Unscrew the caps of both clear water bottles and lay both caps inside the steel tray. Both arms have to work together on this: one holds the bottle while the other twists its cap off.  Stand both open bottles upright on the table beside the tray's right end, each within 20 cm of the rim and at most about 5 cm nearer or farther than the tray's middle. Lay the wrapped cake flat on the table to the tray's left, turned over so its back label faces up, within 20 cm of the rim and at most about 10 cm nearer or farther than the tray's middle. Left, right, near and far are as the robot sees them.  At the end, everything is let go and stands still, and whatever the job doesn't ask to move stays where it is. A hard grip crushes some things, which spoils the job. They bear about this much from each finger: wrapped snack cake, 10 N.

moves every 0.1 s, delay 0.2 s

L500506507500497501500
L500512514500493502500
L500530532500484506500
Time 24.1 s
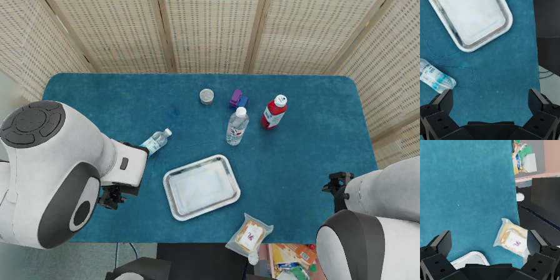C569 R574645258501600500486500401085e558559143 L451646275501600499483499401085e434559160

L499547547500477510500
L498563561498472513500
L498571569495469514500
L499574575493468514500
L501574578492467513500
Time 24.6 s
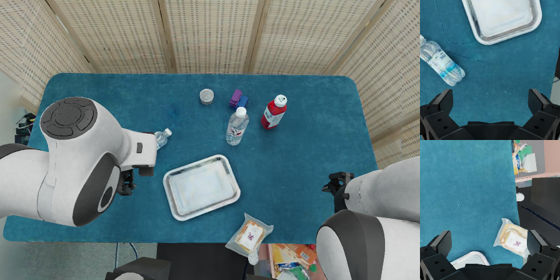C569 R574645258501600500486500401085e558559143 L452653284495600503503504400085e438555169

L502573580492467512500
L502573581492467511500
L502568576492469510500
L500562568492471510500
L499548553493478508500
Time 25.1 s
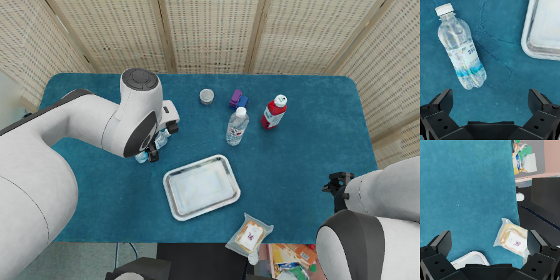C569 R574645258501600500486500401085e558559143 L452680311480597490547501412085e443555218

L498534540495484507500
L498519524497491506500
L498508513498495505500
L498501506499498504500
L498499502499499504500
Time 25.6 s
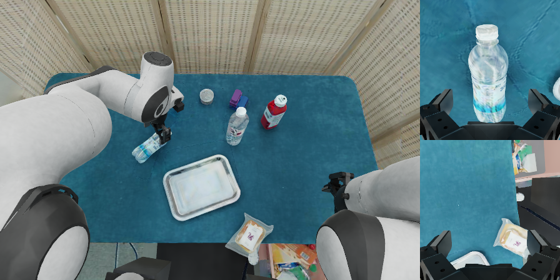C569 R574645258501600500486500401085e558559143 L452695327478595478567498426085e442567245

L497500501499500503500
L497502500499500503500
L498502501
L499503501
L500503501
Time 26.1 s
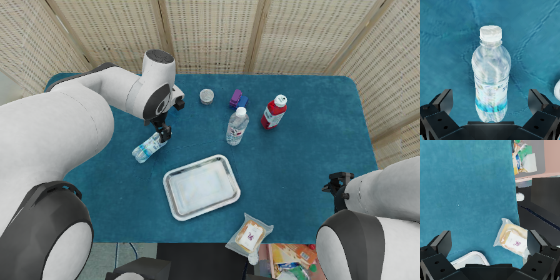C569 R574645258501600500486500401085e558559143 L452695327477595478567499426085e443568246

L500503501
L500502501
hold
hold
hold
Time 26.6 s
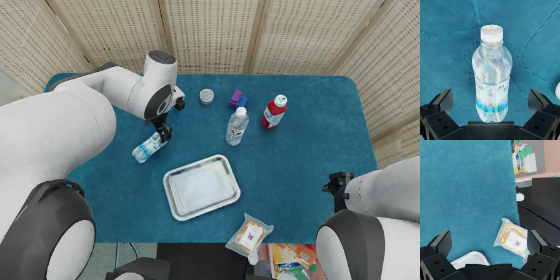C569 R574645258501600500486500401085e558559143 L451695328475594477568500426085e443569246

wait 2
L499503498
L498506497
L495515493
L493523490
L492530488501499500500
L491535486
L492535486
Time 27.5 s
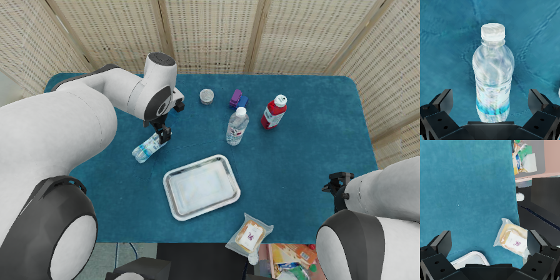C569 R574645258501600500486500401085e558559143 L450697327475594476567499426085e443570247

L492534487
L494528489
L495524491
L497517493
L498512494
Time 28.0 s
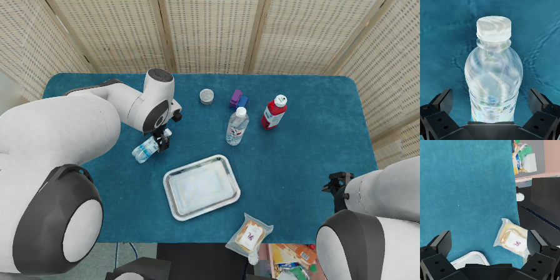C569 R574645258501600500486500401085e558559143 L447710323475594476568499427085e442573251

L499507495
L500504496
L500502496
L500502496
L500502496
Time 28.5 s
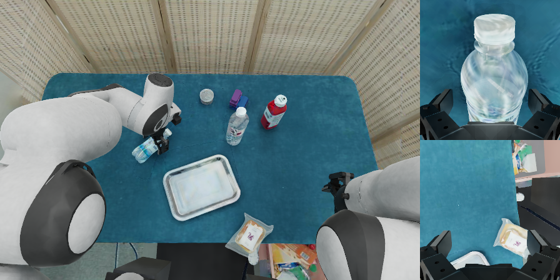C569 R574645258501600500486500401085e558559143 L446714323475594476568499427085e442574253

L500502496
L500501495501500499460
L499499496501500499460
L499497497501500500460
L499496499500500500460
L499495499500500500460
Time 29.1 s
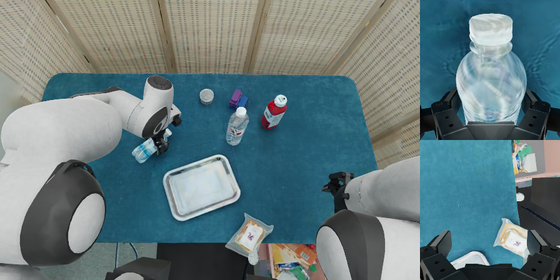C569 R574645258501600500486500401085e558559143 L446715322475594477568500427061e442574253

L500496499500500500460
L500498499500500500460
L500499499500500500460
hold
hold
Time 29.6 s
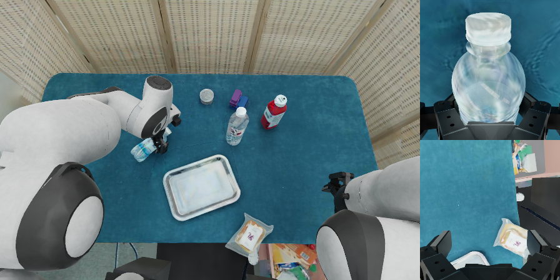C569 R574645258501600500486500401085e558559143 L446714322475594478568500427053e442574252

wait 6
L500496501
L500491501
L503479500500501499490
L506468498500502499490
L519460493502506496490
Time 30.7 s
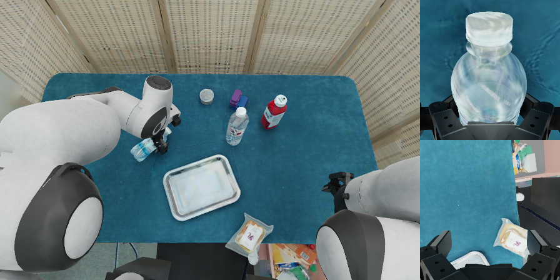C569 R574645258501600500486500401085e558559143 L446713322475594478568501427052e442573251

L533456487504511492490
L553460478507518487490
L567466472509523483490
L575472468509526479490
L577476466508527478490
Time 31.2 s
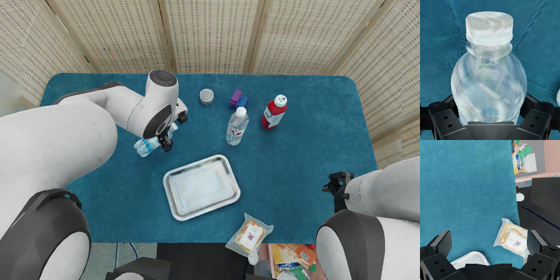C569 R574645258501600500486500401085e558559143 L456701322479597487559503419052e443566242

L577477467507527477490
L576478470507527477490
L575480472507525476490
L575482474506523475490
L574485475505520474490
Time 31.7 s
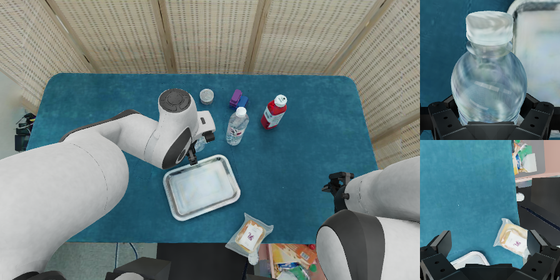C569 R574645258501600500486500401085e558559143 L488693311505600501529500404052e447558228

L575487476505517473490
L576491477504514471490
L578494478503511470490
L580499479503508468490
L583503481502505466490
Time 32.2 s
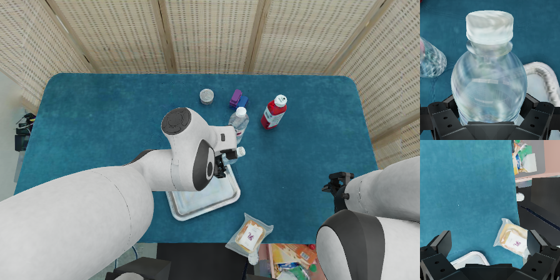C569 R574645258501600500486500401085e558559143 L518687300539592502506500400052e450557223

L587505484501503463490
L592505488500501461490
R499504506500503500473 L594505492499500461490
R498508511500507500473 L594505495499499460490
R496519527500517500473 L585507498498498464490
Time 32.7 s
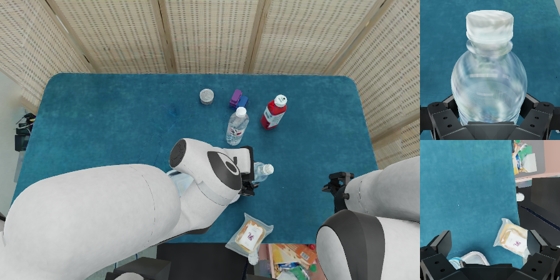C569 R574645258501600500486500401085e558559143 L546687288572569501499502400052e450561233

R493531542500525501488 L574511501498497469490
R490542555499531501500 L554517506499497479490
R489550562498535502500 L539521510500496485490
R490552559497532503500 L526520513501496491490
R492552553497528503500 L518518514501496494490
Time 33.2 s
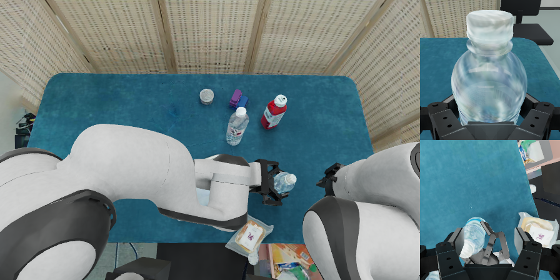C569 R572652268502600504463504407058e558556153 L569691282592540498498500400052e450576254

R494546538498520503500 L514513514502496495490
R496539526499514503500 L513509514502496496490
R497527515499508503500 L513505513502496496490
R497517508500505502500 L513503513502496496490
R497508505500504502500 L514501512502496496490
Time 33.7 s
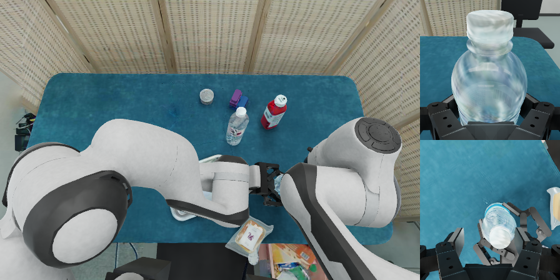C569 R569669282502600501439502420058e559551178 L571698282593537498498500400052e451583259

R496503504501503502500 L513500512502497496490
R496502504500503501500 L513500512501497496490
R497502504500503501500 L513500512501497496490
R497502503500503501500 L513501512501497496490
R497502503 L511501510501497497490
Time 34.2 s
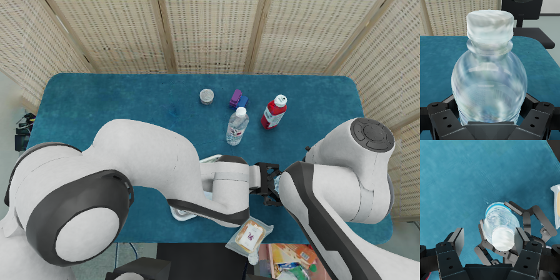C569 R569671283501600501438502421058e560551181 L572698282593536499499500400052e452584260

R497503503 L508502507501498498490
R498503502 L504501504
R499502502
R500502502
L498499499
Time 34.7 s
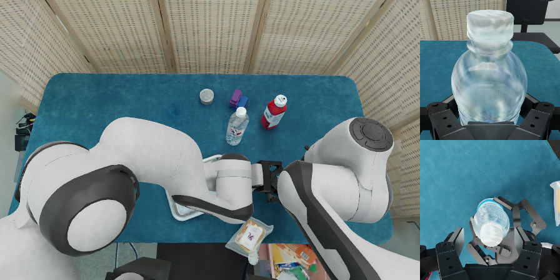C569 R569671284501600501436501423058e560551181 L575699285594533501501501400052e453587262

L498499499
L498499499
L498499499
L498499499
L498499499
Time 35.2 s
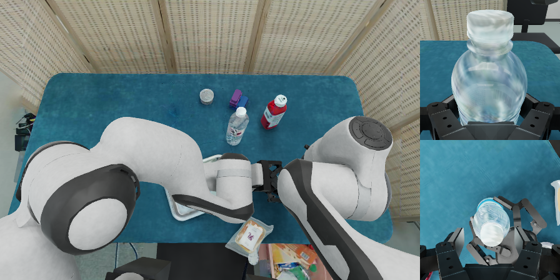C569 R569672284501600501436501423058e560551183 L575699285594533502501501400052e453587262

L498499499
L498499499
R498501500 L498499498
R497503500 L498498498
R494508501 L498498498
R492513501 L498499498
R494518501 L498499498
R496521499 L498499498
R498519498 L499499499
R499515497
R499510497
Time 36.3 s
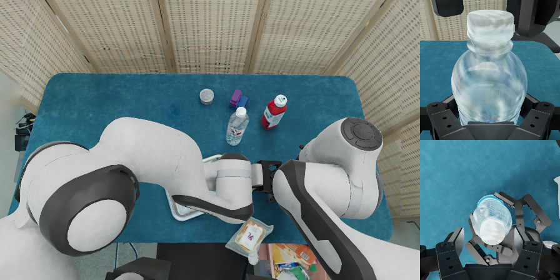C569 R567676286500600501436501423058e560551186 L575699285594533502501501400052e453587261

R500505497
R500503496
R500502496
R500502496
R500502496
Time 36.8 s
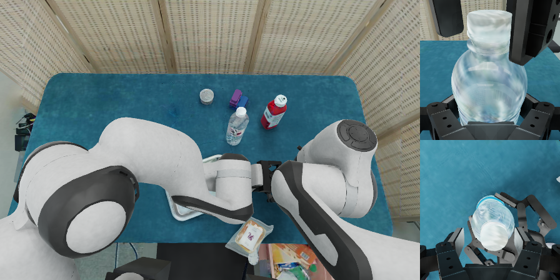C569 R567678286500600501436501423058e561551188 L575699285594533502501501400052e453586261

R500502496500500500460
R500501497500500500460
R500500498500499500460
R501499499501499499460
R503499499501500499464 L502498498
R503499499501500499464 L502498498
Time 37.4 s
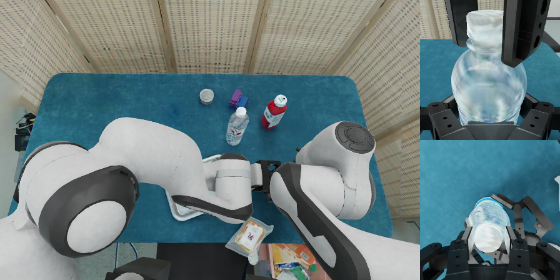C569 R566679285500600501436500423036e561551188 L574699286594534502502501400052e453586261

R503499499501500499464 L502498498
R503499499 L502498498
R503500500 L502498498
R502500500 L502499498
R502500500 L501499499
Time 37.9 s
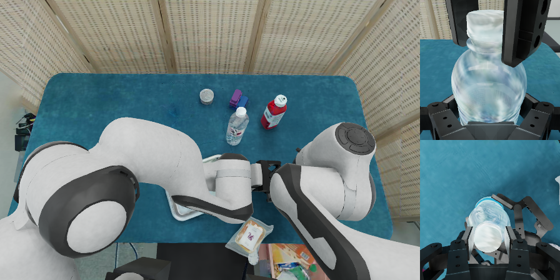C569 R566679285500600501436501423036e561551187 L574699285594534502502501400052e453586261

R502500500500488500490
R502500500500476500490
R502500500499452500490
R502501500499437500490
R502502500499447499466
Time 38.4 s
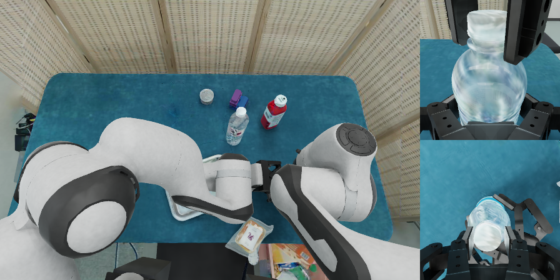C569 R566678285500600502441502419035e561551187 L575699285594534502502500400052e453586261

R503504499499442499469 L501499499
R504505500498436499470 L501499499
R505505500498446499470 L501499498
R506505501498441499471 L501499498
R506505502499435499490 L501499498
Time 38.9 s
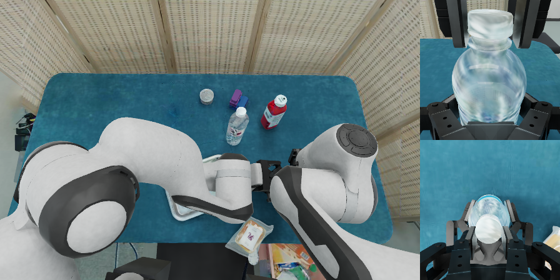C569 R566677284499600503512503401029e561551185 L574699285594534502502500400052e453586261

R505505503499447499490 L501499498
R505504503499442499490 L501499497
R503504503499437499490 L501499497
R502504503498448500490 L501499496
R502503503499442499490 L502499496
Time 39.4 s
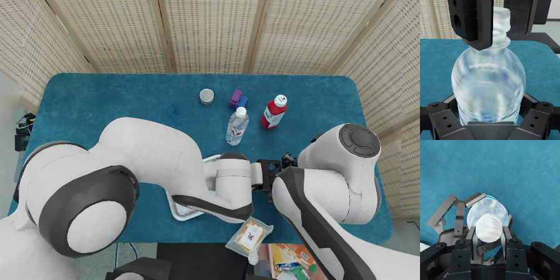C569 R568676284499600502573502432028e562551184 L574699286594534502503499400051e453586261

R501503503498437499490 L502499495
R499504503498448499490 L502499495
R498503503498447500490 L502499495
R497501503498443500490 L502499495
R496497503498447500490 L502499495
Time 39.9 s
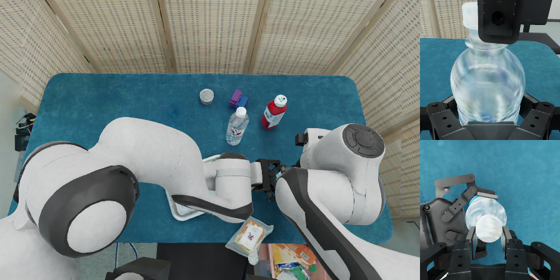C569 R569676285499600501599501489028e563551184 L574699286594534503503499400051e453586261

R495493503498456500490 L502499495
R493486503498472500490 L502499495
R492480504498483500490 L501500496
R492477506499490500490 L500501497
R490475507499493500490 L498502499
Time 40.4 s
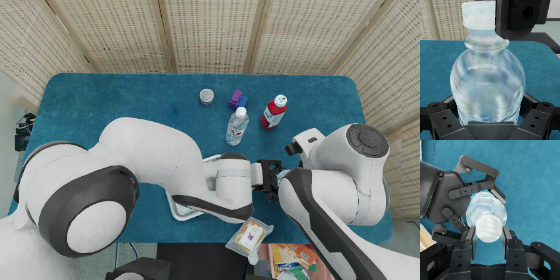C569 R571675285499600500590501544028e564551182 L575698286594533502502501400051e453586261

R489478508500495501490 L497504500
R491483506499496501490 L496504502
R494489502498496501490 L494505508
R495493499497497501490 L494504511499497502490
R496493498497497501490 L495503511499497501490
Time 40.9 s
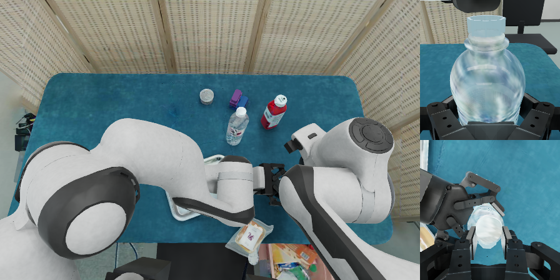C569 R569670287500600502588499548028e564551180 L576698282595532500499502400051e453586261

R496493498497497501490 L497502509
R496494499497497501490 L498500507
R496495500 L500499505
R497497500 L501500504
R498499500 L501500503
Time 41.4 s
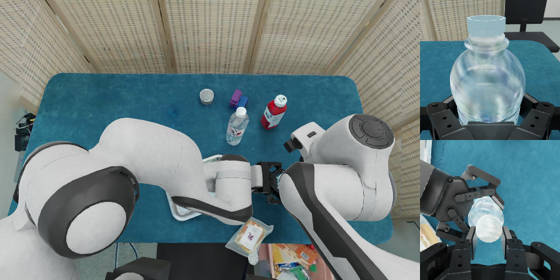C569 R569669286500600499587500550028e564551180 L575699284594533501500502400051e453586261

L501500502
R498501500
R498501500
hold
hold
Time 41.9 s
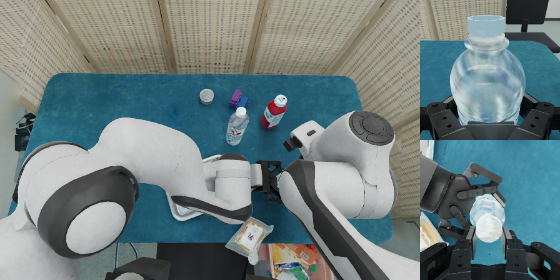C569 R569668287500600498586501551028e564551180 L574699285594533502501501400051e453586261

hold
hold
hold
hold
hold
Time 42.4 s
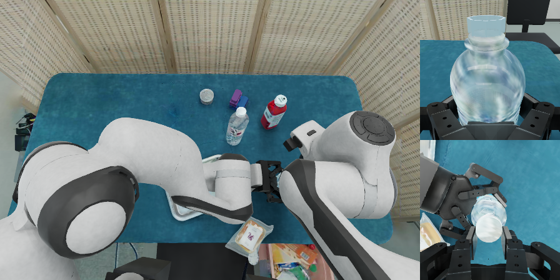C569 R568668287499600498586502551028e564551180 L574699285594533502502500400051e453586261

L502501499501501500534
L502501499501501500534
L501501499501501500534
L501502499501501501526
L500502500501500501513
L500503500
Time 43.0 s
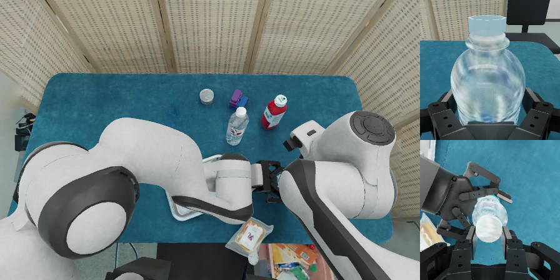C569 R568668287499600498586502551028e564551180 L575698285594533502502500400078e453586261

L499502500
L497502501
L486498501
L476493501
R492501500500503500490 L461487500
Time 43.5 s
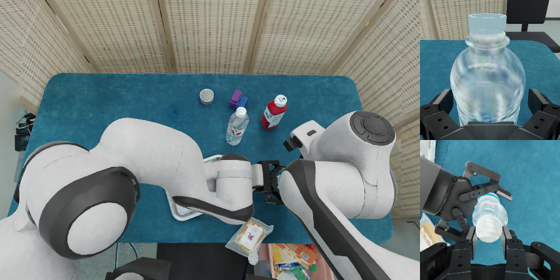C569 R568668287499600498586502551028e564551180 L575699285594534502502501400085e453586261

R483500501500505500490 L449482498500501499500
R462501503500511500490 L434477496500502497500
R443503504500518499490 L424475494499504496500
R430510506500522499490 L414475493498505495500
R424517507500523499490 L407475493497505494500
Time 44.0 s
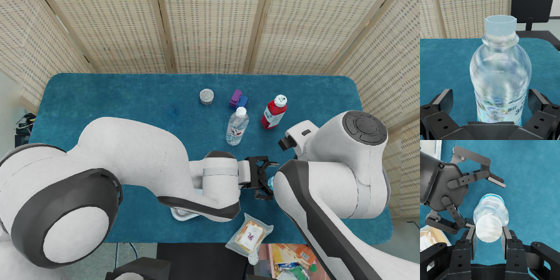C569 R562668287498600498588502547028e563551181 L563696289594533504504503400085e447581258

R428528510501523499490 L404477492497505494500
R432537513501523499490 L403478491496505494500
R437548515501522500490 L404478489496506494500
R440556516500521500490 L407478487496506494500
R444564516500519500490 L409479483495506494500
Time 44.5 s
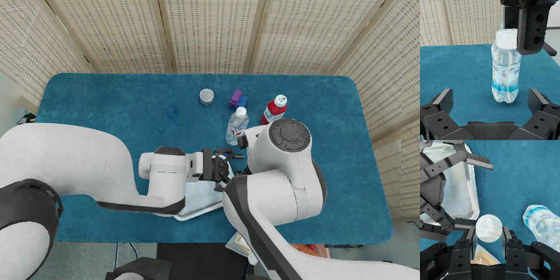C569 R535675285499600499597501523028e559552187 L531689293597525502501505400085e432570248

R448569517500518500490 L411479479495506494500
R457566517500515499490 L413479474495506494500
R465562516501512498490 L415479470495506494500
R477552516501508498490 L417479464494505494500
R486543515502506498490 L418479460494505493500
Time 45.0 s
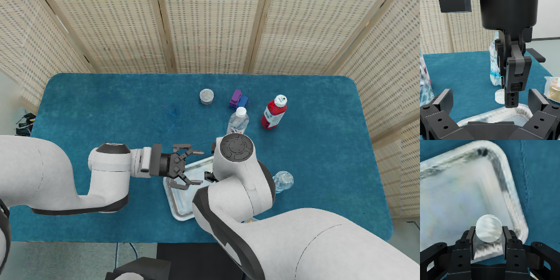C569 R515698286497600498600503501028e552557208 L496683293599517498497506400085e421566239

R495533515503503498490 L419479456494506493500
R500526514503502498490 L420479453494506493500
R501518513503502498490 L420479454494506493500
R501512512503501498490 L420478456495506493500
R500507512503501498490 L427479460495506493500
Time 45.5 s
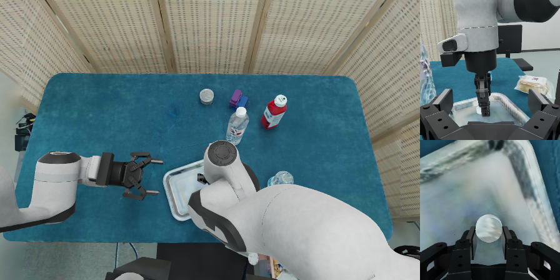C569 R510713286497600496600503496028e548564221 L464677283600508495494505400085e412565232

R499503511504501498490 L433481463496506493500
R500503511504501498490 L451486470496506494500
R500503510503501498490 L466491475496506495500
R500503510503501498518 L483496481496506495500
R501503510503501498518 L494498484496506496500
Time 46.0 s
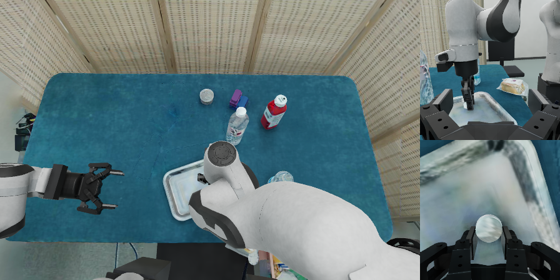C569 R510714287497600497600503496028e547566223 L438670273600503493493504400085e405565226

R500503509503501499518 L499499485496506496500
R500502506502501499513 L499499485496505496500
R500501503 L499499485496505496500
L499498485496505497500
L499499489496504497500
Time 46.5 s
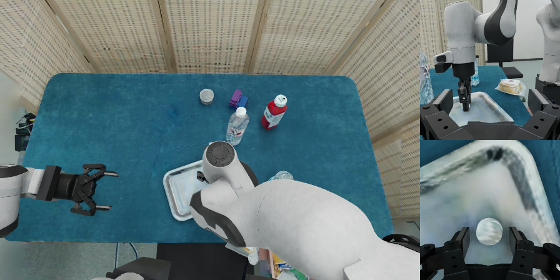C569 R510715289499600499600501495046e547566224 L436670272600502492492504400085e403566226

L498499493497502498500
L498499497
hold
hold
hold
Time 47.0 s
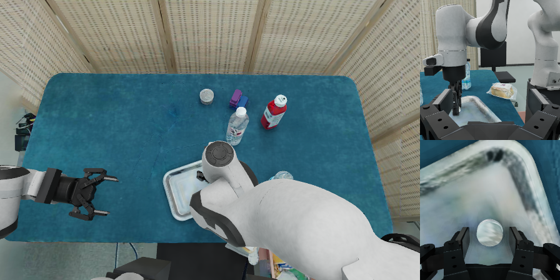C569 R510715290499600500600501495046e546567224 L435670268599499488488501401085e402567227

hold
hold
hold
hold
hold
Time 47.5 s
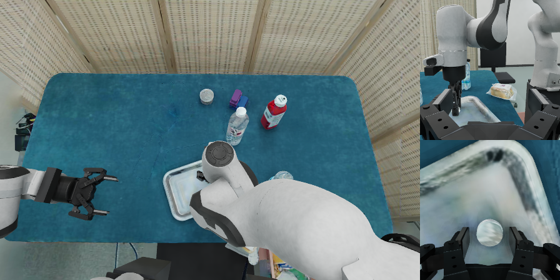C569 R510715290499600500600501495046e547566223 L435669269599499488488501401085e401567227

R500494499
R500487499
R505474493498502500500
R511461487497504501500
R524455471493511501539
R535453456489516502539
R548459438486521504539
R555465427484523506526
R559470422484525507513
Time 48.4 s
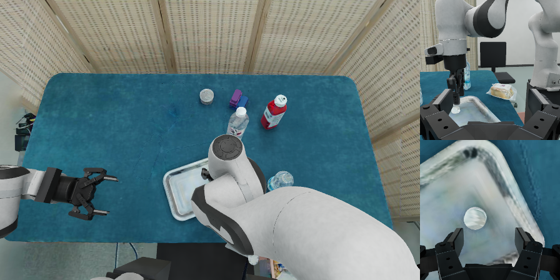C569 R516705286499600494598500482065e550561215 L435669269599499488488501401085e401567227

R560473420485525508500
R552480426487523509500
R544485431489521510500
R528496445493516509500
R515504456495511508500
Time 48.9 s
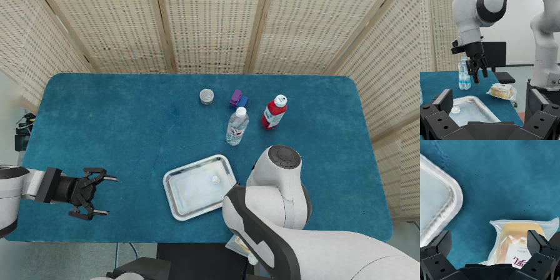C569 R538698262489596476587498451085e558553197 L435669269599499488488501401085e401567227

R502508470497506507500
R495509480499502506500
R493506490501500505500
R494503494501500504500
R493502496501500504500
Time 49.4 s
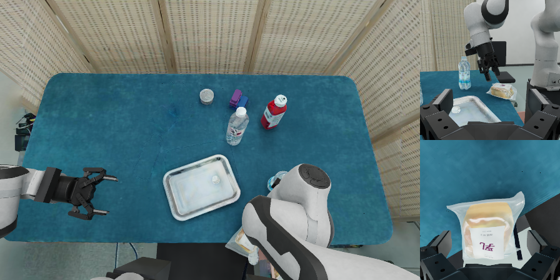C569 R545700249482594471580497440085e560552190 L435669269599499488488501401085e401567227

R493501496501500504500
R493501496501500504500
R493501496501500504500
R494501496501499504500
R495501497
R497500498
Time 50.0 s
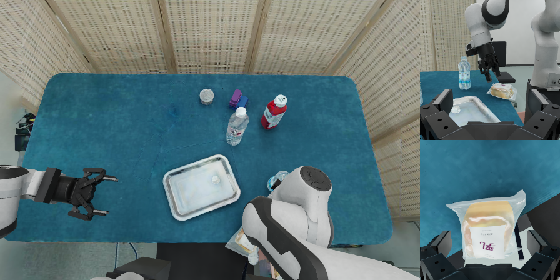C569 R544700249480594472580499440085e560552190 L435669268599499488488501401085e401567227

hold
hold
hold
hold
hold
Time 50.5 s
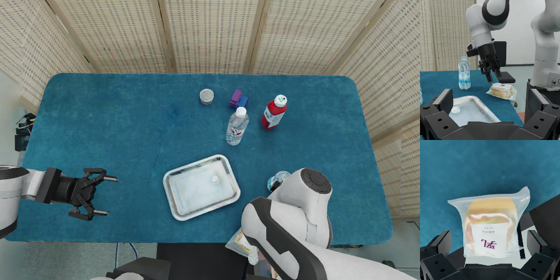C569 R543700248478594472581501441085e560552190 L435669268599499488488501401085e401567227

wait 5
R501501500
R500503499
R499509497
R499514495
R498519493
R497523492
R495526492
R494528493
R494528494
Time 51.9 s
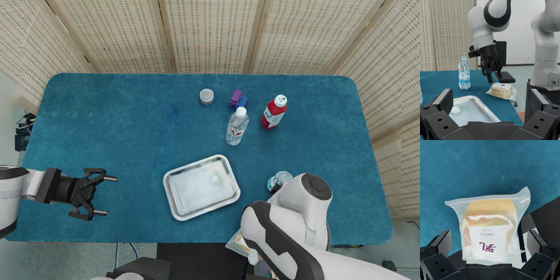C569 R543703247478594474580503440085e560552191 L435669268599499488488501401085e402567226

R493527495
R494523496
R494519497
R495514498
R495510500
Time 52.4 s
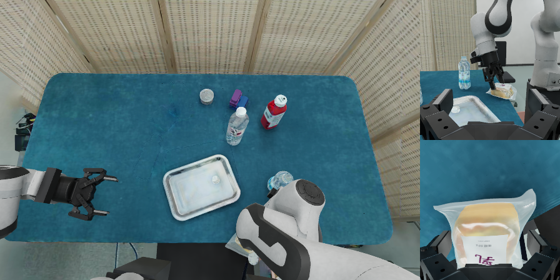C569 R542710244478594474580502440085e559553198 L436669268599499488488501401085e402567226

R496508501
R496507501
R496507501
R496507501
R497506502499500500483
R498504502499500500483
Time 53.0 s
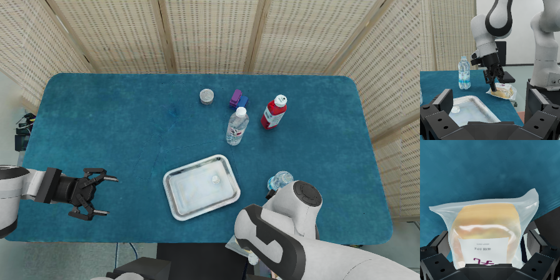C569 R542711244478594473580502441085e558554200 L436669268599499488488501401085e402567227

R500502502500500500483
hold
hold
hold
hold
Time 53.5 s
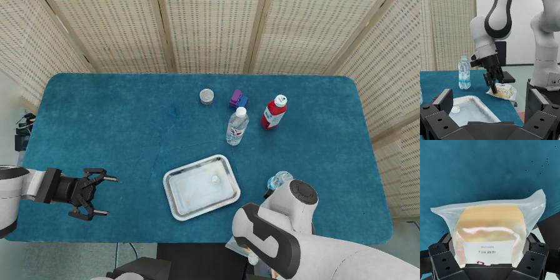C569 R541713244479594473581501441068e558554202 L436669268599499488488501401085e402567227

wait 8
R500495500
R500489500
R498476500499501501500
R495462501498502501500
R483453503493506505500
R473448505490510507500
R459452508484516512500
R448459510481521516500
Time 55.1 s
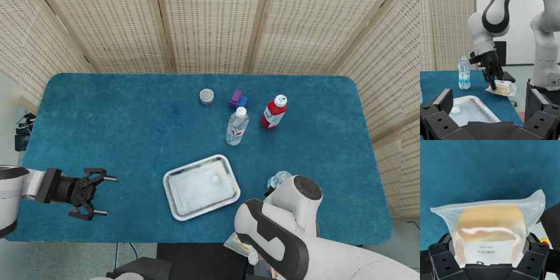C569 R539707245474592470579502439068e559553198 L436669268599499488488501401085e402567227

R440466512478523520500
R437471514477524522500
R436476514476524524500
R435478515477523525500
R435478515478522526500
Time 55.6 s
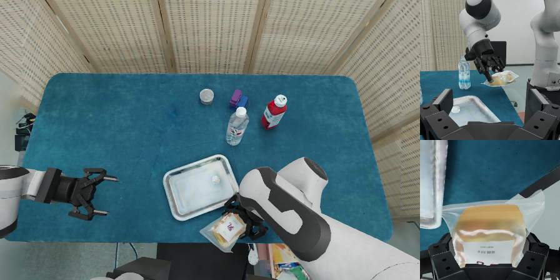C569 R521693249448578464562506422068e559553196 L436669268599499488488501401085e402567227

R435477516481522528500
R435475516484521530500 L503500498500499498500
R434473515487520531500 L506499496499497495500
R433472514490520532500 L514498493499495491500
R433471513492520533500 L520497489498493487500
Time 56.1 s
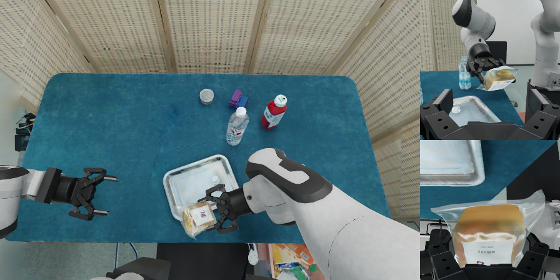C569 R495686256413542475528502404068e558557210 L436669269599499489489501401085e402567227

R434471513494519533500 L525496488498494486500
R436471511496518533500 L526495489498494486500
R444474509498515530500 L523495493499496490500
R451475508499513526500 L520496497499498493500
R463478507500509520500 L514497499500500495500
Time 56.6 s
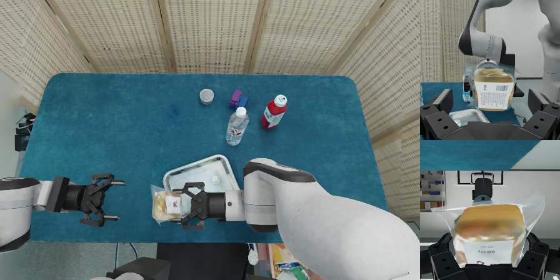C569 R471678262400505502498501400068e554563221 L444668265599488496496500400085e401567227

R472479506500506516500 L511497501500501497500
R482481504500502512500 L507498501
R488481503500500509500 L504499501
R491481501500498507500 L503499501
R492481500500498507500 L502499501
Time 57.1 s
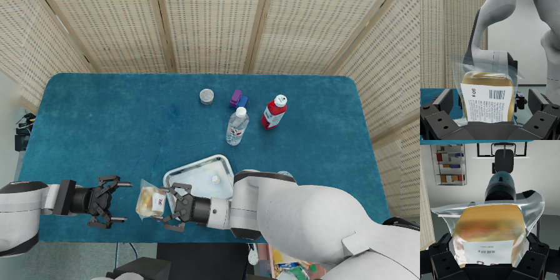C569 R461676264402488515485500401068e551570229 L448667265599484497497500400085e402567227

R492481499500498506500 L502499501
R493482498500498506500
R494485498500498505500
R496489499499498504500
R499493500
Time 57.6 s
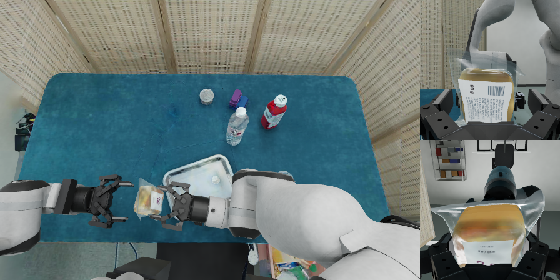C569 R460674265402484515485500401068e551570230 L449667265599484496496500400085e402567227

R502497500
R502499500
R502500499
R501500498
R500500497
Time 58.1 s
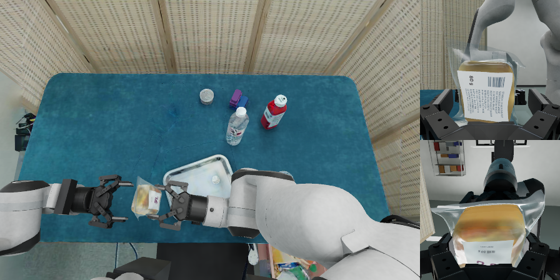C569 R459672265403482514485499401068e551570230 L449667265599484497497500400085e402567227

R500500497
R500501497
R500501497
R501501498
hold
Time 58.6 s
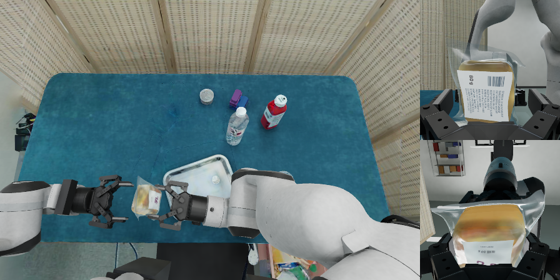C569 R459672265403482514486499401068e551570230 L449667265599483497497500400085e401567227

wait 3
L501500500
L502500500
L507500501498501500500
L512501501497501500500
L517501501496501500500
L521501500495501500500
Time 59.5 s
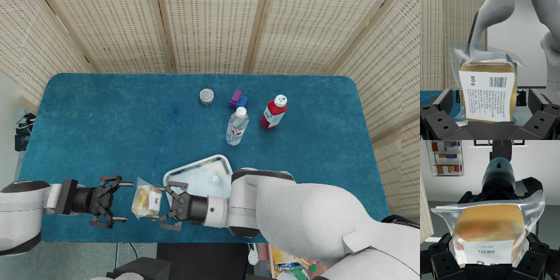C569 R459672264403482513487499401068e551570230 L449667265598483497497500400085e401567227

L524501498495501500500
L525502497496501501500
L526502497497501502500
L526502497497500503500
L525501496497500503500
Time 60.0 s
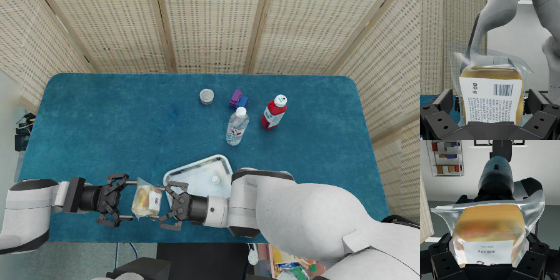C569 R459672264403482513487499401068e551570230 L455665266598480496496498400085e402567229

L524501495498500504500
L520501494498500505500
L516501494499500505500
L511501494499500505500
L508502494499500505500
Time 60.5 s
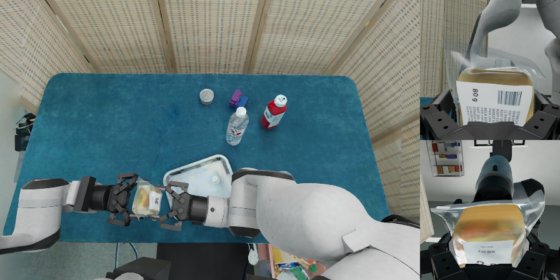C569 R459672264403482513487499401068e552570230 L461665266597478497496497400085e404567230

L507502495499500505500
L507502495499500505500
L506502495499500505500
L506501495500501505500
L504500496500501504500
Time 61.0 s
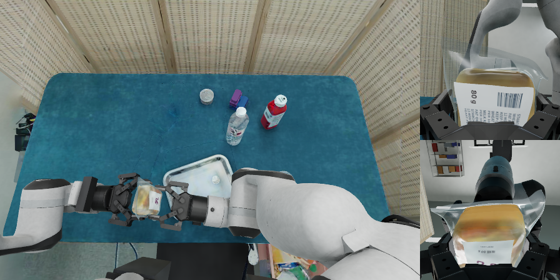C569 R459672264403482513487499401068e552570230 L463665266598479497496496400085e405566230

L502500498
hold
L498501501
L498501501
L498502501
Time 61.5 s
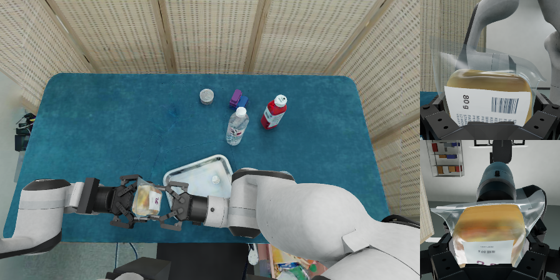C569 R459672264403482513487499401068e552570230 L464665265599484496495497400085e409564228

L499501501
hold
hold
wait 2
L500501501500500498484
L500501501500500498484
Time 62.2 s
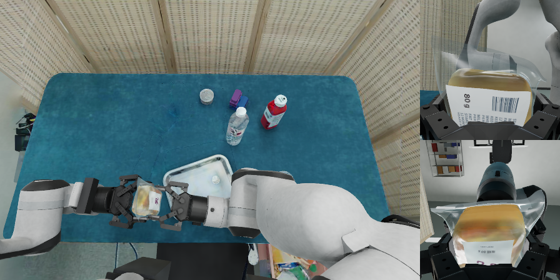C569 R459672264403482513487499401068e551570230 L464665265599484497496496400085e409564228

L499501501500500499486
hold
R499499502
R499499502
R499499502
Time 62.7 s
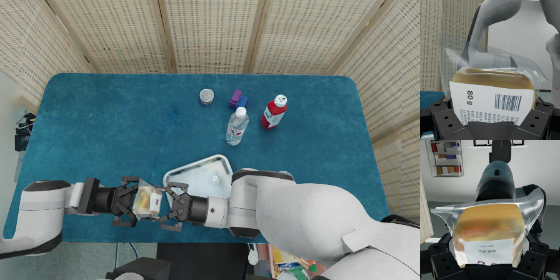C569 R459672264403482513487498401068e551570230 L464666265598483497496495400069e408564228

R499499502
R499499502
R499499502
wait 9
R500500501500501499517
R500500501500501499517
R500500501500501499517
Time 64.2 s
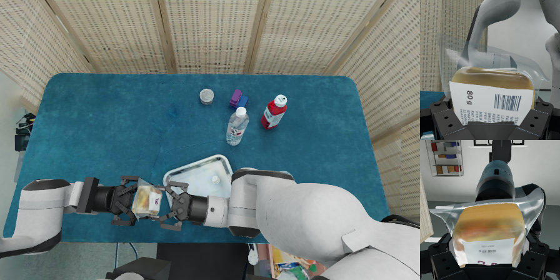C569 R459672264403482513487499401068e551570230 L464666265598483497496496400069e408564228

R500500500500501499505
hold
hold
hold
hold
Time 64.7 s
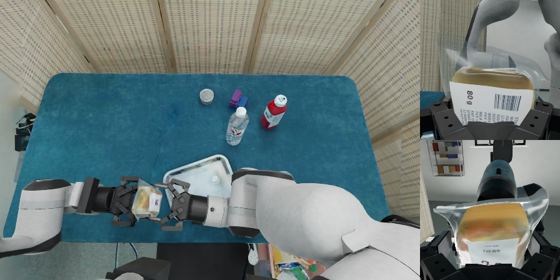C569 R459672265403482514486499401085e551570230 L464666265598483496495496400069e408565229

hold
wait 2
R504501498
R507501498
R515503498
R523504498
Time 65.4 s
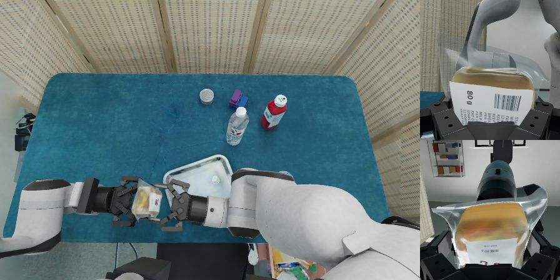C569 R459672264403482514486499401085e551570230 L464666265598483496495496400069e408565229

R530502501500500496500
R535499503499499492500
R536491509498498481500 L496506504500499504500
R535483513496497472500 L492512507501499508500
R533471519494496463500 L480530515502498519500
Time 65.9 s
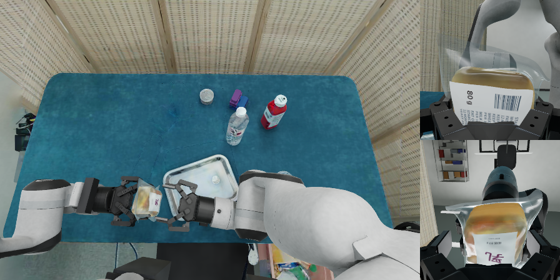C569 R465674265402488517483500401085e553567225 L464666265598483496495496400069e408564228

R532462522493496458500 L470544522503498529500
R533459525493499456473 L464551525504499538500
R532461528493501456473 L462551525503500542500
R533468535493504458474 L466545522501501545500
R535476542492506461489 L470539519500501546500
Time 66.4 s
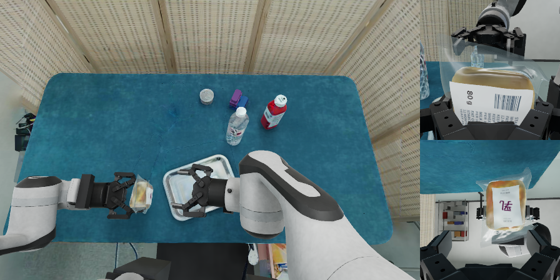C569 R478667275408537515484500401077e555553197 L455680272600509502502500400069e409563227

R539485551491510464500 L475532515499501547500
R543491558490512466500 L480526509498500548500
R549495565489515468500 L485520503498500548500
R553496570488517470500 L488514499498499549500
R555499576486519472500 L489510496498499549500
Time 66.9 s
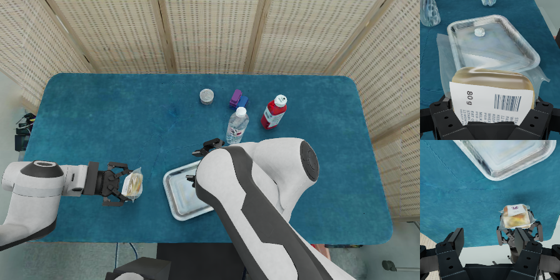C569 R492655289440578518474503403058e556551181 L443697281580560503502502400069e422557222

R555501579485520474500 L488507496498499549500
R556503580482521476500 L488506497499499547500
R558504581481522476500 L488506499501498545500
R554510576482520479500 L489510500502498537500
R552516570483518481500 L491513500503497529500
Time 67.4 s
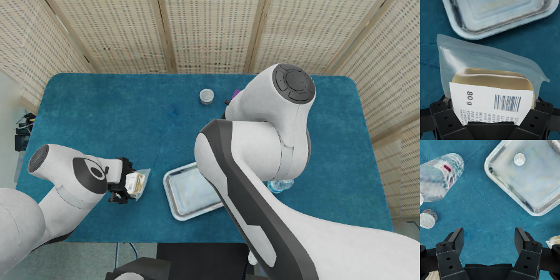C569 R511648312477596517453504412058e556553194 L438703282532595498500498400069e438553214

R542526555486514485500 L493518500503497518500
R533533541489510488500 L495524501503497509500
R523534527492507491500 L498527502502497502500
R518530516494505493500 L502528502502497499500
R517521510496504494500 L504523503502497497500
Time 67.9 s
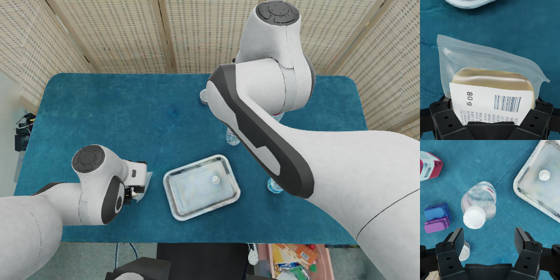C569 R522650329494600506439501420058e558559215 L435707282499600499500499400069e439553215

R518514507497503494500 L505517506502497497500
R520510507498503494500 L507509508502498498500
R520509507498503494500 L508503510
R520510507498503494500 L508500510
R520510506498503494500 L507499509
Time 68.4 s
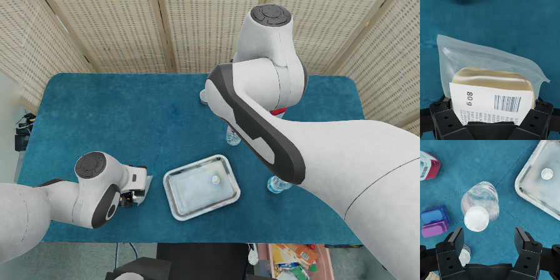C569 R522655332495600503438499422058e558562220 L434715280500600498502498400069e430556224

R517510506497502495500 L506499508502499500516
R510509505498501496500 L505499508502498500516
R504506505 L505499507502499500515
R499503503 L504500505
R498500500 L502501501
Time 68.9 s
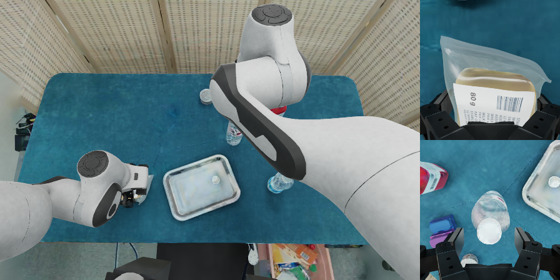C569 R527657333500600502436501423058e559563221 L435715282500600499502499400084e430556224

R499497499
R500497498
R501497498
R502498498
R502499497
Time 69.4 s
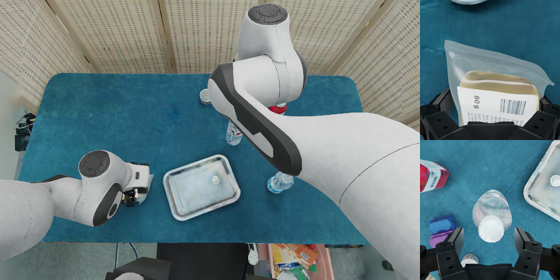C569 R526658334500600501436501423058e558564223 L435715282500600500503500400085e430557225

R502499497
R502499497
R501499497
R501499497
R501499497
R501500497
R501501498
R501501498
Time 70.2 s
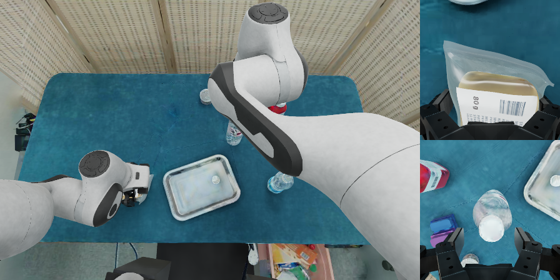C569 R527657334501600501436501423058e558564223 L436715282500600500503500400085e430557225

hold
hold
hold
hold
hold
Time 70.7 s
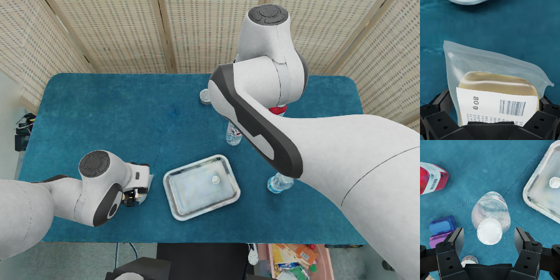C569 R527657333501600501436501423058e558564222 L435715282500600500503500400085e430557225

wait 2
R498502501 L500497500
R498504501 L500494500
R498509501 L500486500
R497513500 L500477500
R498516501 L500468499500500497500
R498518501 L500462496500500495500
R498515503 L505461494500501486500
R498513504 L511463493501501478500
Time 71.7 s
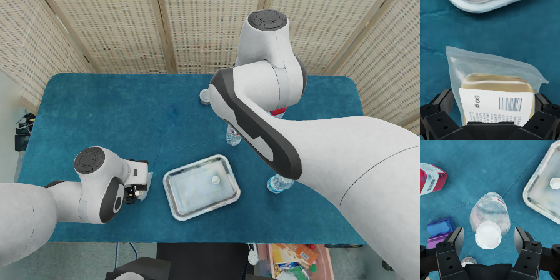C569 R527660332501600501436501423058e558564222 L437711284505600501504500400085e433555221

R499509505 L524466495502501467500
R499507506 L535470499503501459500
R499506506 L546471503503501454500
R499506506 L553471506504500452500
R499506506 L562469509504500451500
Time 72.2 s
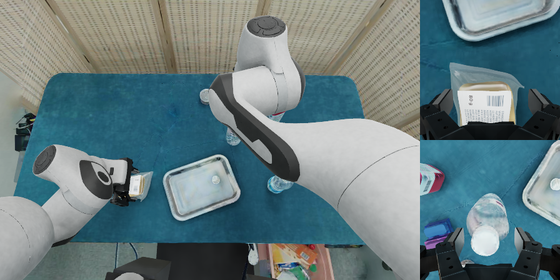C569 R527662332501600501436501423058e558564222 L441700281538593500503499400085e441552211

R499506506 L568468510503500451500
R499505505500500500460 L568469511503500454500
R498502504500500500460 L565470513503500457500
R498500504500500500460 L552476513503499467500
R498497503500501500460 L540481513503499475500
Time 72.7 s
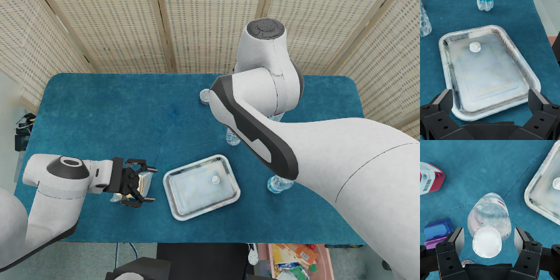C569 R527664332501600501437501423050e558564223 L462689280582557500501499400085e434553215

R498497502500501500468 L525487513503498484500
R499498500499500500469 L517490512503498490500
R499499499499500500469 L512491511503497493500
L510491510503497494500
R500500498 L509491509503497495500
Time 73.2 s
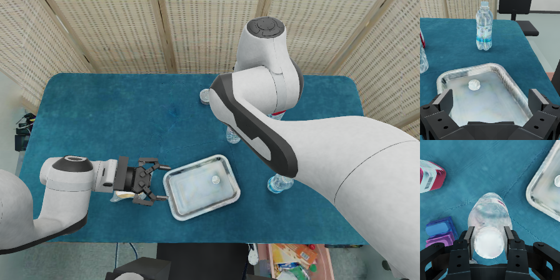C569 R527663334500600502436502423032e558565224 L472685281593538499499498400085e428557223

R500500498 L509492509503498495500
L507494507503498496500
L506497505502499498500
L504499502
L503501501
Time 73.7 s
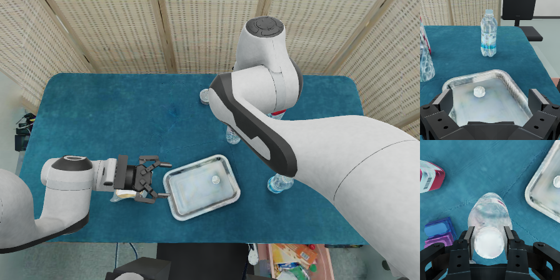C569 R526663333500600501436501423032e558565224 L474683283594534502502501400085e428557224

L503501500
hold
hold
hold
hold
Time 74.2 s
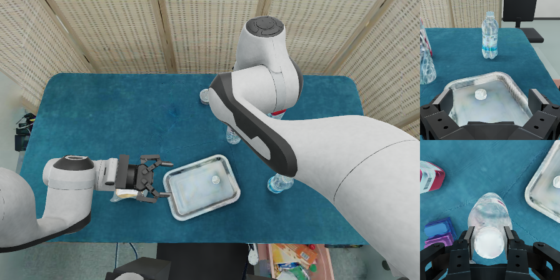C569 R526663333500600501436501423032e558565224 L475683284594533502502501400085e428557224

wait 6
R500495500
R500491500
R502482494
R503474489
R508474473
R512475459
R518483441
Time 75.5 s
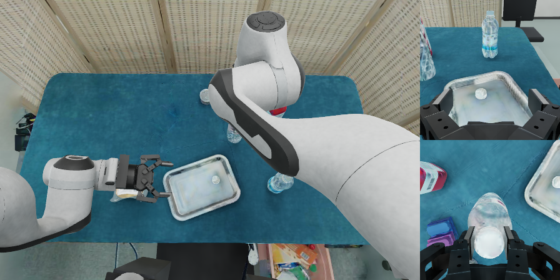C569 R527660333501600501436501423031e558564222 L475683284594534502502501400085e428557224

R522491427
R526496419 L508500500
R528499417502498502490 L516500501
R527501419503498502490 L538500503
R527502422503498502490 L558501504
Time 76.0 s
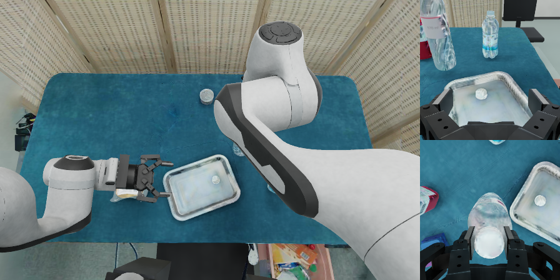C569 R532655317502600499435500424031e559557208 L475683284594533502502501400085e428557224

R523506433503498502490 L575502503
R519509444503498502490 L584502502
R513515461503498502490 L585502502
R508519475503498502490 L584501505
R505520485503498503490 L575501508
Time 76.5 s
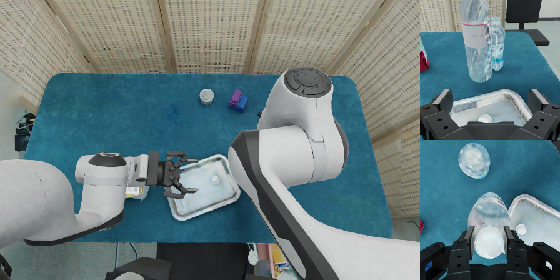C569 R540656294502600498435500424031e558551187 L499683287594533503502502400085e435557227

R503519491503498503490 L567501510
R502514493502498503490 L549501510
R502510495502498503490 L534502510
R501507496502498503490 L517501508
R501506497502498503490 L507501507
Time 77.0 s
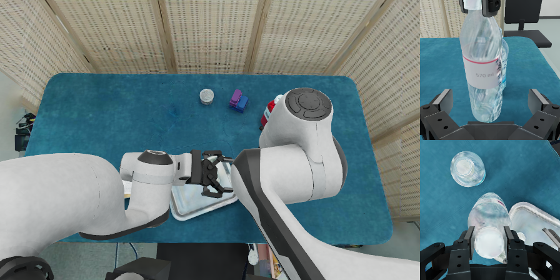C569 R541661290503600500435501424031e558551184 L525683288594534501501503400085e441559231

R501506496502498503490 L502500505
R501506496502498503490 L501499504
R501506496501498503490 L501498504
R503505496 L501498504
R503502496 L501498503
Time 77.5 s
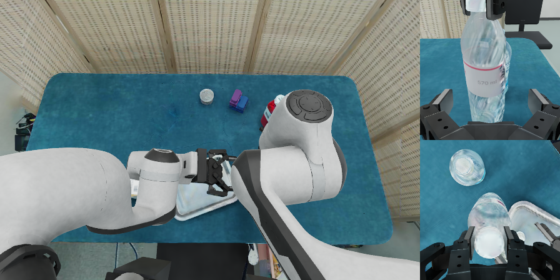C569 R541662290501600500436501423031e558551184 L528683289594534501501502400085e442560234

R501499498 L501499502
R499497498
R498497498
R498498498
R499498498
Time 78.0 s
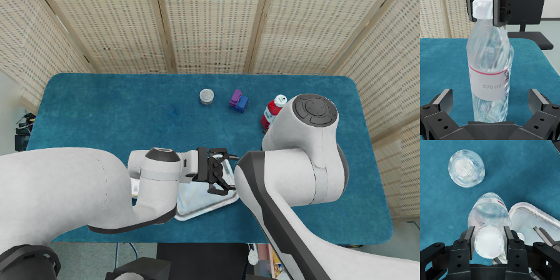C569 R542664290500600501437500423031e558551184 L528683290594534502501501400085e442560234

hold
hold
hold
hold
hold
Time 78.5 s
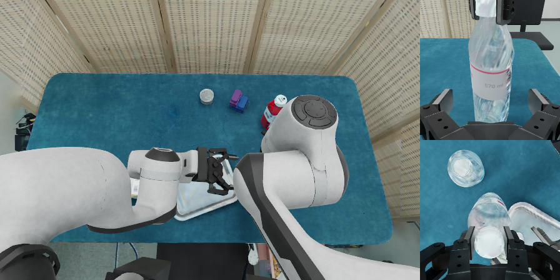C569 R542663289500600501437501423031e558551183 L528683290594534502502501400085e442560234

hold
L504501500
L508502500
L518506500
L527510500
L534513499
L539516499
L536516499
L532515501
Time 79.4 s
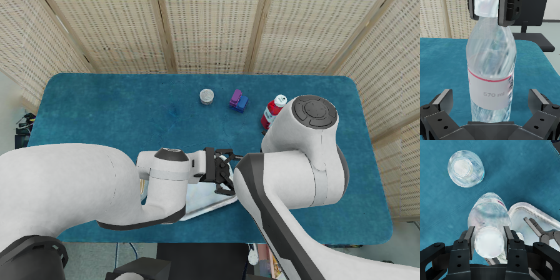C569 R542663289500600501437501423031e558551182 L535685290594534502503499400085e442562237

L523513502
L516510503
L509507502
L505504502
L503503501503501500500
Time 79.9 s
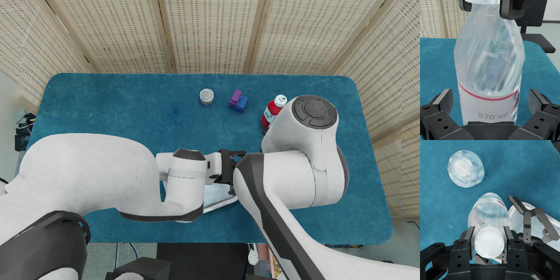C569 R542663289500600501437501423031e558551182 L545688290594533501502498400085e445567244

L502502500503501501500
L502502500503501501500
L502502499503501501500
L501502500503501501460
L501502500502500500460
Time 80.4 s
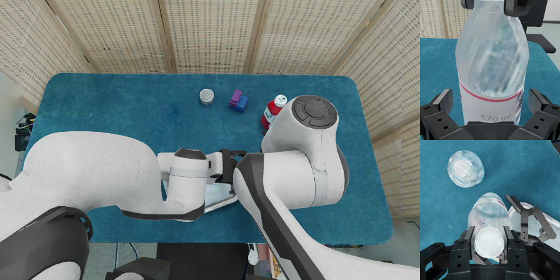C569 R542663289500600501437501423031e558551182 L546689290594533501502499400085e445568245

L500501501501500500460
L499501501500500500460
L499500501500500500460
L499500501500500500460
L499499501500500500460
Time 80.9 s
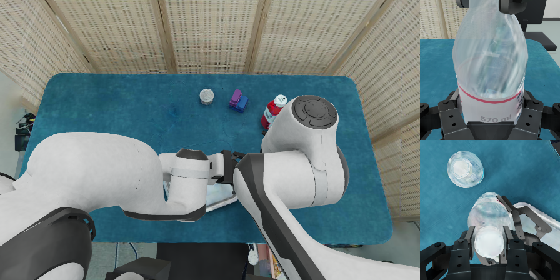C569 R542663289500600501437501423030e558551183 L546689290594534502501501400057e446568245

hold
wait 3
R500500501501488500490
R500499501501476500490
R500499501501453500490
R500499501500435500490
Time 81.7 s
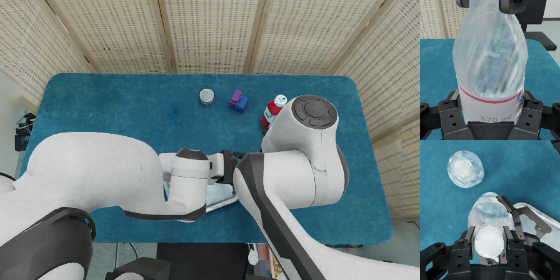C569 R542663289500600501439501421030e558551183 L546689290594534502501501400057e446568245

R500499500500426500490
R500500500500441499490
R500500499501438499490 L501499498
R501499499501433498490 L501499498
R502499499501445498490 L501499498
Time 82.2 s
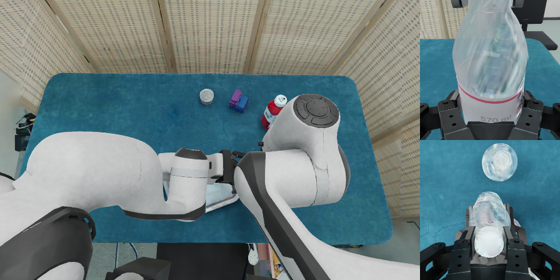C569 R542663289498600501502501400030e558551183 L546690290594534502501502400057e446568245

R504498499501440498490 L501499498
R506498499501435498490 L501499498
R507499498501446497490 L502498497
R507500497501441497490 L503498497
R507499497501434497490 L502498497
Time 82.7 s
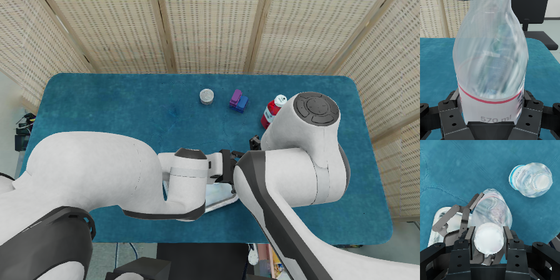C569 R541662290496600501568503427030e559551183 L545690291594534502502501400057e446568245

R506499497501427497490 L502498498
R506499497501442497490 L501498498
R506497498501443497490 L501499498
R505495498501441497490 L501499498
R505491498501446497490 L501499499
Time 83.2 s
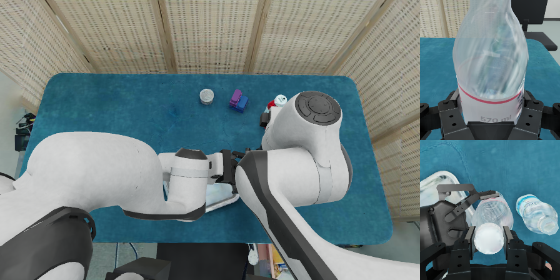C569 R542661291496600499600504493030e561551183 L546690290594534502502501400057e446568245

R505488498501456497490
R504482499502471497490
R504477499502482498490
R503476499502490498490
R504477499502493498490
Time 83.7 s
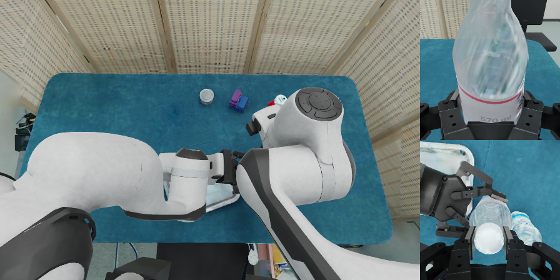C569 R542660291497600497590504543030e562551183 L546689290594533502502501400057e446568245

R507484498501494498490 L497501501
R509490497501495498490 L496502502
R510495497501495498490 L496502502
R510497497500495498490 L496502501
R510498497500495498490 L497502501
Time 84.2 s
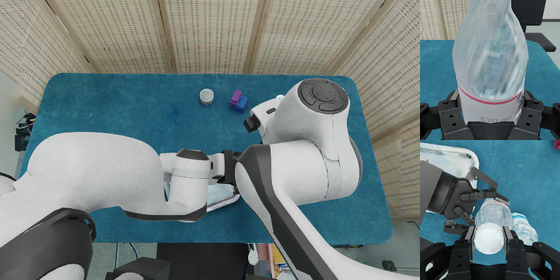C569 R541653292497600498588503547030e562551180 L547689290594533501501501400057e446568245

R510497497501495498490 L497501501
R509497498501496498490 L498501500
R506497498501498498490
R503499497
R501500497
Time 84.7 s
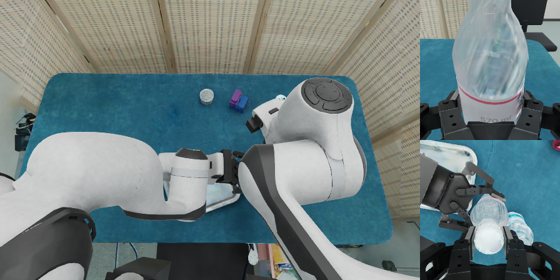C569 R542653292498600498587503550030e562551180 L546689290594533502502501400057e446568245

R500502498
R500502498
R500502499
hold
hold
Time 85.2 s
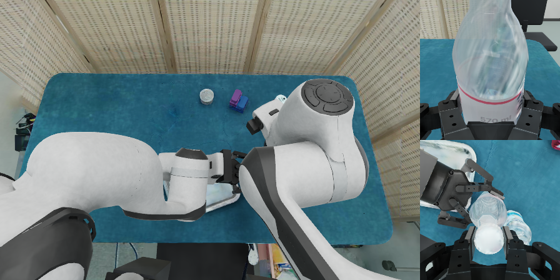C569 R543652291499600499586502551030e563551179 L546689290594533502502501400057e446568245

hold
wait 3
L500500499500500500528
L500500499500500500528
L500500500500500500528
L499499500500500500521
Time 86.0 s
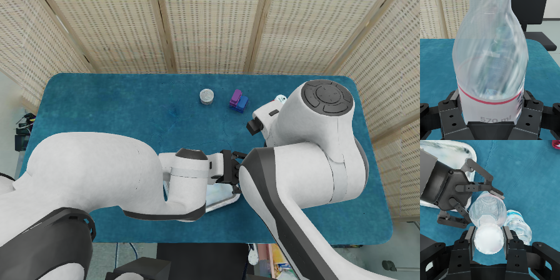C569 R543652291499600498586502551030e563551179 L546689290594534502501501400061e446568245

L498499500500500500508
L497499500
R494500504 L486495500
R488499507 L474491500
R471500512 L459487500
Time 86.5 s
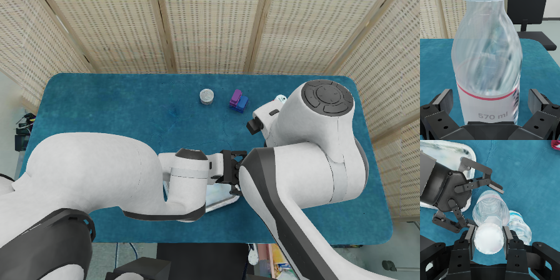C569 R543652291499600499586501550030e563551179 L545689290594534501501502400085e446567244

R457501518 L448483499
R445510519 L435483496497499499500
R440519519 L427485493497498499500
R441536512 L419487491497498499500
R444548505497500501490 L415490490497498499500
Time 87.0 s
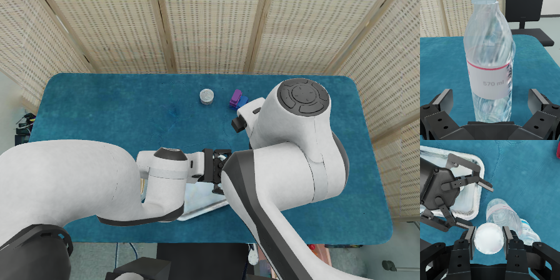C569 R533652293500600501586500550030e561551181 L529687290594535501500504400085e442563238

R449561495497500501490 L413491490497499498500
R452570486497500501490 L413491491497499498500
R454576478 L414491492497498498500
R455579474 L415492493497498498500
R457578473 L423492494497498498500
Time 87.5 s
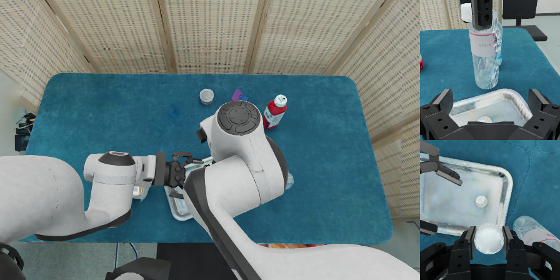C569 R513669291499600501586500551030e556552192 L496685286594535501500504400085e434558228

R458577474 L431493495497498498500
R464571479 L451494497497499498500
R469566484 L466494501
R479556492 L484495504
R487548498 L494495506
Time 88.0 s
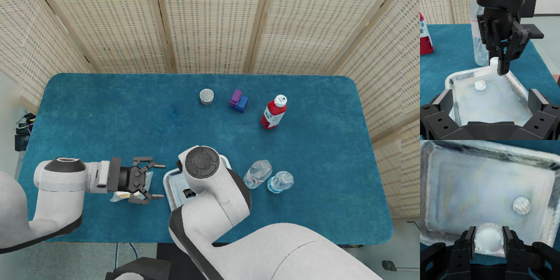C569 R499696279499600500586501551030e548557205 L468684282594535503502502400085e427557224

R493539503 L499496507
R496533507 L500497506
R497525509 L499497506
R497520509 L499497506
R496514509 L499498506
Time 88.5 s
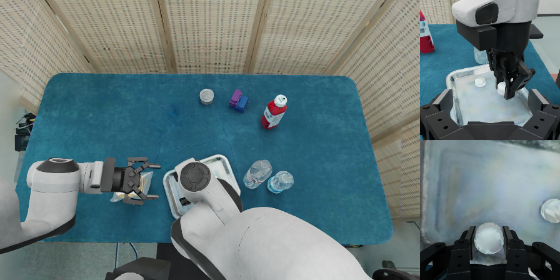C569 R495710275499600499586502551030e543562215 L465683282594535502502502400085e426557224

R496511509 L499499505
R496509508 L500501503
R496508508 L500502501
R497508508499500499516 L501503500
R497508508499500499516 L500503500
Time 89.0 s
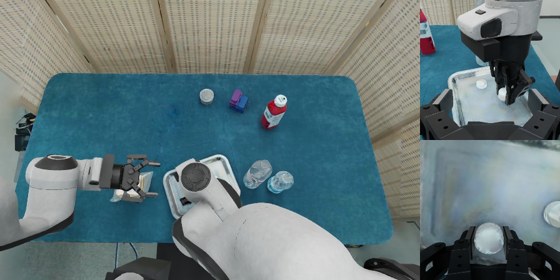C569 R495712276498600499586502551030e542564217 L465682284594534502501501400085e426557224

R497508507499500499516 L500502500
R498507504499501499511
R499505502
hold
R501498499
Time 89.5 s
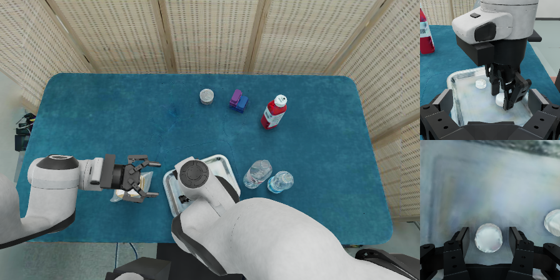C569 R494714278499600499586501551046e541565219 L465683284594533501501500400085e425558225

R501498498
R502498498
R502498498
R501498498
R501498498
R501498498
R501498498
R501498498
R501493498
R501489498
R501475499
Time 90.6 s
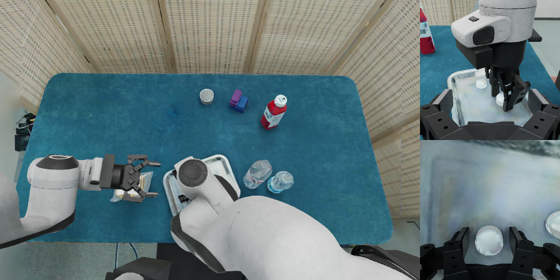C569 R494715278499600499586501550046e540565220 L465683284594533501501500400085e425558225

R500462500
R499447499
R498438498
R498439497
R499444496500499503500
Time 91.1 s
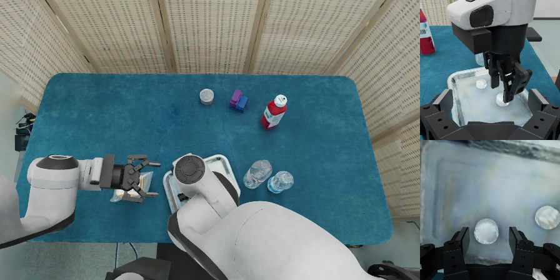C569 R495706279502600499586499550046e543562214 L465683284594533501501501400085e425558225

R500459495499498504500
R500473494499498504500
R500487494498498504500
R500496494498498504500
R500501494498498504500
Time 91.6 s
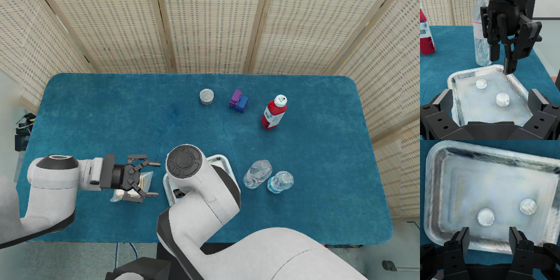C569 R494689279502600501587498549046e548556203 L465683284594533501501501400085e425558225

R500501494498498504500
R499500495498498504500
R498500496498498504500
R498499497499499503500
R499499498
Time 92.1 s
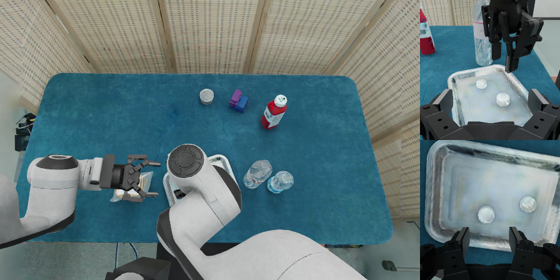C569 R495688279502600500587498550046e548555202 L465683284594533501501501400085e425558225

R499499499
hold
hold
hold
hold
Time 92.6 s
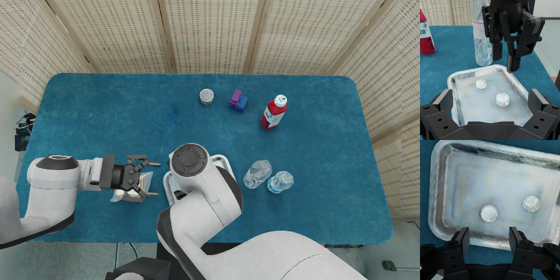C569 R494688278500600498586501550046e549555201 L465683283594533501501501400085e425558225

hold
hold
hold
hold
hold
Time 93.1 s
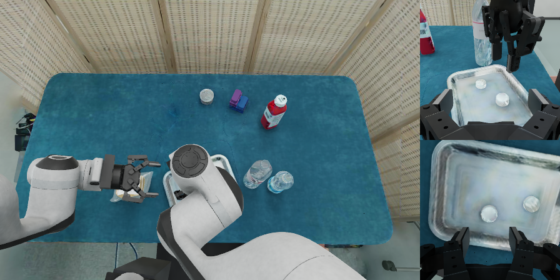C569 R494688278499600499586501550046e549555201 L465683283594533501501501400085e425557225

hold
hold
hold
hold
hold
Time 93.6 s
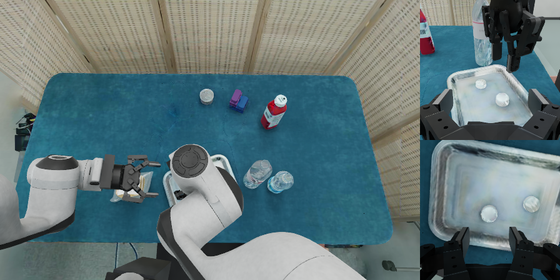C569 R494688278499600499586501550046e549555201 L465683283594533501501501400085e425557225

hold
hold
hold
hold
hold
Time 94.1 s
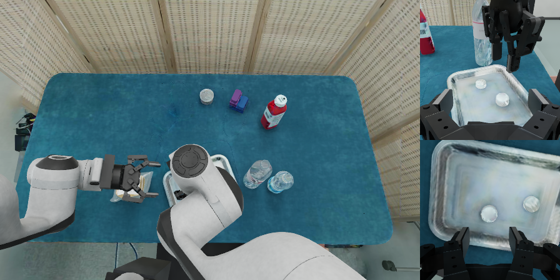C569 R494688278499600499586501550046e549555201 L465683283594533501501501400085e425557225

done
